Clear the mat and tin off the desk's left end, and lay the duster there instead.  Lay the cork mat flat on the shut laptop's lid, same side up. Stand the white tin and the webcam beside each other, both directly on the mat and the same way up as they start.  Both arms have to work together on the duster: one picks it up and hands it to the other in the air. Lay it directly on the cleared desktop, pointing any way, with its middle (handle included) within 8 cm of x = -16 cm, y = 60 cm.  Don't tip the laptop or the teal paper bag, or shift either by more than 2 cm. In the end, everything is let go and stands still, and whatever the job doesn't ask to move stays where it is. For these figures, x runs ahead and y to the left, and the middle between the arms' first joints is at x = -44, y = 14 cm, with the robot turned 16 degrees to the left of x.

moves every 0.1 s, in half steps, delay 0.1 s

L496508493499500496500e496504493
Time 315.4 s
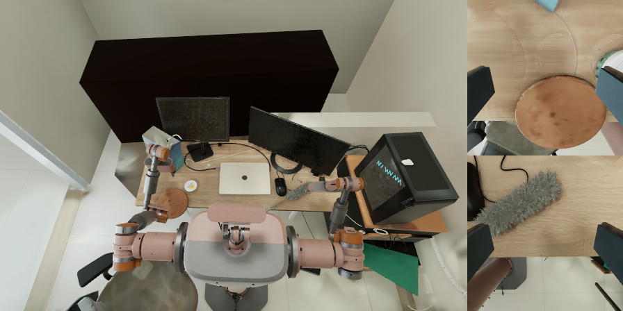C558 R604803383502595532600500495078e614803321 L396813413500600505600500495078e386796351

L485526475494498489500e485514475
L470548449489494480500e471526451
L457560428487490473500e459534429
L444562411486486467500e453536410
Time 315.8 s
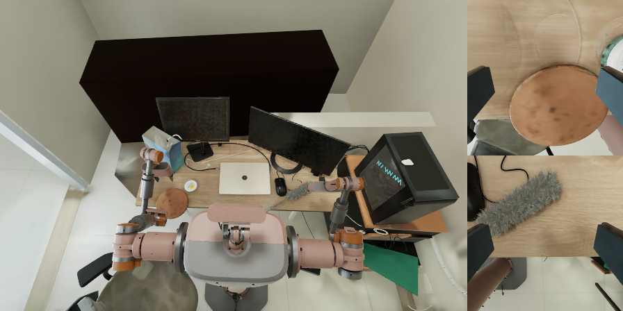C558 R604803383502595532600500495078e614803321 L392820406511599500599489498078e382799344

L437556401488484466500e448532397
L433544396493482468500e446526390
L435524402497484472500e449518393
L438510411500484477500e454508402
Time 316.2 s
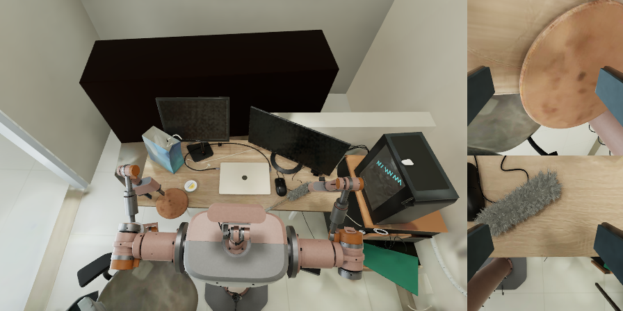C558 R604803383502595532600500495078e614803321 L380830386535594495594466510078e372805324

L446500428504486482500e460502414
L456494445504488488500e469498433
L473494469502492495500e480498460
L488498489e492498484
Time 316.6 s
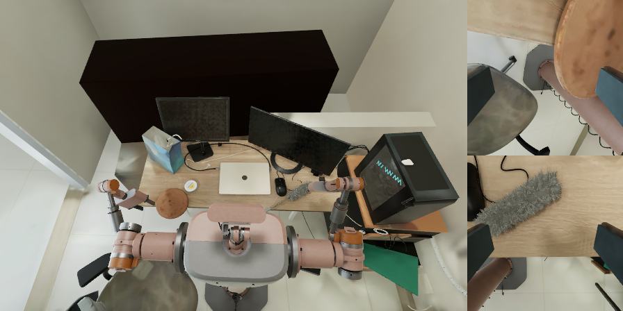C558 R604803383502595532600500495078e614803321 L371830372546589500587455518078e365806308

hold
hold
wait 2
L508506497501500491500e506504494
L528522490503498472500e527512480
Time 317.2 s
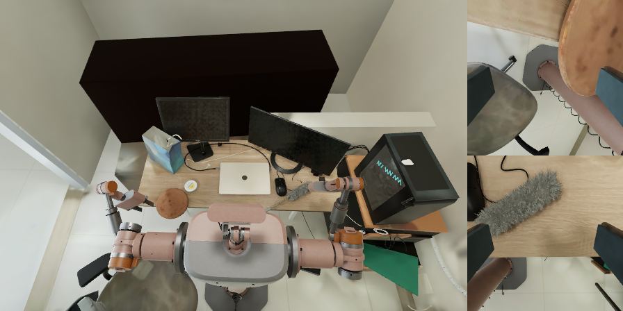C558 R604803383502595532600500495078e614803321 L370830371547588501587454518078e366806306

L552536480509492446500e555522464
L569542474517482425500e580526450
L569536474526468415500e596524442
L553526476532454415500e604518439
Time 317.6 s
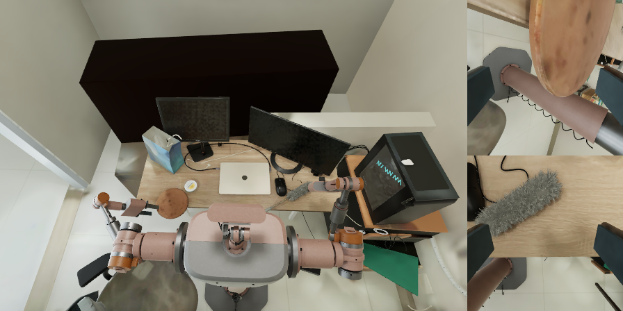C558 R604803383502595532600500495078e614803321 L382836367578560514559420515078e377810299

L527518474537440422500e605512441
L500514470534436438500e595504449
L486510471525442456500e575498460
L486510477514460474500e549498475
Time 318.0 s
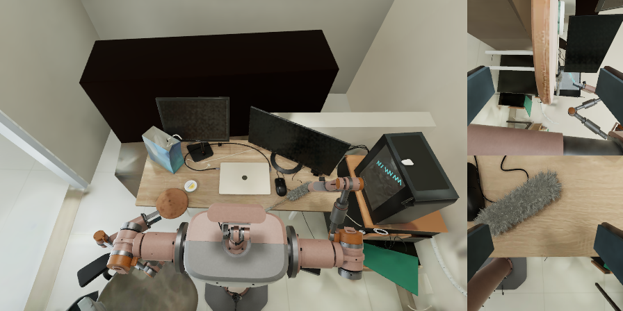C558 R604803383502595532600500495078e614803321 L386839362582509557508400503078e396812288

L496506489504484488500e520498491
hold
hold
hold
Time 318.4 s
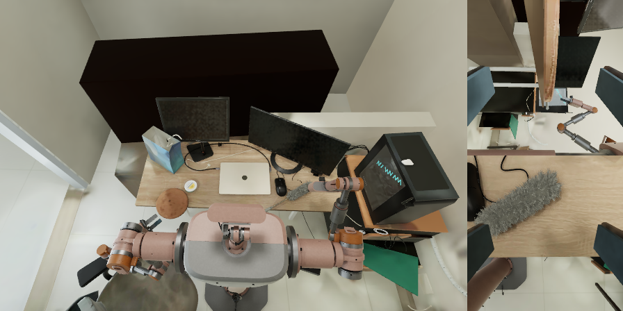C558 R604803383502595532600500495078e614803321 L385841360574499567499400500078e402811285

hold
L507496508500500500485
L516492516500500500485
L519494519501500502482
L521496518501500502486
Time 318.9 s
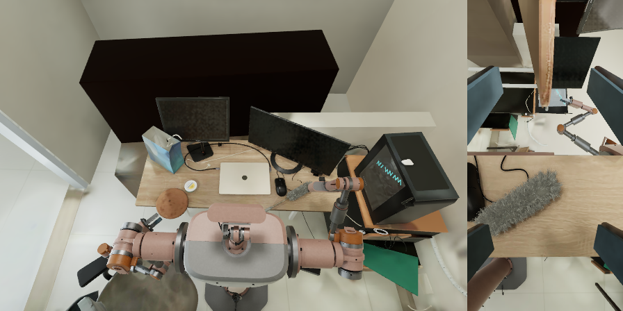C558 R604803383502595532600500495078e614803321 L387840362574500567500400500060e403811286

L521498518500500500483
L521500518500500500486
L521500518500500500483e508498493
L521500518500500500486e507498489
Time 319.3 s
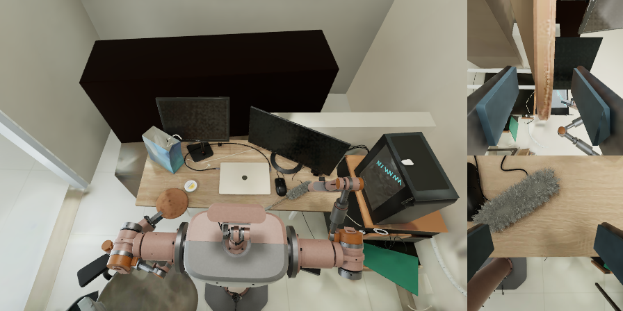C558 R604803383502595532600500495078e614803321 L391839366574500567500400500036e406811287

L513500508500502500469
L504500501500502500472
L500500500500500500490
L500500500500500500490
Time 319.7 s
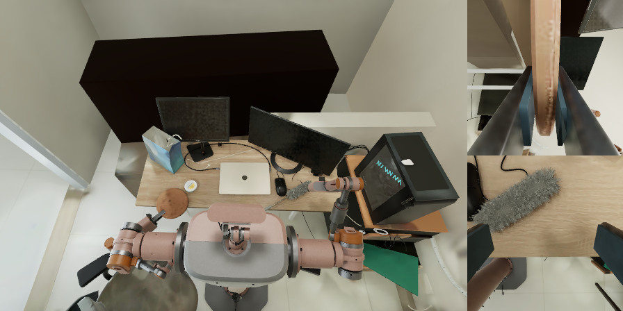C558 R604803383502595532600500495078e614803321 L393839368574500567500400500011e407811286

L500500500500500500490
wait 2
L501488502
L501476502498500501490
L503472501
L503472501499500503490
L503472501e503496478
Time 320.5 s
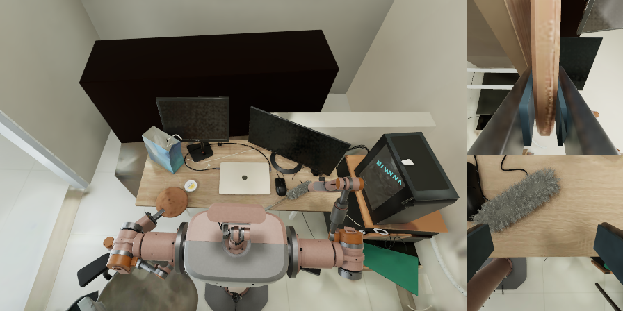C558 R604803383502595532600500495078e614803321 L393835368575501567500400501011e409811286

L503470501499500503490e499496473
L502472499
L503472501499500503490
L503472503495500504490
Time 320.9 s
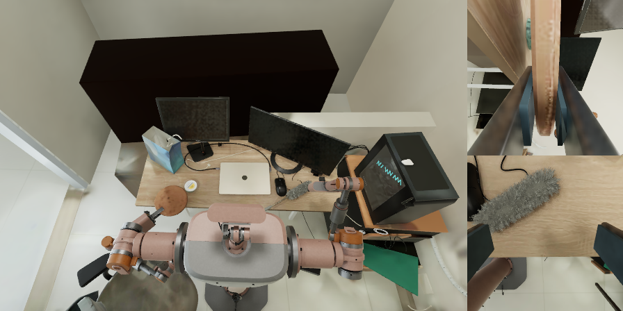C558 R604803383502595532600500495078e614803321 L394829368574503567501400503011e409810282

L503472503495500504490e498496475
L503472503496500506490e494496470
L505474502496500506490
L506472504496500506490
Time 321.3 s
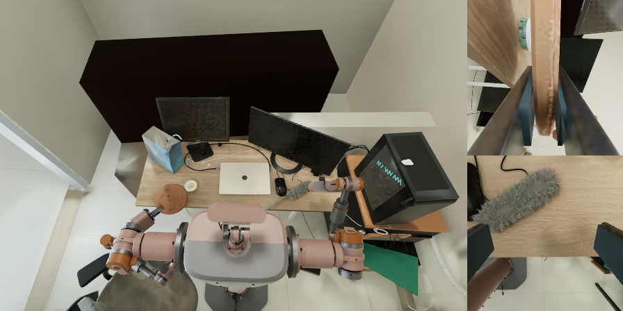C558 R604803383502595532600500495078e614803321 L394823369574507567504400507011e409810279

L506472504495500504490
L505472502496500506490e487496475
L505472502496500506490e483494468
L504484501
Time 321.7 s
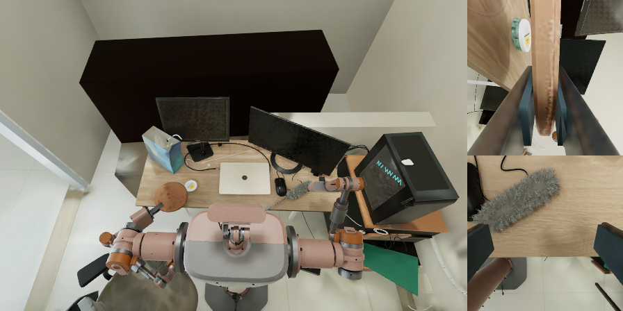C558 R604803383502595532600500495078e614803321 L395817370573512567507401511011e409809277

L503494501
hold
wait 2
L501500504e498500501
L510500518499502498490e494502508
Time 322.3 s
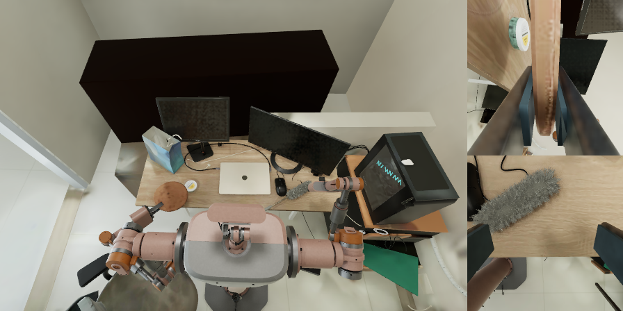C558 R604803383502595532600500495078e614803321 L396816370574514566508401511011e408809275

L521500537498506494490e489506517
L535500554497508492490e483508525
L549498568499510492490e481508532
L561496581497512492490e477510539
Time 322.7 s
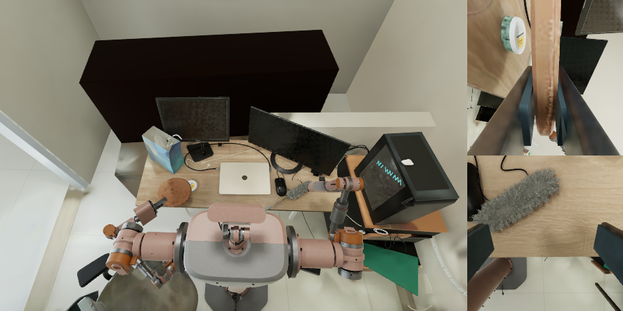C558 R604803383502595532600500495078e614803321 L401816379577512563505401513011e405810278

L576494588496514493490e474510547
L592492589496518495490e473510551
L604490589497518497490e471508558
L618488585495518498490e470506561
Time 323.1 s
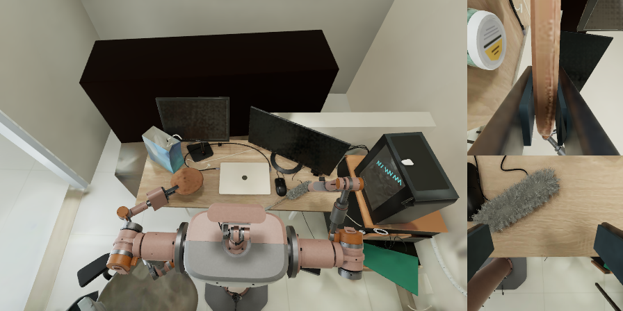C558 R604803383502595532600500495078e614803321 L417815397583510555501401516011e400812288

L628488577496520499490e469504565
L635488566497522503490e471500569
L638488552496522508490e471498571
L640490539499520509490e473494568
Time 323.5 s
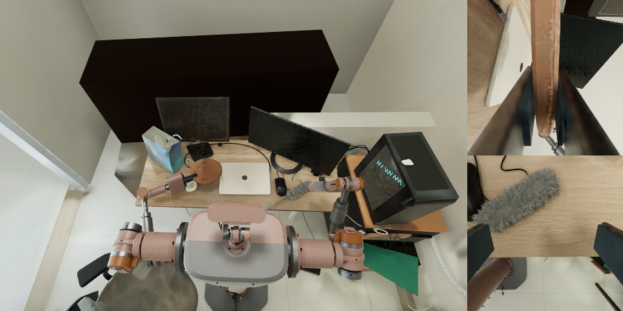C558 R604803383502595532600500495078e614803321 L444813412590512542504402520011e394813301

L639494524501520510490e474492566
L630500511502518512490e476490565
L623504500502518512490e478488560
L613506489502516512490e481486557
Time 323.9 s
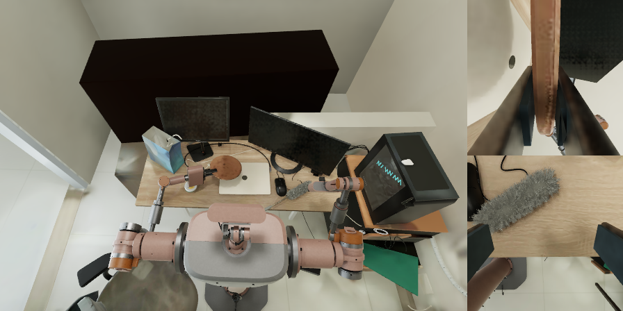C558 R604803383502595532600500495078e614803321 L472812417593519531514403519011e389811314

L600508483504514511490e483486550
L584512480506514511490e486486545
L569512479506512511490e488488538
L552512480505508509490e491490530
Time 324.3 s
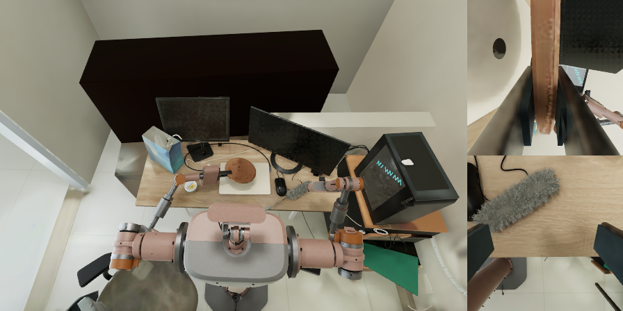C558 R604803383502595532600500495078e614803321 L491814414594526522523404515011e386809324

L537508483504506505490e493492522
L520506491e496496514
L508504497e500498506
hold
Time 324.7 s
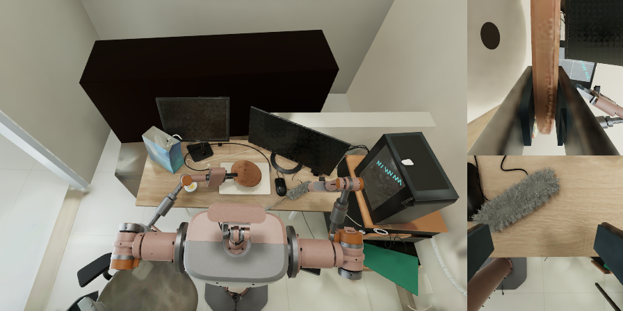C558 R604803383502595532600500495078e614803321 L498815411594528519526404512011e384807328

hold
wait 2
L501510504
L502522506
L502522506
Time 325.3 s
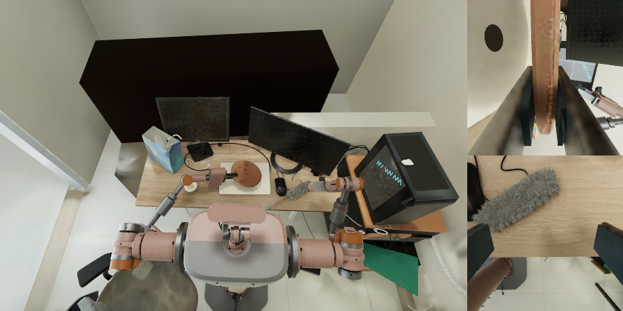C558 R604803383502595532600500495078e614803321 L498817412594529519527404512011e385807329

L502522506
L503526508
L502520506
L501516504
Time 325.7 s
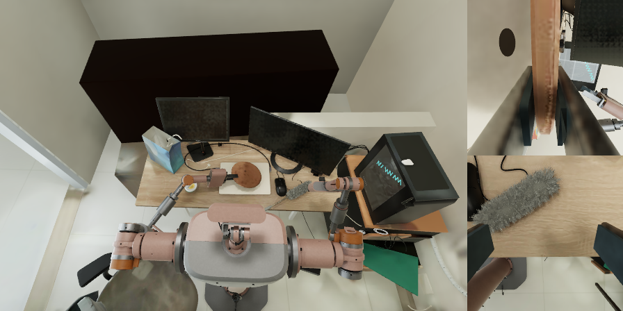C558 R604803383502595532600500495078e614803321 L498823413594529519527404512011e385807329

L501514502
L500508500500500500540
L500502500500500500540
L500500500500500500540
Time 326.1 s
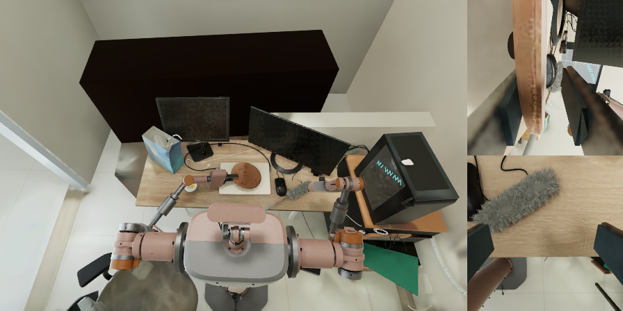C558 R604803383502595532600500495078e614803321 L498825413594529519527404512037e386807329

L500500500500500500529
L500500500500500500516
hold
hold
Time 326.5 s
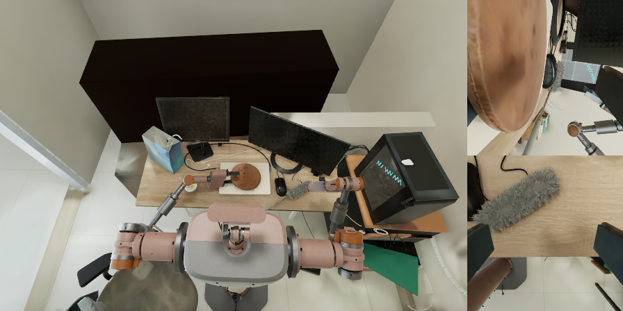C558 R604803383502595532600500495078e614803321 L498825413594529519527404512078e386807329

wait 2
L490500495
L478498491501502502500
L473496488
L473496488
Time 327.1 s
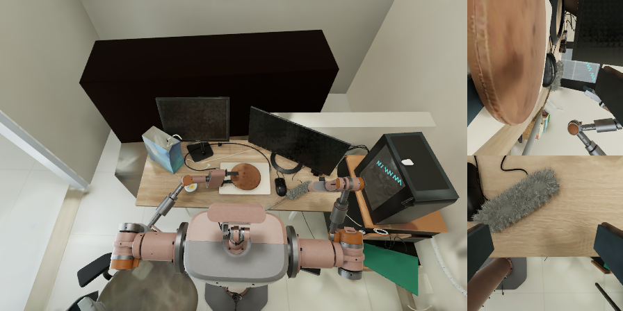C558 R604803383502595532600500495078e614803321 L496824413594529519527404511078e384807328

L475496488
L473498488501502502500
L480500492
L490488495505506502500
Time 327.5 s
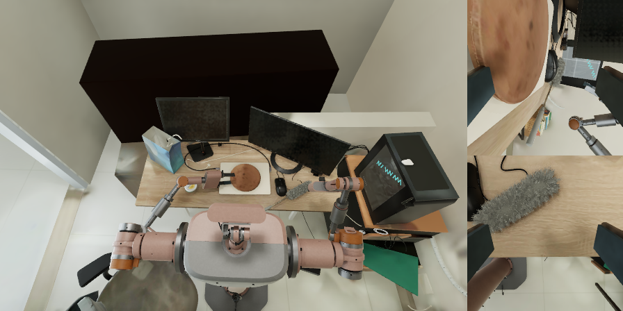C558 R604803383502595532600500495078e614803321 L491823410594530518528405511078e380807326

L494476496508510506500
L495472498509510508500
L496470499511510507500
L497478499508508504500
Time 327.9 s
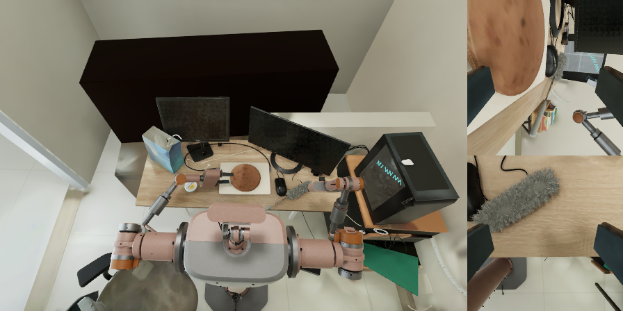C558 R604803383502595532600500495078e614803321 L489819409594532514532405504078e377805329

L497478499506508504500
L495474498509510508500
L496470499511512507500
L496472499509512508500
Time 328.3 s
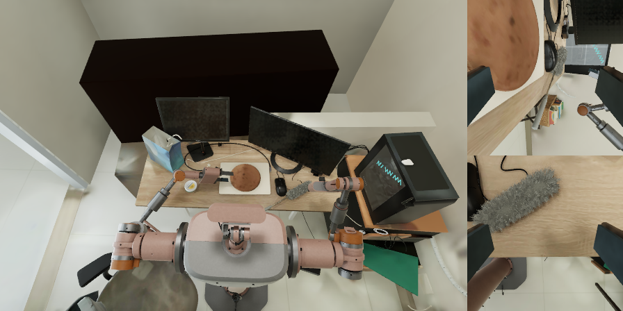C558 R604803383502595532600500495078e614803321 L488814409593536509536407496078e375803334

L497476499506510506500
L497476499508510506500
L496472499510510505500
L496470499510510505500
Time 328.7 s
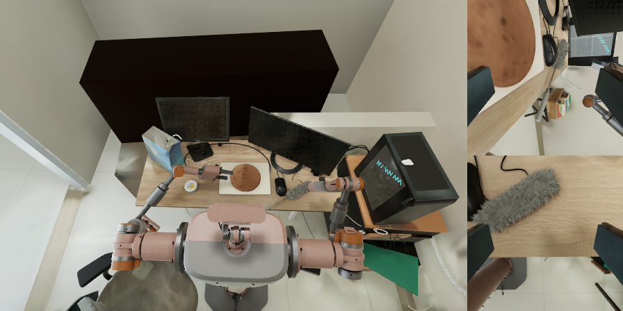C558 R604803383502595532600500495078e614803321 L488809409592539504540409488078e373799340

L497472497509510508500
L497476499506510506500
L498488501503504503500
hold
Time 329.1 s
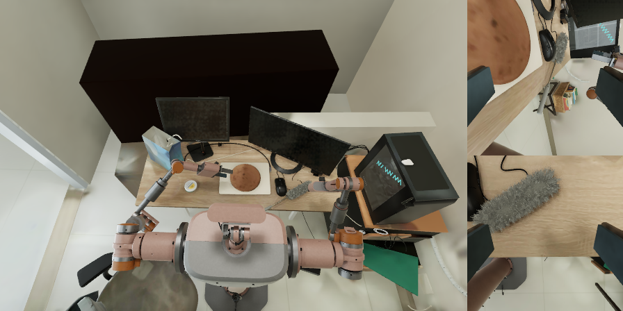C558 R604803383502595532600500495078e614803321 L487803408590543501542412480078e372796345

hold
hold
hold
L497504499505504502500e497498503
L490512495513510508500e490492508
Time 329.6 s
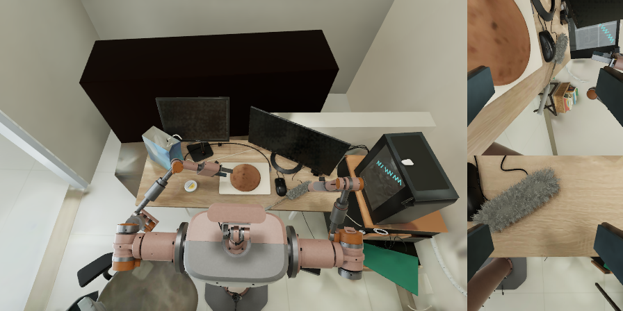C558 R604803383502595532600500495078e614803321 L487803409590543501542412479078e372795346

L477524493522516516500e479484512
L461534492533524523500e468476517
L448544490541532528500e461468522
L434550491545538533500e455462524
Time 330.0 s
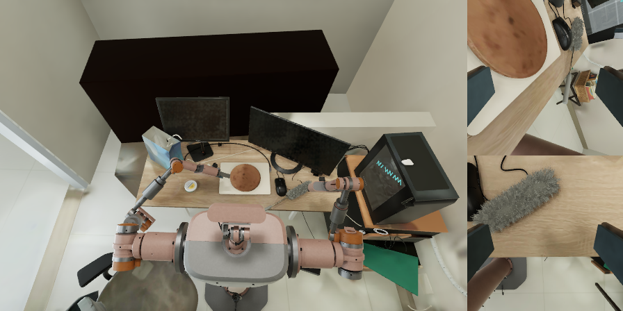C558 R604803383502595532600500495078e614803321 L481810407584555497548425455078e367792349

L419552492546544537500e451456525
L408550496547548539500e449452524
L397548501545550540500e448448522
L389542504539550540500e450446519
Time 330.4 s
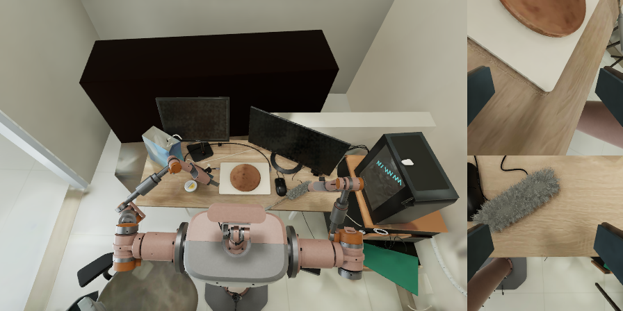C558 R604803383502595532600500495078e614803321 L464821405564576495541460418078e357783354

L387536505534548539500e453448516
L393528507529546536500e458450512
L401520506524540532500e463456508
L415512506517534526500e470462506
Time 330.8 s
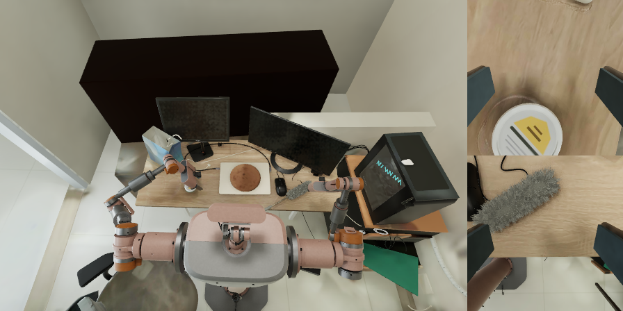C558 R604803383502595532600500495078e614803321 L441828406540592497514491401078e348773357

L436508505511526520500e478472503
L463504504506514511500e488484502
L486500503501504504500e494492502
hold
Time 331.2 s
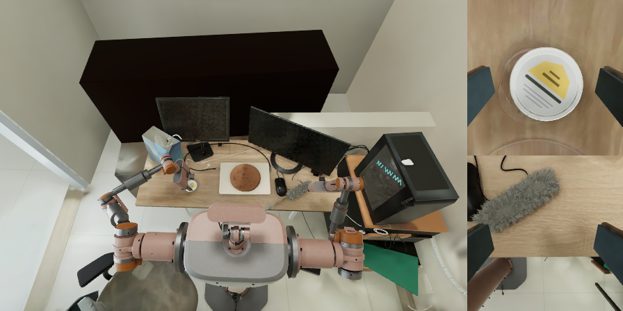C558 R604803383502595532600500495078e614803321 L430829407529596499498499400078e344768358

hold
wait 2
L497512497500496500500
L494524496500494500500
L494524496500494500500
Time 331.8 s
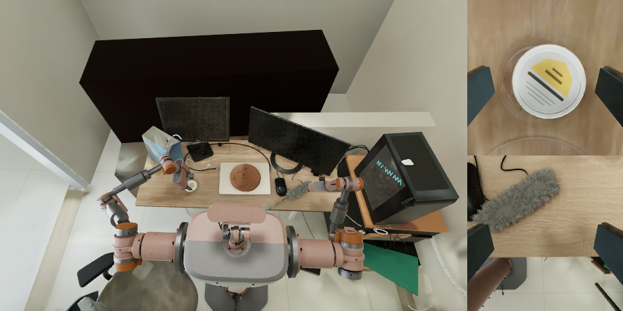C558 R604803383502595532600500495078e614803321 L429830407528596500499500400078e344768357

L497524497e509530482
L497526499e513534483
L502526499
L502526499
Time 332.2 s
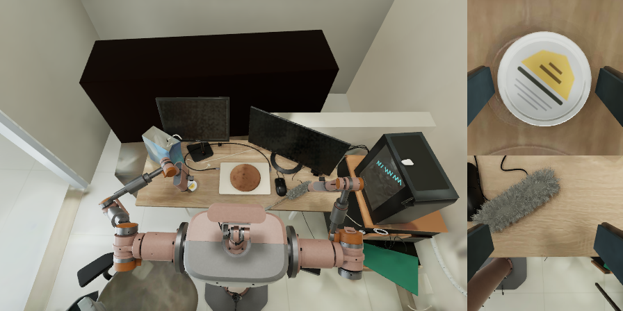C558 R604803383502595532600500495078e614803321 L428835406528596500501500400078e344772354

L500520500
L499514498
L499506498500500500495e506514494
L500502500500500500495e507512496
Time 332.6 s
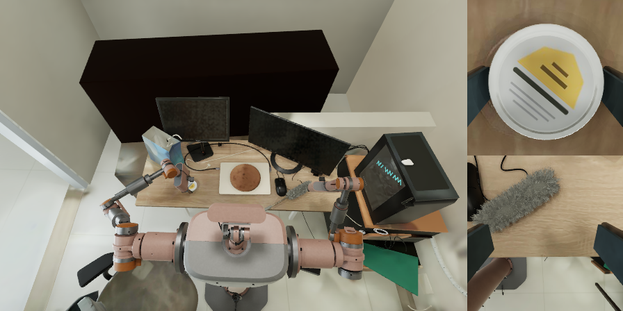C558 R604803383502595532600500495078e614803321 L428839406528596500502500400076e345774353

L503500501500500500490
L500500500500500500490
L500500500500500500490
L500500500500500500495
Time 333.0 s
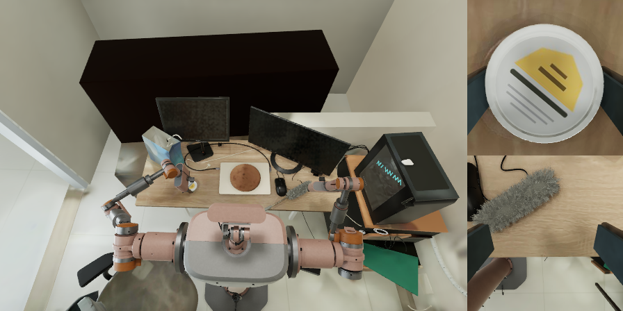C558 R604803383502595532600500495078e614803321 L429839406528596500502500400071e346775352

L500500500500500500495
L500488500500500500495
L500476500500500500505
L500472500
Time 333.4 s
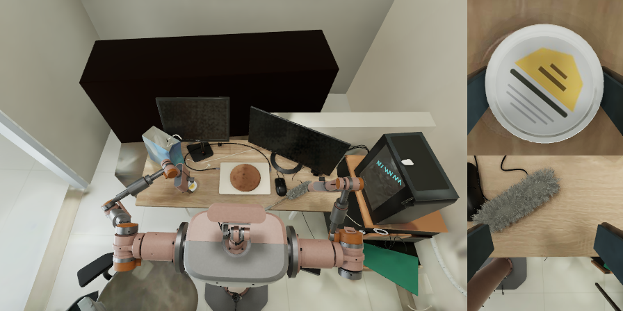C558 R604803383502595532600500495078e614803321 L428838406528596500501499400071e346775353

L501470502
L500470500
L500480500
L501480502
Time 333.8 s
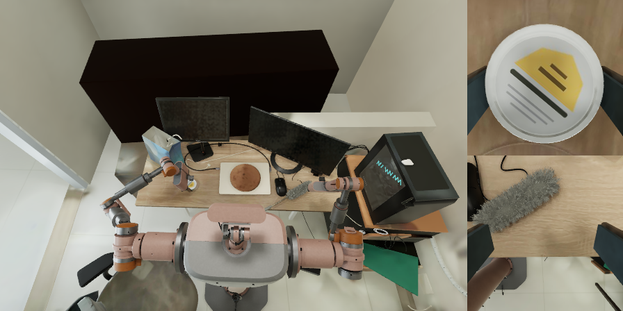C558 R604803383502595532600500495078e614803321 L429833406528596500501499400071e345773354

L501474502
L501470502
L500470500
L500470500
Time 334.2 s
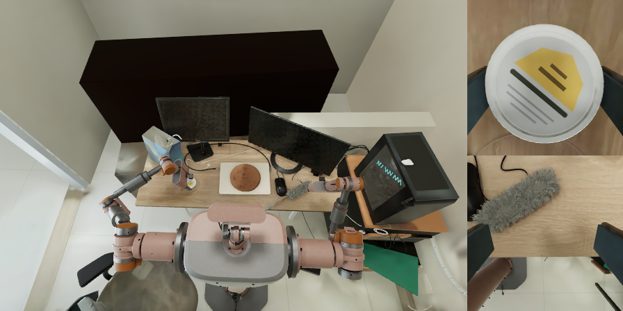C558 R604803383502595532600500495078e614803321 L429828406528596500501499400071e345771355

L501480502
L501492502
hold
hold
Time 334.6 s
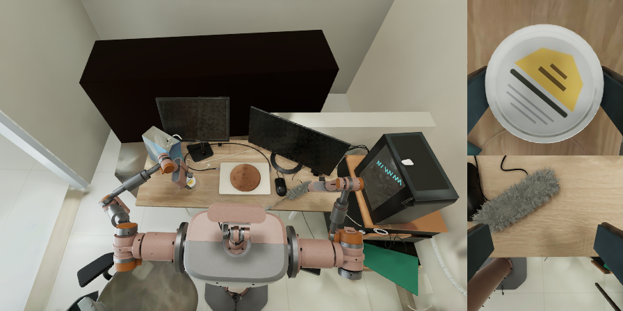C558 R604803383502595532600500495078e614803321 L429824406528596500501499400071e346770357

hold
L511502507e510504505
L537510523499498498500e536514519
L576518544499496496500e572524537
L615522558498496494500e606528551
L647520560498496494500e636524559
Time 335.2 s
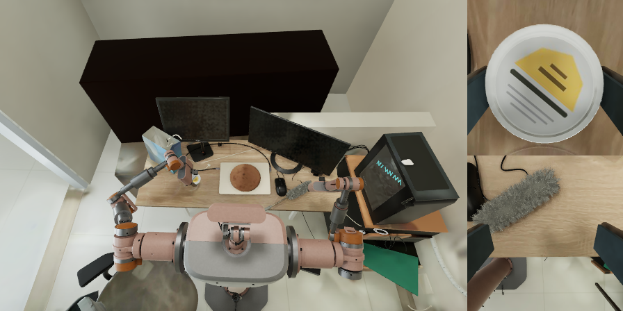C558 R604803383502595532600500495078e614803321 L439827413529596500504499400071e356773362

L670516554e660514560
L682506544e672500553
L683496529501504502500e675486544
L675488512501506504500e667474532
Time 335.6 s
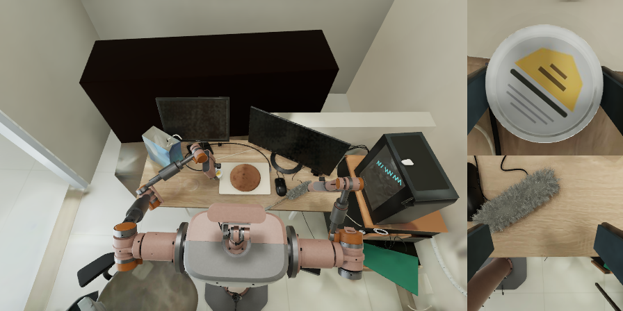C558 R604803383502595532600500495078e614803321 L473830423531595500505498400071e386775372

L652482499501506504500e642468519
L612482494501504504500e606470508
L570486493e565480503
L528494497e525492500
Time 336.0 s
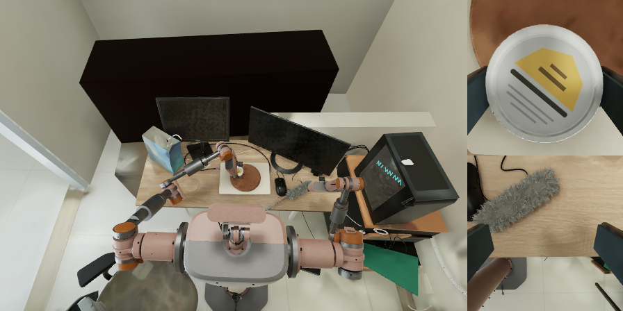C558 R604803383502595532600500495078e614803321 L500827423528596499502499400071e413770376

L506500500
hold
hold
hold
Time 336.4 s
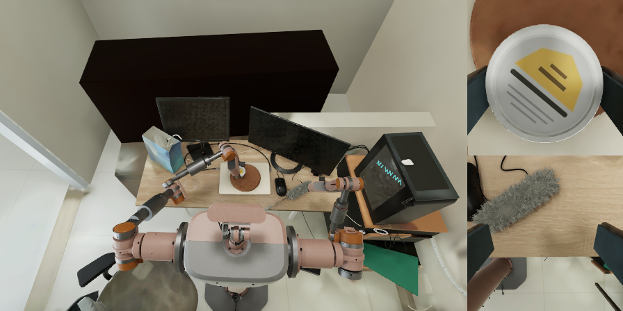C558 R604803383502595532600500495078e614803321 L502826423528596499502499400071e415769376

L498510501
L499520503
L499526503
L500528500
L500522500
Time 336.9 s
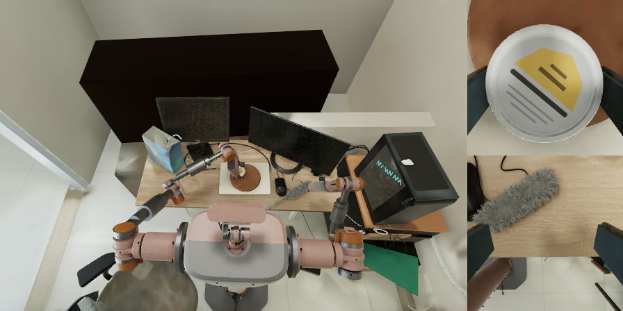C558 R604803383502595532600500495078e614803321 L502830424528596500502499400071e415769376

L500514500
L500506500502502499514
L501502497502502499507
hold
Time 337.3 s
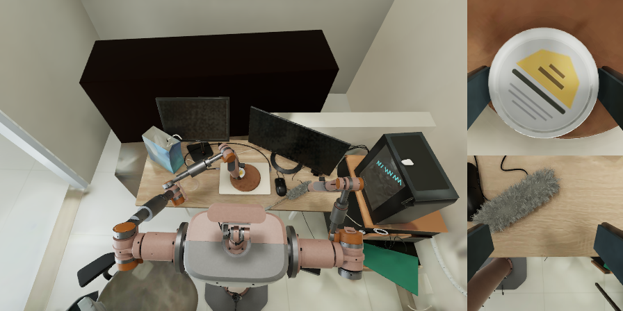C558 R604803383502595532600500495078e614803321 L502832424528596500502500400076e416770375

hold
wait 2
L500490500
L500476500
L501470502
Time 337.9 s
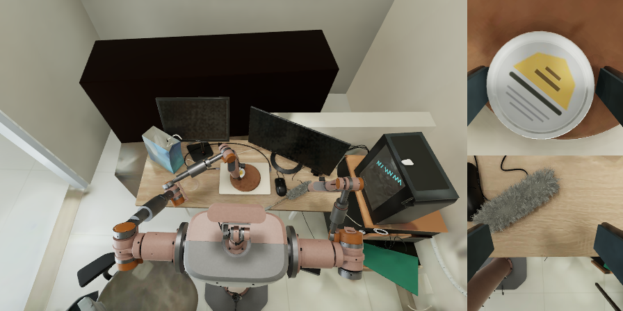C558 R604803383502595532600500495078e614803321 L502831423528596500501500400078e415770375

L501470502
L500470500
L500470500
L501470502
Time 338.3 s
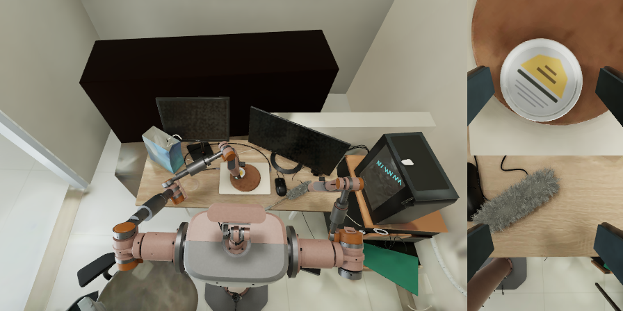C558 R604803383502595532600500495078e614803321 L502826423528596500501500400078e415768376

L501470502
L500480500
L500480500
L502474499
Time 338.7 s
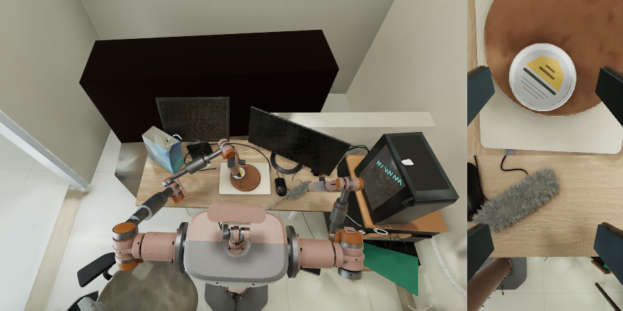C558 R604803383502595532600500495078e614803321 L502821423528596500501500400078e415766378

L503470501
L501470502
L501470502
L500470500
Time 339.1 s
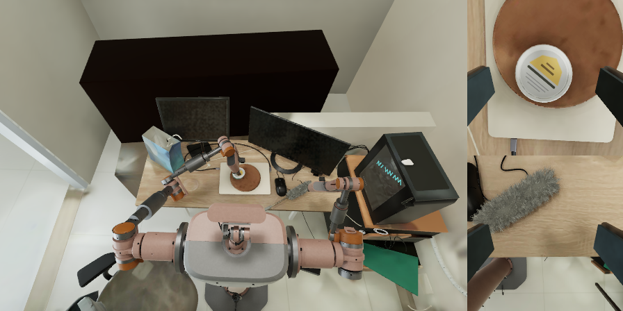C558 R604803383502595532600500495078e614803321 L502815424528596500501500400078e415764379

L500468500
L503470501
L501480502
L500490500
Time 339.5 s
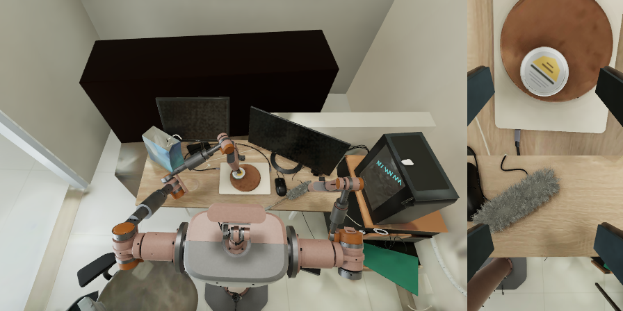C558 R604803383502595532600500495078e614803321 L502810424528596500501500400078e415762380

hold
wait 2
R498500501500498500500e500500500
R493502504499488498500e503498503
R487504511498476494500e506496506
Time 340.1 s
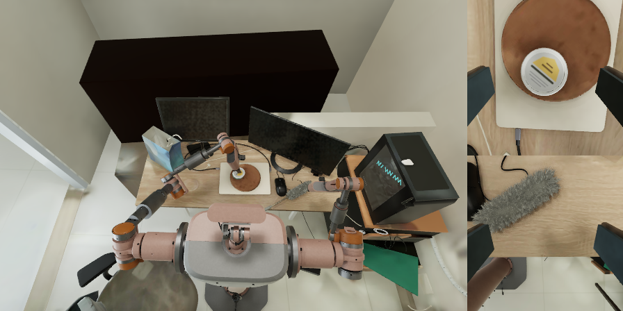C558 R604803383501595532600500497078e614803321 L502809424528596500501500400078e415761380

R479508513496466493500e510494509
R474510517496458493500e512492511
R470512519496450493500e513490513
R466514518495442491500e515490514
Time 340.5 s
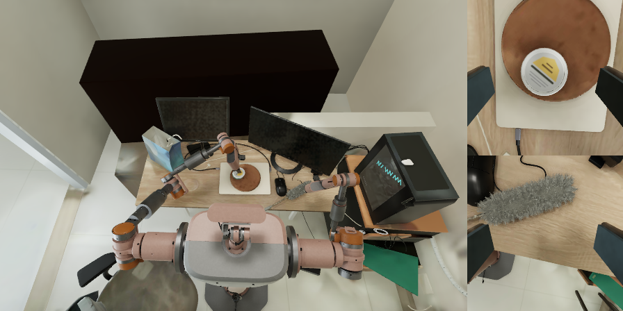C558 R599804385497595530597495525078e616802323 L502809424528596500501500400078e415761380

R463518517494436489500e518486517
R463520515493434492500e521486518
R462522513493430492500e521484518
R463526510494428494500e521484518
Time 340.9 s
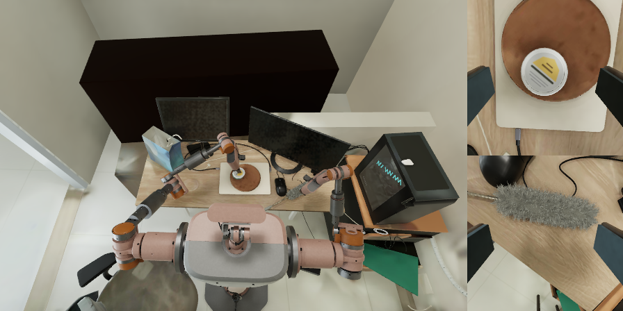C558 R591808389491597523573491568078e620799326 L502809424528596500501500400078e415761380

R467528507492430494500e523482518
R467528503490430497500e524480519
R470528500491432499500e523482518
R476530498492434501500e522482516
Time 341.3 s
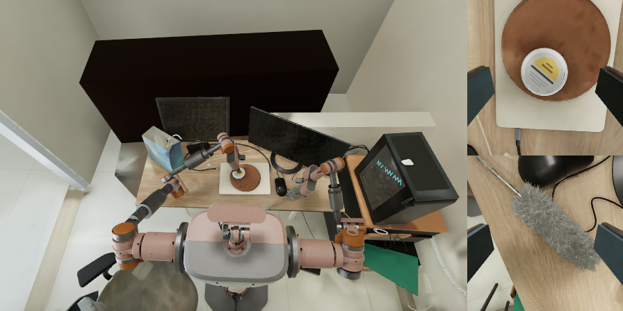C558 R584814390485598511526493596078e625796330 L502809424528596500501500400078e415761380

R482528496492440503500e523482513
R485526494493444504500e523482511
R490524495493448504500e521482512
R492522494494456506500e518484511
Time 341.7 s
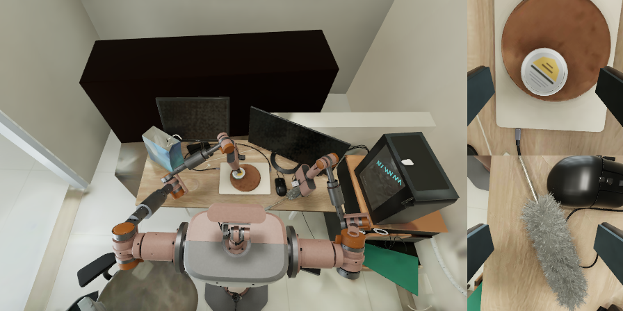C558 R580819389480598498481498598078e629792332 L502809424528596500501500400078e415761380

R494520494496462506500e515486507
R496518495496468506500e513488506
R499514496496476506500e511490507
R501508497497484503500e508492504
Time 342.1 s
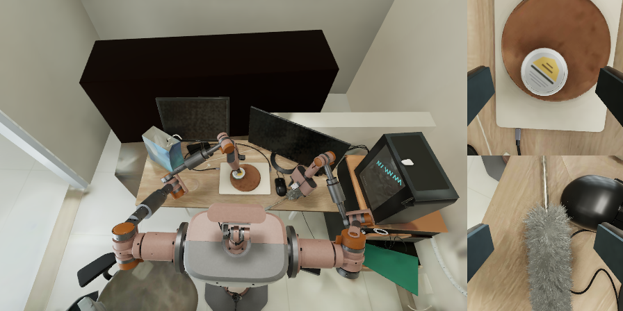C558 R578823387478597489455499589078e632790334 L502809424528596500501500400078e415761380

R501504497498490501500e505496502
Re503498501
hold
hold
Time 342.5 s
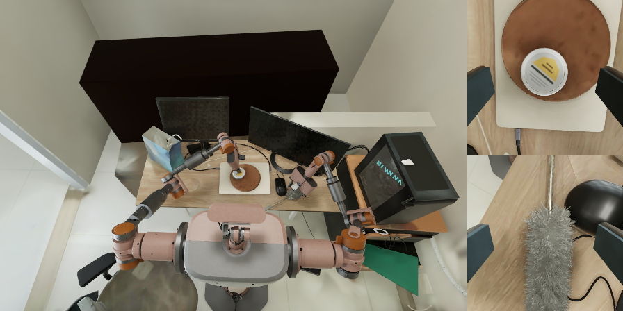C558 R578824387478597487449500586078e633789335 L502809424528596500501500400078e415761380

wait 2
R508502510500502500495
R515504518500506500495
R515510518500506500491
R513516514500504500492
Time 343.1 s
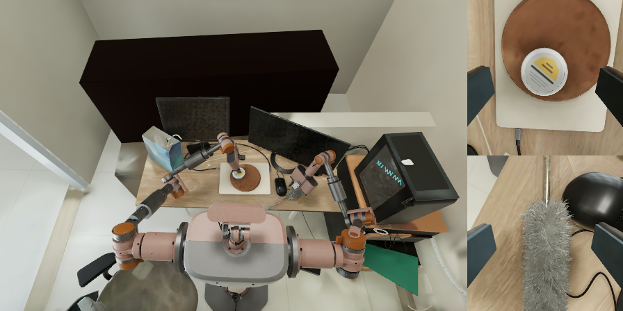C558 R580825389477596487451500587072e633788335 L502809424528596500501500400078e415761380

R507522508500502500492
R503528501500500500494
R499528498
R499528498500500500495
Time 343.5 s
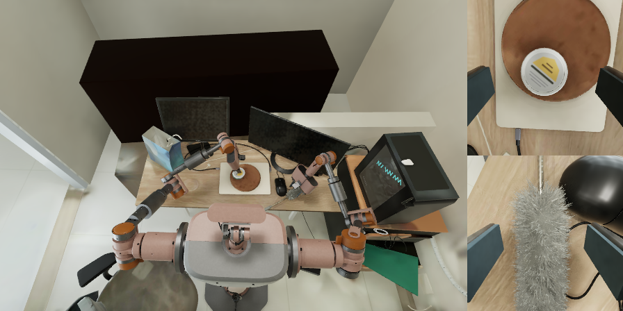C558 R581829391477596488452499588063e634789334 L502809424528596500501500400078e415761380

R502528499500500500495
R502526499
R499526498500500500493
R499528498500500500495
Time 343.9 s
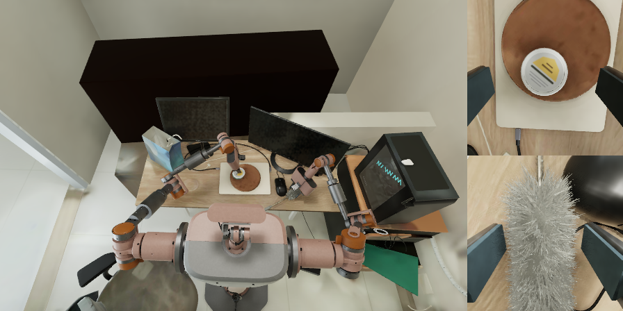C558 R581835391477596488452499588056e634790332 L502809424528596500501500400078e415761380

R499522498
R499510498500500500495
R500502500500500500495
R500500500500500500490
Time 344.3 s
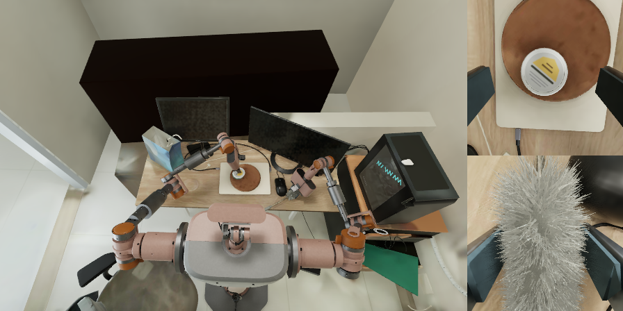C558 R581838391477596488452499588050e634791331 L502809424528596500501500400078e415761380

R500500500500500500490
R500500500500500500490
R500500500500500500490
R500500500500500500490
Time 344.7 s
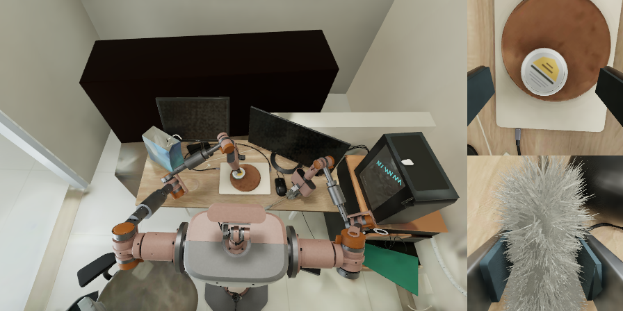C558 R581838391477596488452499588036e634791331 L502809424528596500501500400078e415761380

R500500500500500500490
R500500500500500500490
R500500500500500500490
R500500500500500500495
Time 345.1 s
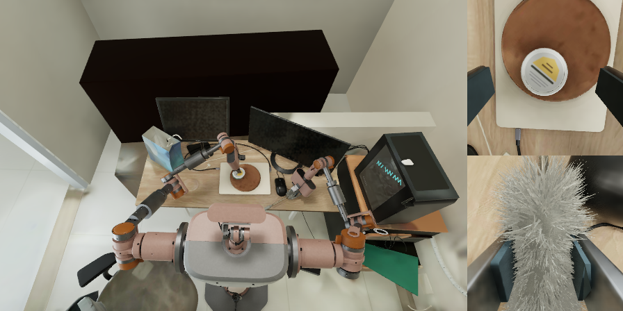C558 R581838391477596488452499588030e634791331 L502809424528596500501500400078e415761380

R500500500500500500495
R500488500500500500495
R500476500500500500505
R500472500
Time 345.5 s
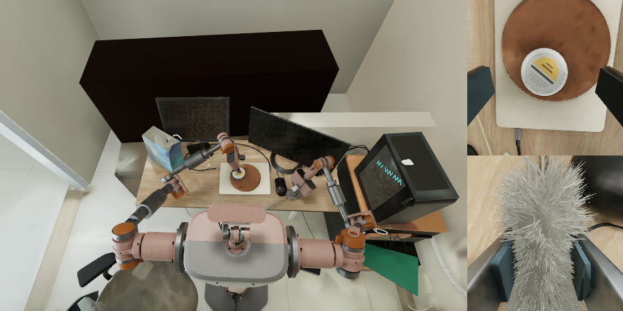C558 R581837391477597488452500588030e634791331 L502809424528596500501500400078e415761380

R500470500
R501470502
R501472502
R501484502
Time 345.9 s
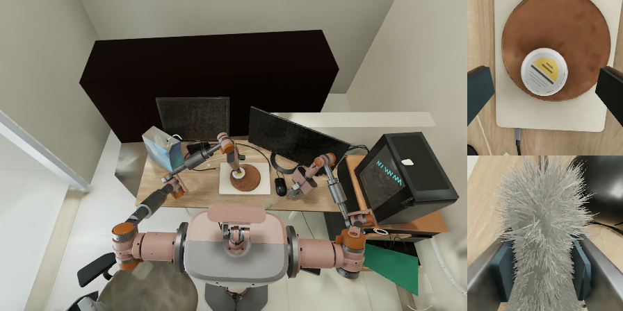C558 R581831391477597488452500588030e634789333 L502809424528596500501500400078e415761380

R500482500
R500474500
R499470503
R501470502
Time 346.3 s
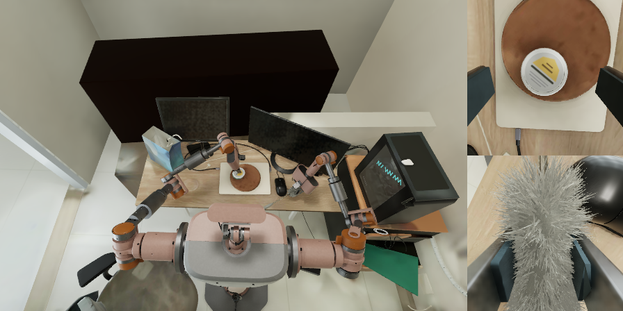C558 R581827391477597488452500588030e634788334 L502809424528596500501500400078e415761380

R500470500
R498470501
R499482503
R501494502
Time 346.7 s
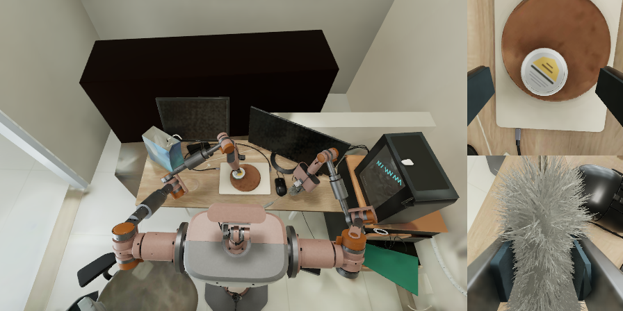C558 R582821391477597488452500588030e634787337 L502809424528596500501500400078e415761380

hold
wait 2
R496500499500502500500e497500503
R483502499499506498500e493502504
R468504500499512498500e488502508
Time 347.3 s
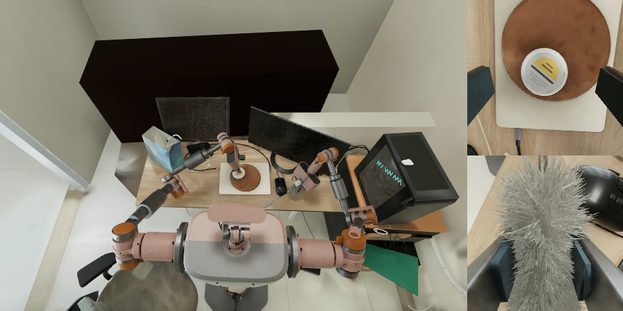C558 R581821391477597488454500589030e634786337 L502809424528596500501500400078e415761380

R454506501501514497500e482504510
R441506499501518497500e479504512
R429508497501522497500e475504515
R422508493501522497500e472506516
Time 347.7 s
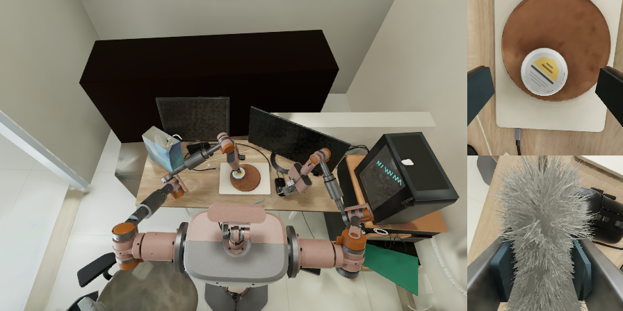C558 R571822391477597491467501594030e630787339 L502809424528596500501500400078e415761380

R418506488501522497500e470506517
R415504485502524499500e469504515
R416502482503524501500e469504515
R419502479501522502500e470504512
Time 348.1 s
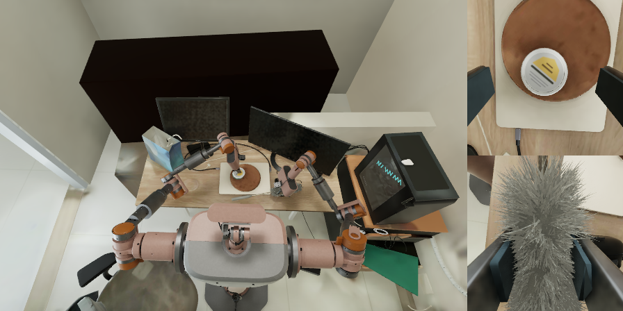C558 R554823388477597496486500599030e624788342 L502809424528596500501500400078e415761380

R427502478501518504500e472504512
R435500478501516504500e476502510
R447500480501514502500e480502509
R459500484501510502500e484500508
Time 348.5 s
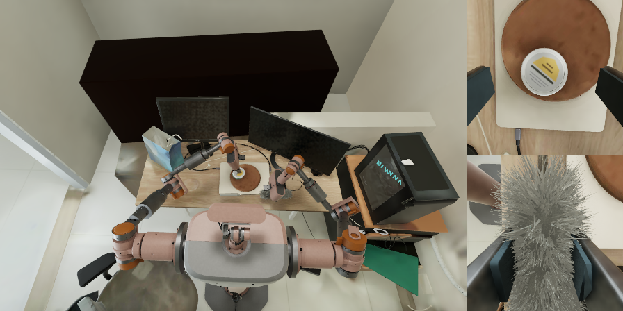C558 R539823384475597500502500600030e619789344 L502809424528596500501500400078e415761380

R476500491e491500505
R492500496e496500501
hold
hold
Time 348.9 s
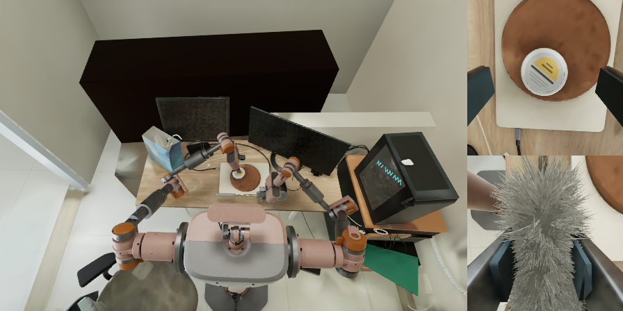C558 R535823382474597501505500600030e617789345 L502809424528596500501500400078e415762380

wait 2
L499502490499500503500e501504497
L496506463499504503500e499520490
L489508432499508504500e495542479
L480510405498508507500e492558469
L471506391498508507500e491566461
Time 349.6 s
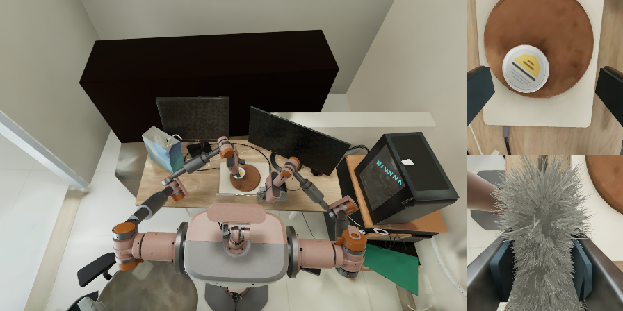C558 R535823382474597501505500600030e617789345 L500809414525597499498499400078e415767377

L464502388499508504500e488570453
L460498395501506504500e488566451
L460494408e489558455
L465494429e491544461
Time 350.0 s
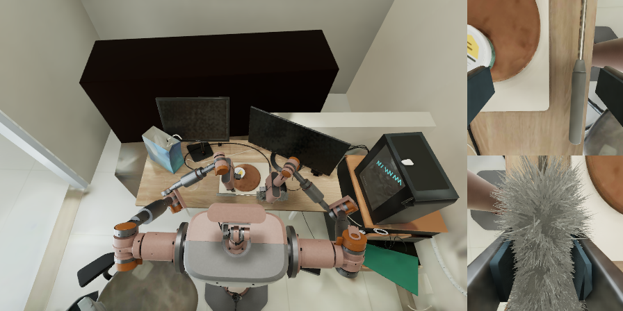C558 R535823382474597501505500600030e617789345 L492809392521598498495499400078e413780369

L477496457e494528475
L492500484e497512491
hold
hold
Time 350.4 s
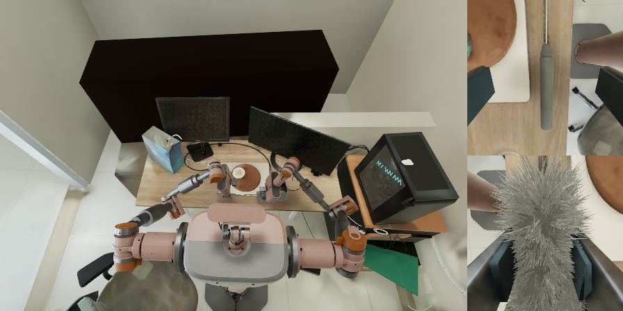C558 R535823382474597501505500600030e617789345 L488808385521598498494499400078e412785364

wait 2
R501488502
R501476502
R501470502
R501470502
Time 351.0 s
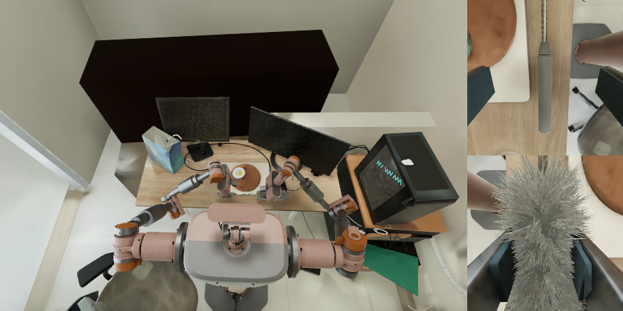C558 R535820383474597502505500600030e617788347 L488808385521598498494499400078e412785364

R499470503
R499470503
R499480503
R501482502
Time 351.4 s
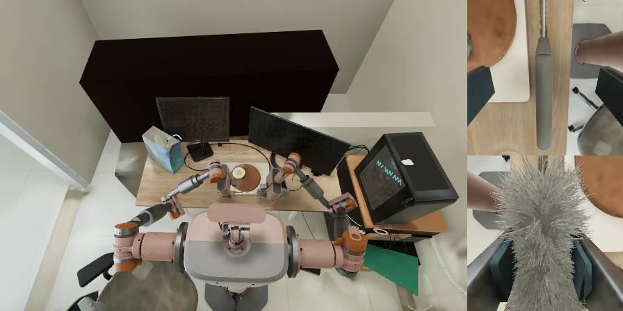C558 R535815383474597502505500600030e615786349 L488808385521598498494499400078e412785364

R500476500e485502505
R498470501e479502505
R498478501
R498492501
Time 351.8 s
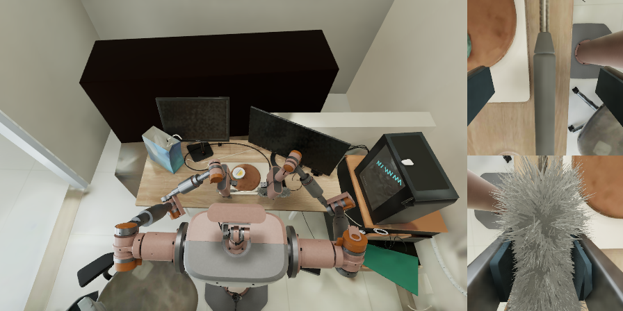C558 R535810383474597501505500600030e613785351 L488808385521598498494499400078e412785364

R501498502
hold
hold
L498500501500500500491
L498500501500500500491
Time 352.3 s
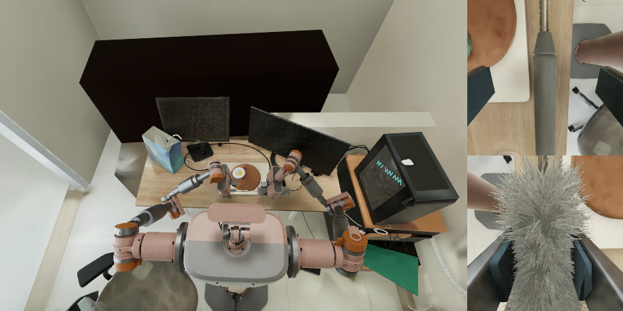C558 R535809383474597502505500600030e613785351 L488808385521598498494499400075e412785364

L500500500502500499482
L500500500500500500482
L500500500500500500482
L500498500500500500482
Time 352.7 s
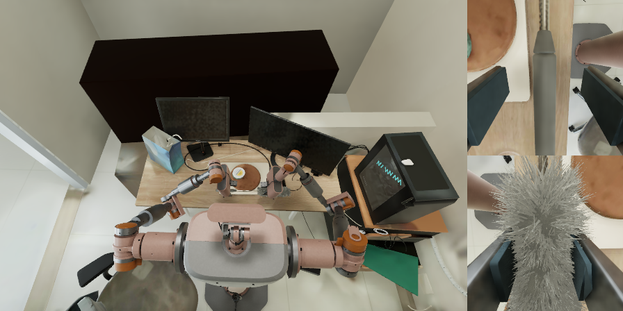C558 R535809383474597502505500600030e613785351 L488808385521598498494500400051e411785364

L500500500500500500482
L500500500500500500482
L500500500500500500482
L500500500500500500483
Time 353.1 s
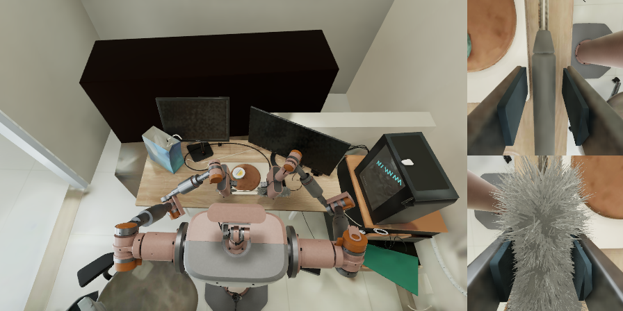C558 R535809383474597502505500600030e613785351 L488808385521598498494500400022e411785364

L500500500500500500487
L500500500500500500490
L500500500500500500493
L500500500500500500495
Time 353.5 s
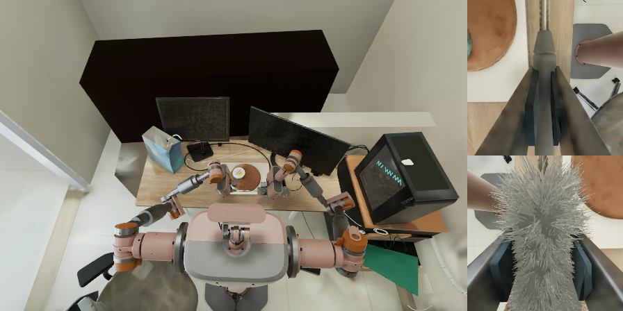C558 R535809383474597501505500600030e613785351 L488808385521598498495500400007e411785364

L500500500500500500495
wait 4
R499500498500500500536
R499500498500500500536
R500500500500502500518
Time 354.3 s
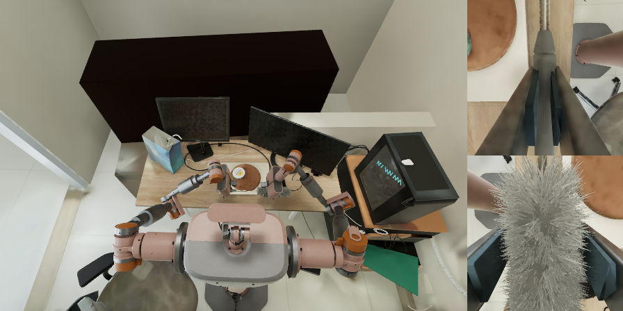C558 R535809383474597501504500600056e613785351 L488808385521598498494500400007e411785364

hold
hold
hold
R502488499499502504506
R504476501500506506506
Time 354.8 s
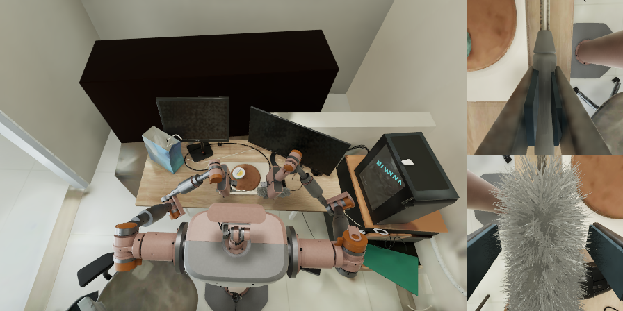C558 R535809383473596502505500600067e613785351 L488808385521598498494500400007e411785364

R504472501501506508500
R504472501501504508500
R504472501501506508500
R504470501501506508500e497508492
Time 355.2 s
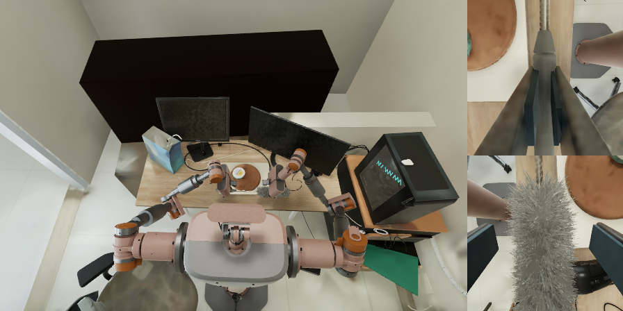C558 R536803383468595503509500600071e614785351 L488808385521598498494500400007e411785364

R504474501503504508500e496508493
R504474499503506508506
R504472501501506508506
R504470501501506510500
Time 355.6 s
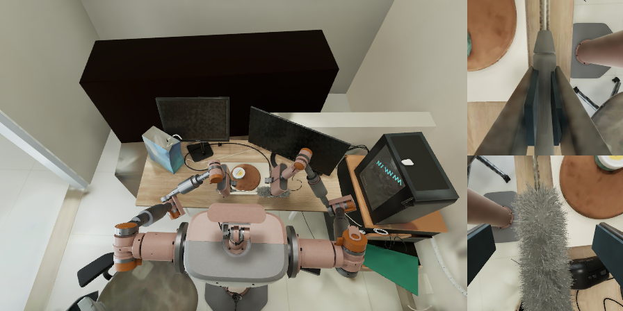C558 R537797383463593506513499599076e614786350 L488808385521598498494500400007e411785364

R506472500501506510500
R506472500501504508500
R504472501501506508500
R504474501501506508500
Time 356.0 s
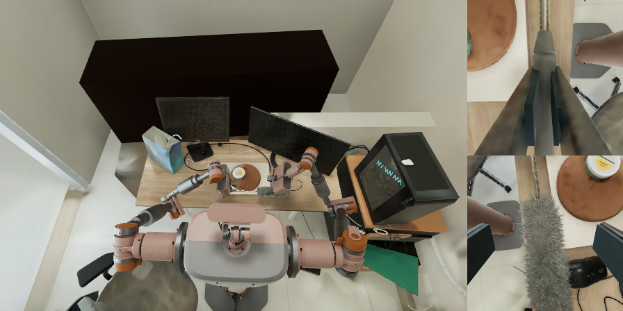C558 R537791383457590508517500599076e615786349 L488808385521598498494500400007e411785364

R502486499
hold
hold
hold
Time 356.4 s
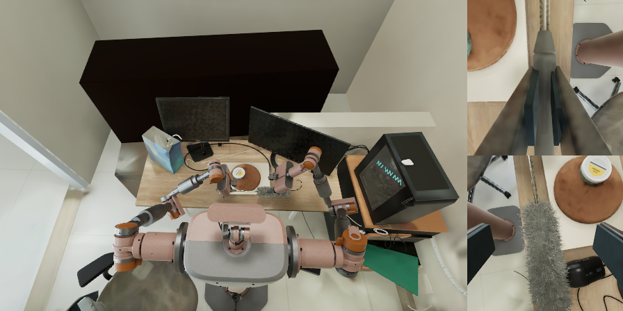C558 R538788383454589509519500598076e615786349 L488808385521598498494500400007e411786364

L494502502e497502499
L478510510497500499493e485510493
L456520519492500496493e469520483
L431528528490498495493e454528476
L408538533487496494493e440534466
L386544537487496492493e428538457
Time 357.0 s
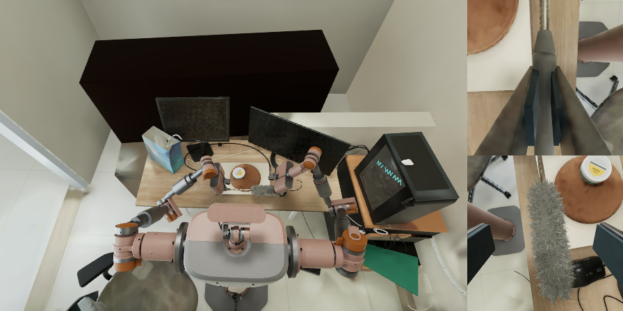C558 R538788383454589509519500598076e615786349 L477813389524597493493495400007e404790360

L362550536488494489493e419538447
L344552532492494490494e414536439
L329550526495492491493e412532433
L317546516497492492493e410524429
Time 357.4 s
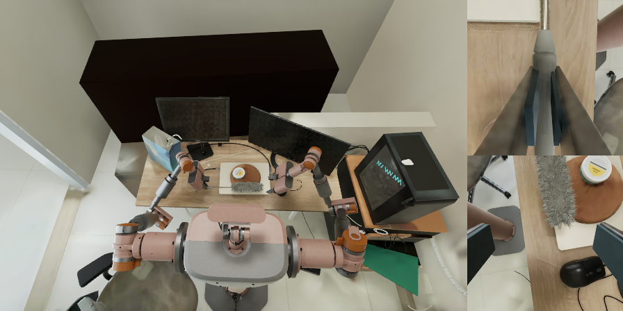C558 R538788383454589509519500598076e615786349 L449823397531594487494489401007e388797349

L312540507502492495493e412518427
L315532497506494498493e419512428
L321522489509496501493e424504433
L335510482510496503493e433500438
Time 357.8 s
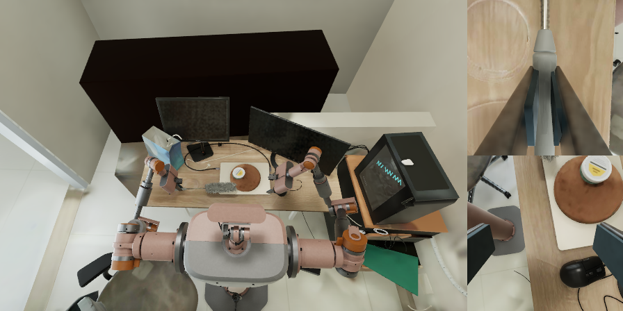C558 R538788383454589509519500598076e615786349 L411830398535593491495492400007e371801335

L356502479508496504493e443496445
L382498481508498504493e454494457
L415496485508498504493e468494467
L450496490e481496481
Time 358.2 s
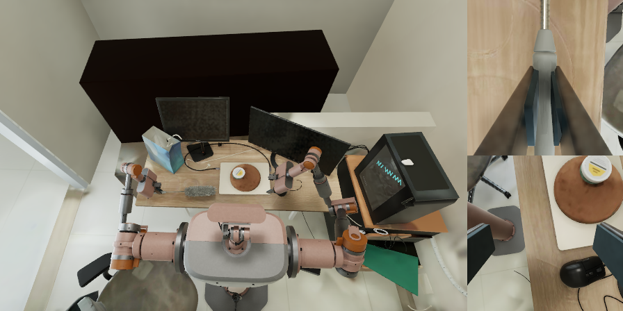C558 R538788383454589509519500598076e615786349 L383831394533594497496498400007e360800325

L481498494e491498492
L496500499
hold
hold
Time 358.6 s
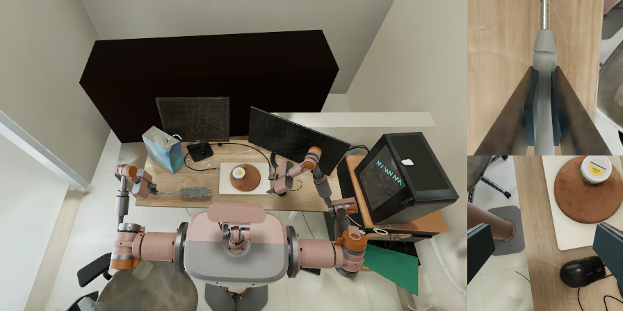C558 R538788383454589509519500598076e615786349 L379830393532595498496499400007e358800323

hold
L501510508499500504493
L501518516501500508493
L501514510
L500514513499500504493
L499518517501500508493
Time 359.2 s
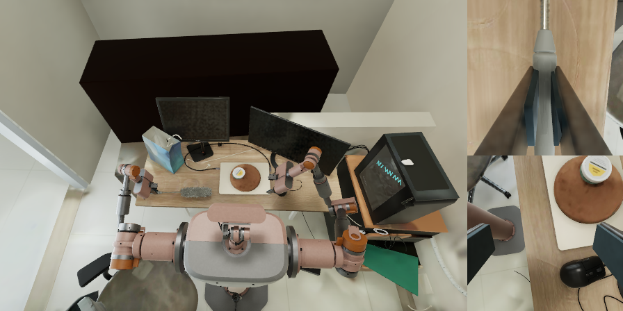C558 R538788383454589509519500598076e615786349 L379833395528596498496499400007e358799323

L502514512500500506493
L501512504
L501512502
L500508500500500500529
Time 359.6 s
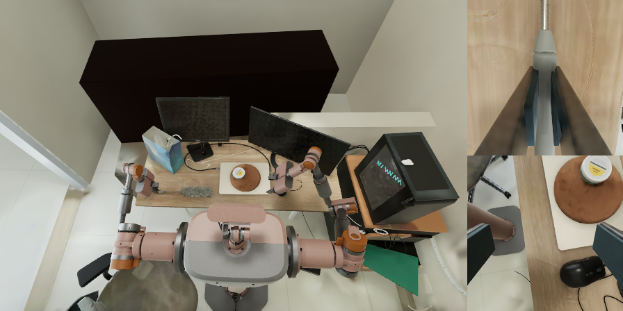C558 R538788383454589509519500598076e615786349 L379836397525597499497500400007e358799324

L500504500500500500529
L500502500500500500515
hold
hold
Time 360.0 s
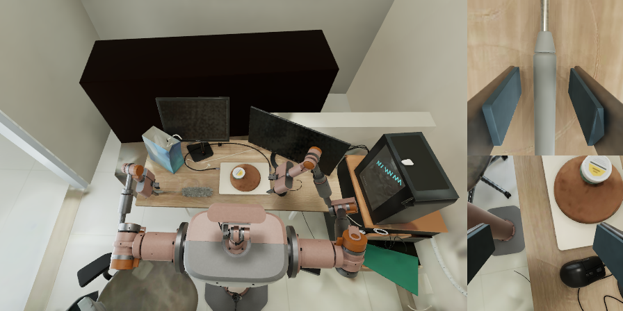C558 R538788383454589509519500598076e615786349 L379836398525597499497500400036e358799324

hold
L502488499500500500521
L504476499500500500521
L506472500500500500505
L507472502
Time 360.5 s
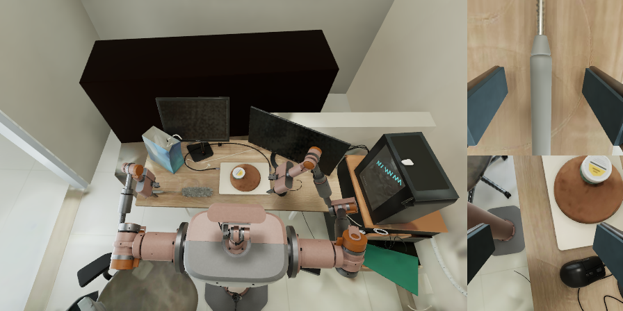C558 R538788383454589509519500598076e615786349 L379834397525597498497499400057e358799325

L507470502
L507470502
L509472501
L504480501e513500513
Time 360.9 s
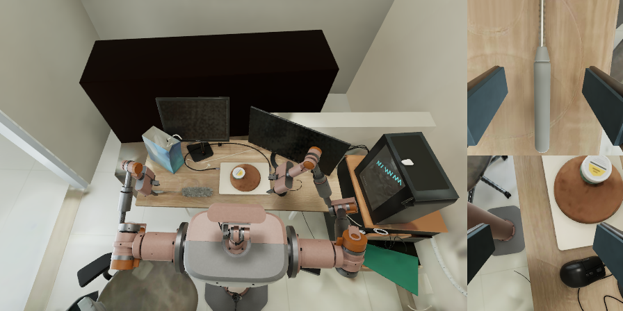C558 R538788383454589509519500598076e615786349 L381828397525597498497499400057e359798328

L504478501500500500521e513500514
L507474502500500500521
L507472502502502499505
L507472502
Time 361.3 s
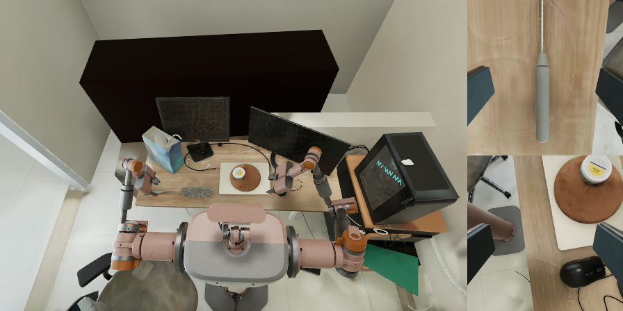C558 R538788383454589509519500598076e615786349 L382824397525597498496499400078e360798331

L507472502
L507470502
L506470500
L506478500
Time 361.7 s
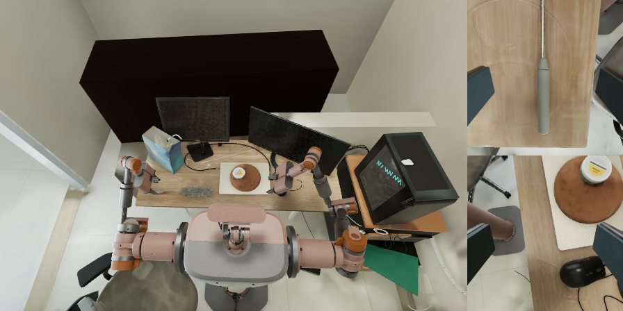C558 R538788383454589509519500598076e615786349 L383818397525597498496499400078e361797334

L503490501
hold
Le510502503
Le510502503
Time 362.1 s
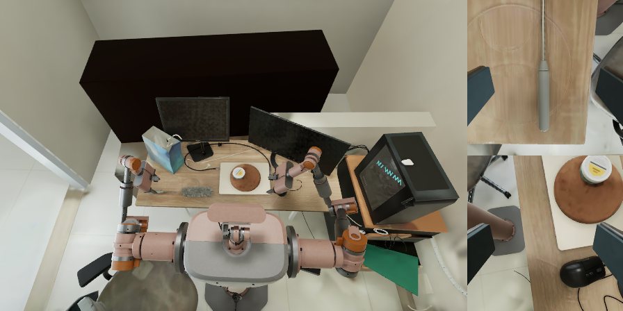C558 R538788383454589509519500598076e615786349 L384816397525597498496500400078e361796336

hold
hold
hold
R501504504500504500500e501502497
R503514514500514500500e504510488
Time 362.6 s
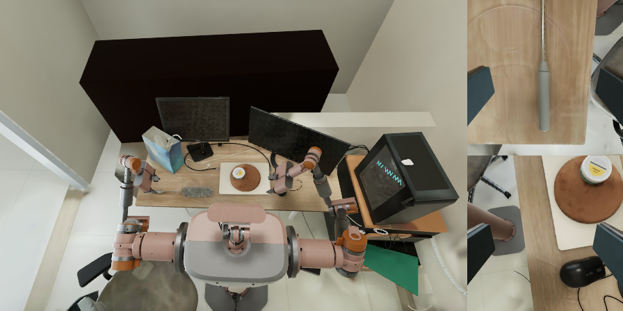C558 R538788383454589509520500598076e615786349 L384816397525597499496500400078e362797336

R507528527499528503500e508520474
R514540540498542507500e511530458
R526552550501554508500e515538444
R541564558500562506500e517542431
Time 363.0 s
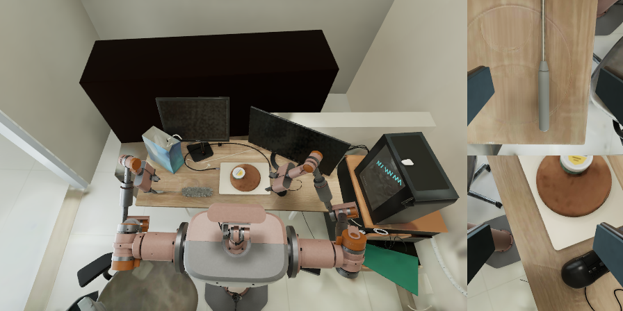C558 R540795390455587520543502590076e617791342 L384816397525597499496500400078e362797336

R557572561503570508500e518544422
R575576559506574506500e522544410
R594576553508574506500e522540404
R610574543512574504500e522534397
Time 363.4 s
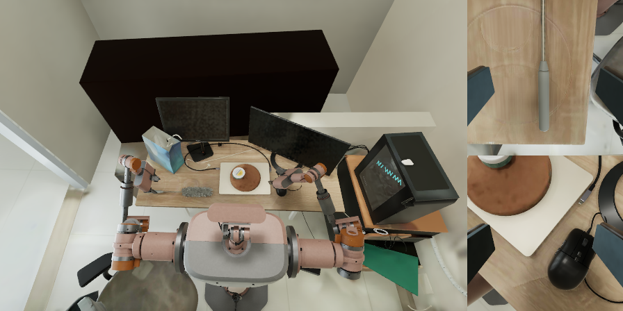C558 R553809404467584544583504555076e621799326 L384816397525597499496500400078e362797336

R623568532517572501500e524528390
R633558518521566499500e523522389
R632544504525558498500e523514389
R630532492526552495500e521506394
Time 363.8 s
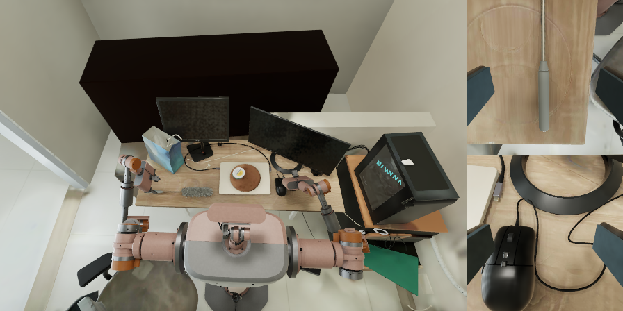C558 R579822411494575566600503506076e625805304 L384816397525597499496500400078e362797336

R621518484525542492500e520500402
R609508478525534492500e518494409
R589498476525528492500e517490418
R571494474521520493500e514488430
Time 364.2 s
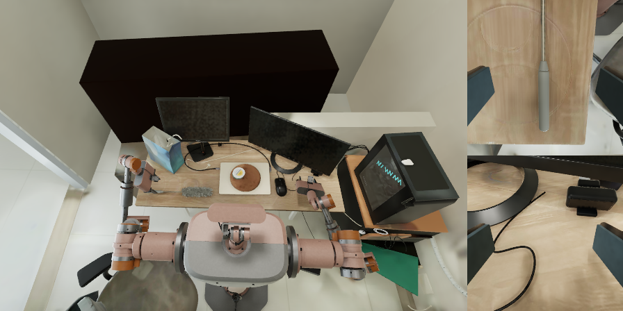C558 R603824408519561577597501476076e629805284 L384816397525597499496500400078e362797336

R554490478517512494500e512488443
R537492483513508495500e509490459
R521496488507504496500e507494477
R507500496e504498492
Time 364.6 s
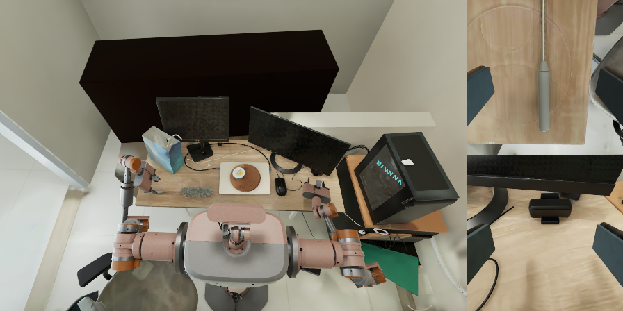C558 R613822405528551582594501467076e632803274 L384816397525597499496500400078e362797336

hold
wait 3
R503502501e503500501
R507510508504504499500e506498506
R512518517509508497500e510498516
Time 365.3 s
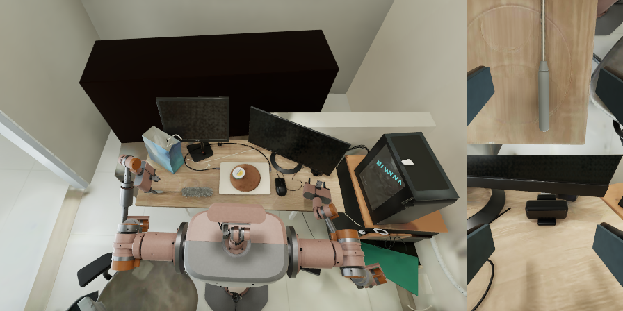C558 R614823405529549582594501466076e632802273 L384816397525597499496500400078e362797336

R517526524511508494500e516496522
R519532530515508493500e520494527
R518532534518506490500e521492531
R516530535519500487500e523492530
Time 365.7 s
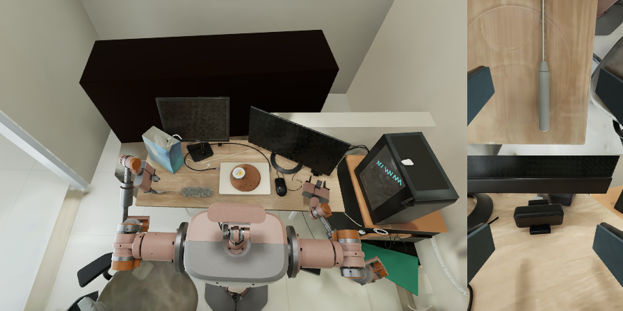C558 R618828410536540584591503459077e636802278 L384816397525597499496500400078e362797336

R514524533521496487500e525490530
R510522530519494487500e525488530
R505520528517490488500e522488528
R501518523516490490500e518490523
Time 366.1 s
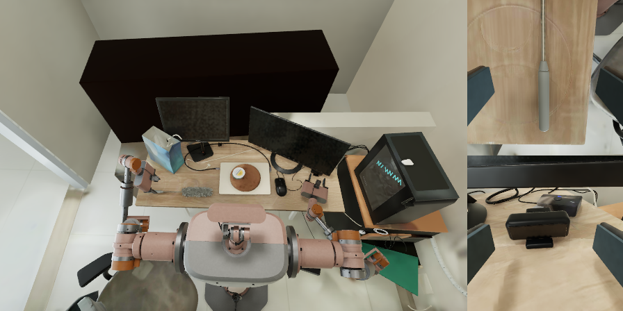C558 R620832417537524590592503462076e640800283 L384816397525597499496500400078e362797336

R501514516510492492500e512492517
R499508509504494494500e508494510
R501504502e505498502
hold
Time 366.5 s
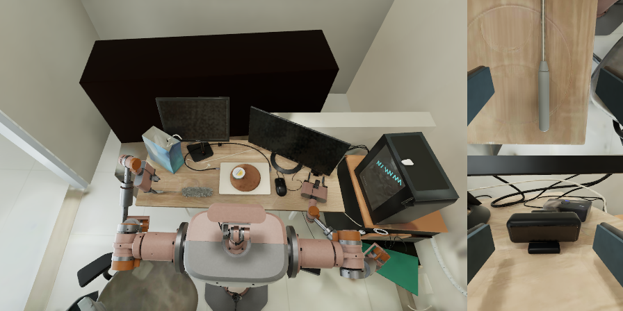C558 R620834420533516593594501466077e643798287 L384816397525597499496500400078e362797336

hold
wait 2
R503502509494500502500
R506506519489500504500
R510506524494500502500
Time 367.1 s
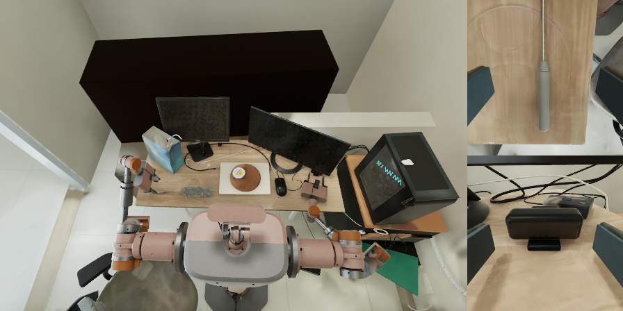C558 R620836421533519593594500467077e643798288 L384816397525597499496500400078e362797336

R511504526
R505504515
R505502515
R508506523
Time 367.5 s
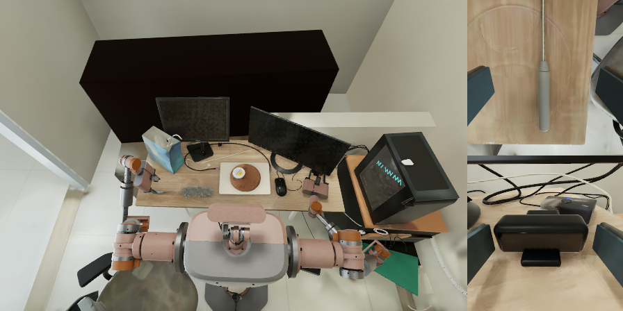C558 R623836425533520592594500467077e644798291 L384816397525597499496500400078e362797336

R506504517
R503502509
R503502508
R501502504500500500495
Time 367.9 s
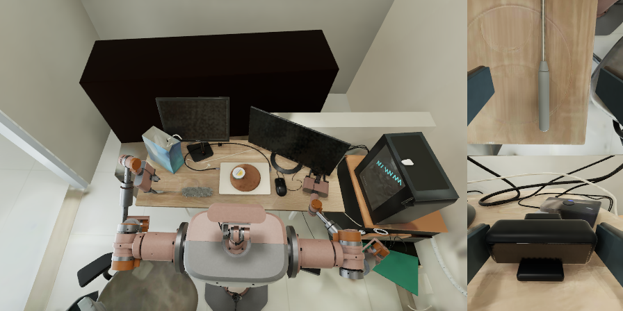C558 R624836428533520592594500467077e643798292 L384816397525597499496500400078e362797336

R498500501500500500495
R498500501500500500490
R500500500500500500490
R500500500500500500490
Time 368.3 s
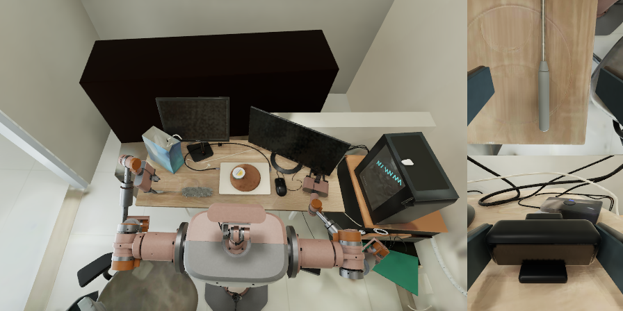C558 R624837428533520592594500467072e643798293 L384816397525597499496500400078e362797336

R500500500498500501495
R500500500500500500495
R497494491500500500495
R491490480500500500505
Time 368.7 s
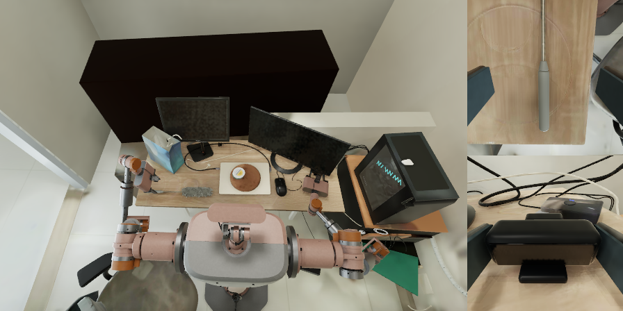C558 R624836428533520592594500467072e643798293 L384816397525597499496500400078e362797336

R492486475
R492486475
R492486475
R492486477
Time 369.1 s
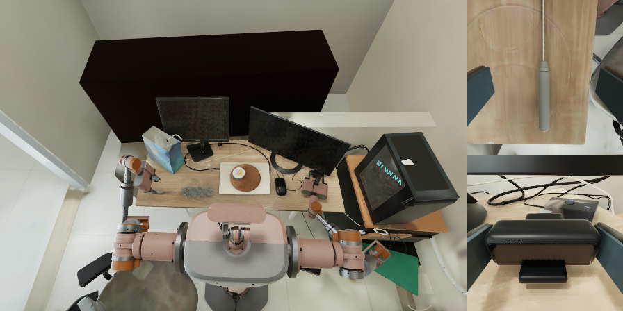C558 R621834423532520592594500467072e644797290 L384816397525597499496500400078e362797336

R495488480
R495492479
R492492475
R491492473
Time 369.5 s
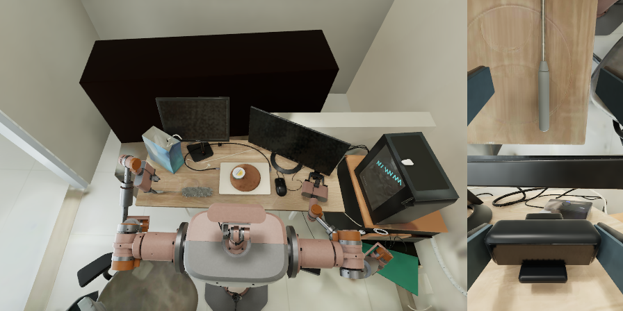C558 R619832419532520592594501467072e645797287 L384816397525597499496500400078e362797336

R491490473
R494490475
R492490475
R492492477
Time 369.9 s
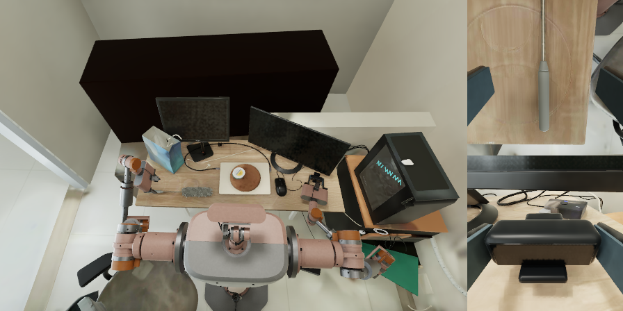C558 R618830413532520592594501467072e646796283 L384816397525597499496500400078e362797336

R495494485
R495488487
R495480485
R497476484
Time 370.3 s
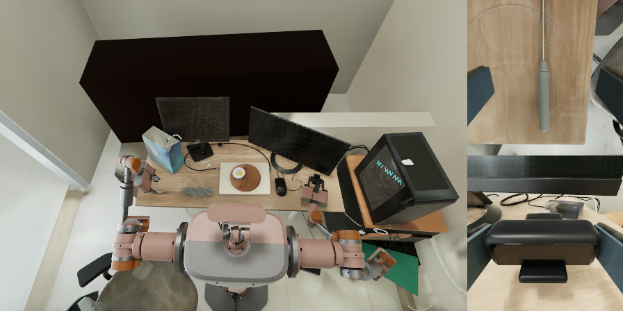C558 R616828410532520592594500467072e646795281 L384816397525597499496500400078e362797336

R497476484
R495476485
R495476485
R495476485
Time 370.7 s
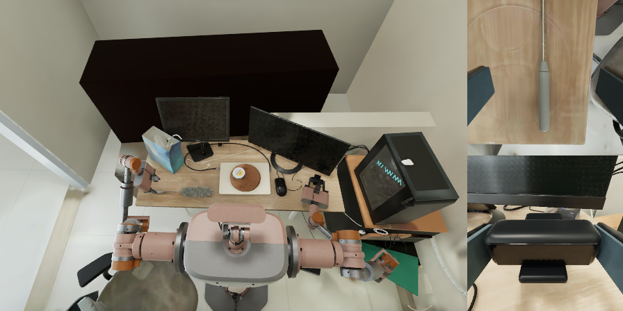C558 R615824406532520592594500467072e648794279 L384816397525597499496500400078e362797336

R497484491
R499492496
hold
hold
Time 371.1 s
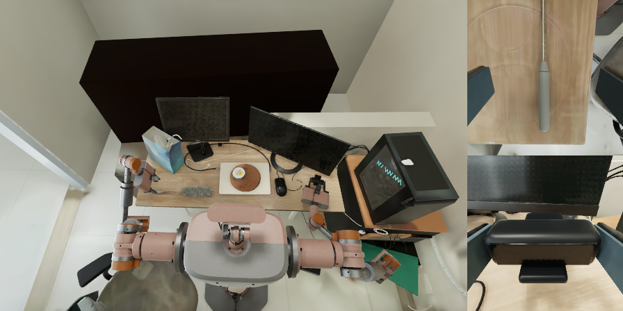C558 R615821405532520592594501467072e648794279 L384816397525597499496500400078e362797336

hold
R400508522496480506500e473522526
R202502551496438512500e421560573
R261496537499450511500e435546558
R313478515503462509500e449530549
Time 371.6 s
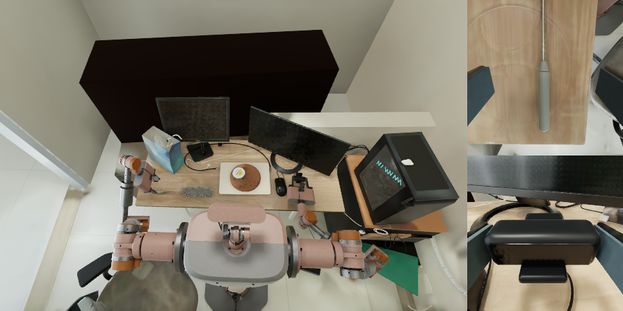C558 R583821410509523597599503490072e641799285 L384816397525597499496500400078e362797336

R395484508501478504500e470516529
R450490502502490506500
hold
hold
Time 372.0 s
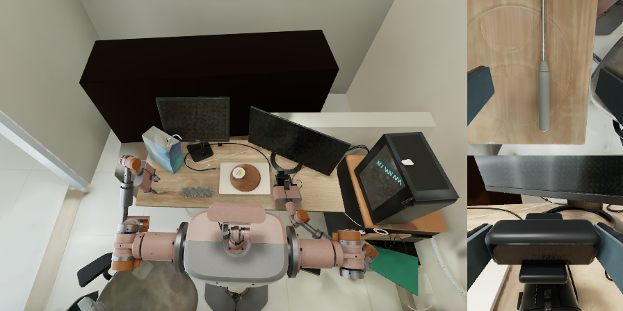C558 R564819412495522597600507504072e635803291 L384816397525597499496500400078e362797336

hold
hold
R446506510499488498500e484508520
R326510523500460494500e445522567
R239502521504440492500e417524602
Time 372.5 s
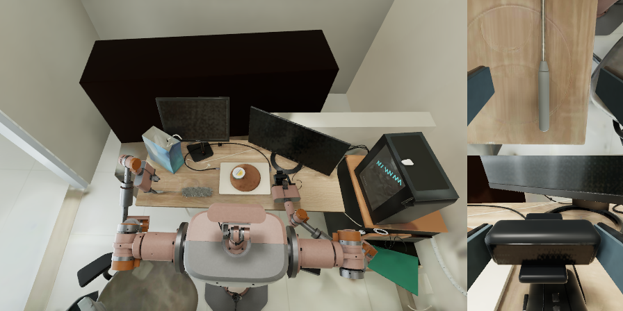C558 R556820413489522597599504511072e632804294 L384816397525597499496500400078e362797336

R277490510507450496500e427514590
R397492501504478499500e466504543
R477498500
hold
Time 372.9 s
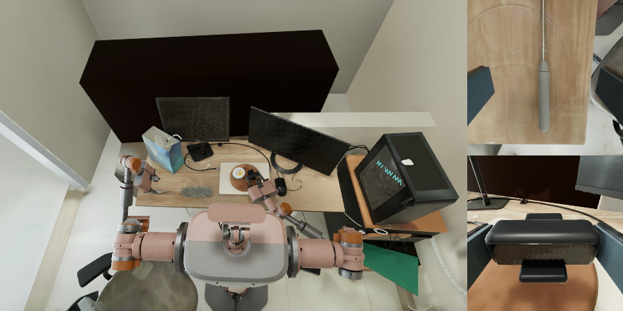C558 R520819414463520591593501538072e621807307 L384816397525597499496500400078e362797336

hold
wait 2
R502512499
R504524501
R502522499
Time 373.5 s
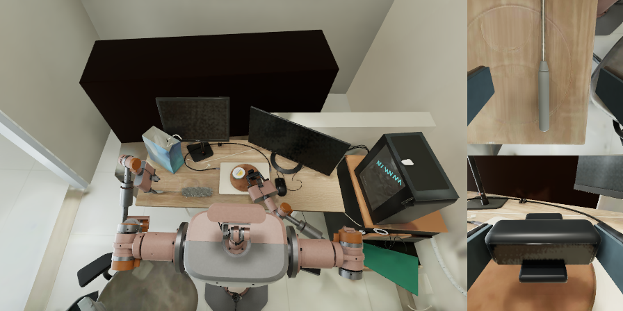C558 R521820415463520591593500537072e621807307 L384816397525597499496500400078e362797336

R502522499e487510473
R502526499e485512467
R501522497
R502522499
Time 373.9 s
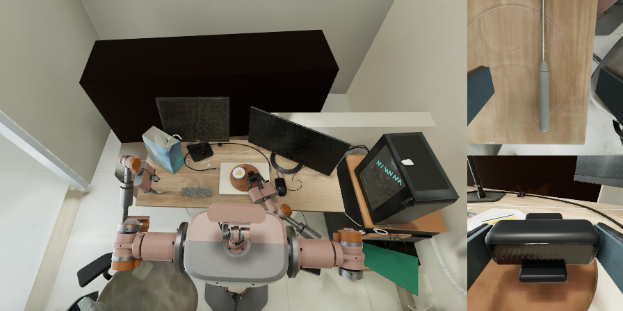C558 R522826415463520591593500537072e619808302 L384816397525597499496500400078e362797336

R502526499
R502522499
R502514499
R502512499
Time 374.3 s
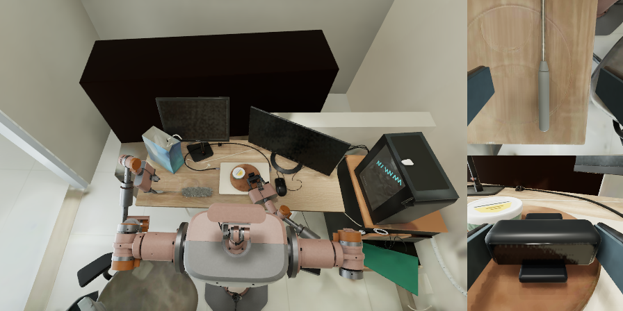C558 R522830415464521591593500537072e618809300 L384816397525597499496500400078e362797336

R499508498500500500514e491504486
R499502498500500500506e492504488
hold
hold
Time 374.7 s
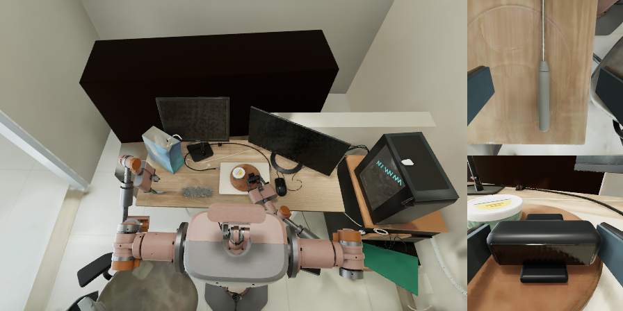C558 R522831415463520591593500537077e617810299 L384816397525597499496500400078e362797336

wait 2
R502490495
R503480490
R502474487
R506474485
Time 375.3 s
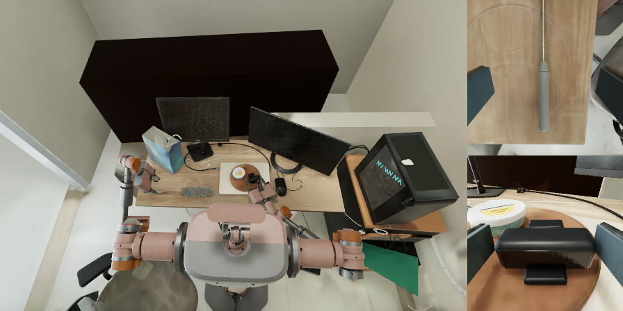C558 R522828413463520591593500537077e618809298 L384816397525597499496500400078e362797336

R506474485
R506476487
R506474487
R505478490
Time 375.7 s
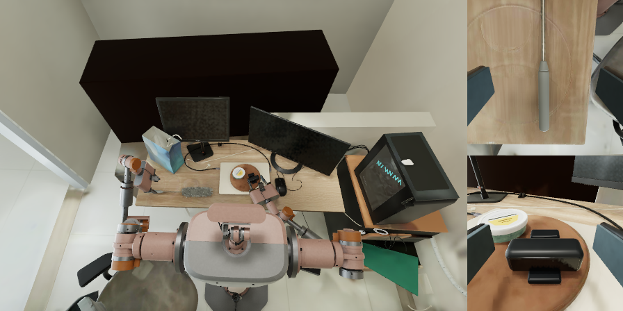C558 R523823411463520591593500537077e621808298 L384816397525597499496500400078e362797336

R503478490
R504476488
R506474487
R506474487
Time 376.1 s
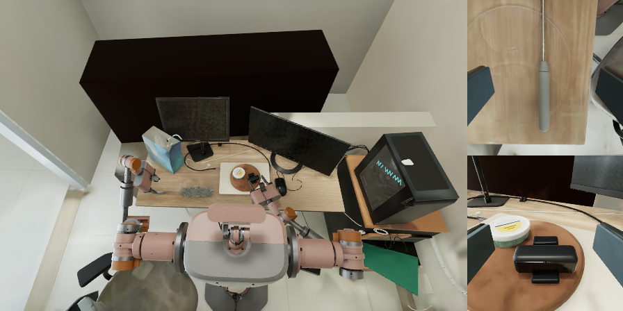C558 R524818408463520591593500537077e623808298 L384816397525597499496500400078e362797336

R506476487
R504474488
R504474488
R504478488e502500489
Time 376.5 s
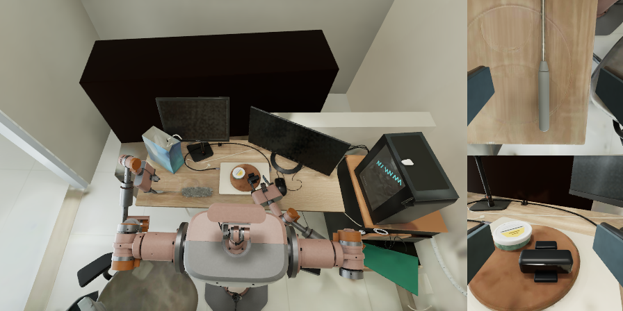C558 R525813405463520591593500538077e625807298 L384816397525597499496500400078e362797336

R504488494e500502487
hold
hold
hold
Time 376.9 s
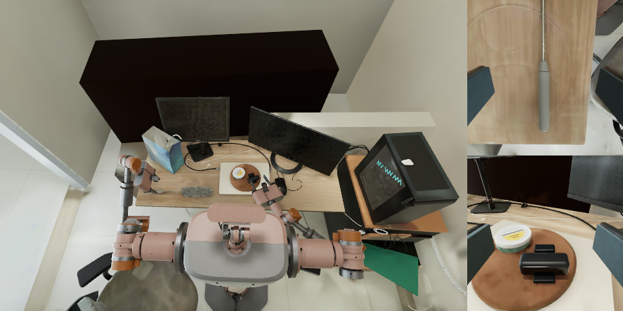C558 R526811405463520591593500537077e625807296 L384816397525597499496500400078e362797336

hold
hold
hold
hold
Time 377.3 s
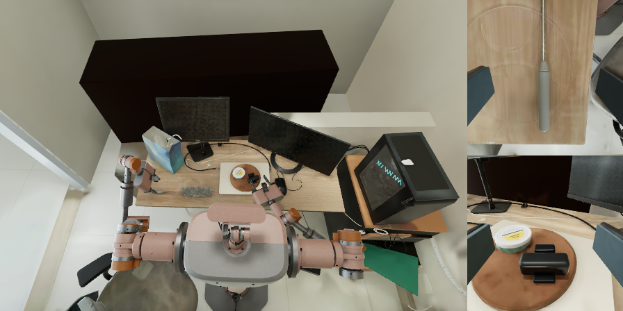C558 R526811404463520591593500537077e625807296 L384816397525597499496500400078e362797336

hold
hold
hold
hold
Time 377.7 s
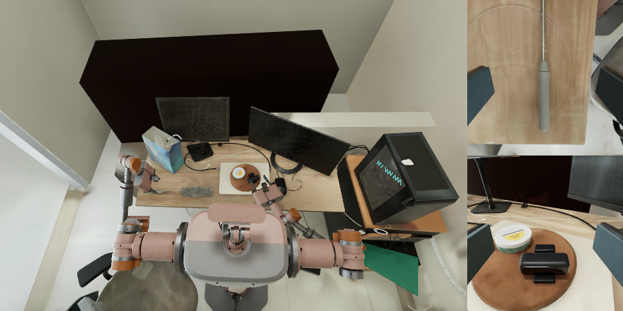C558 R526811404463520591593500537077e625807296 L384816397525597499496500400078e362797336

hold
hold
hold
hold
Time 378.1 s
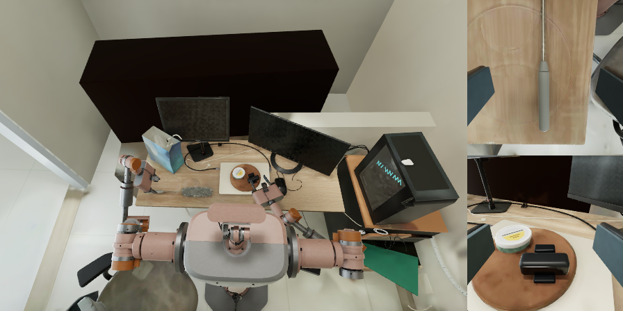C558 R526811404463520591593500537077e625807296 L384816397525597499496500400078e362797336

done
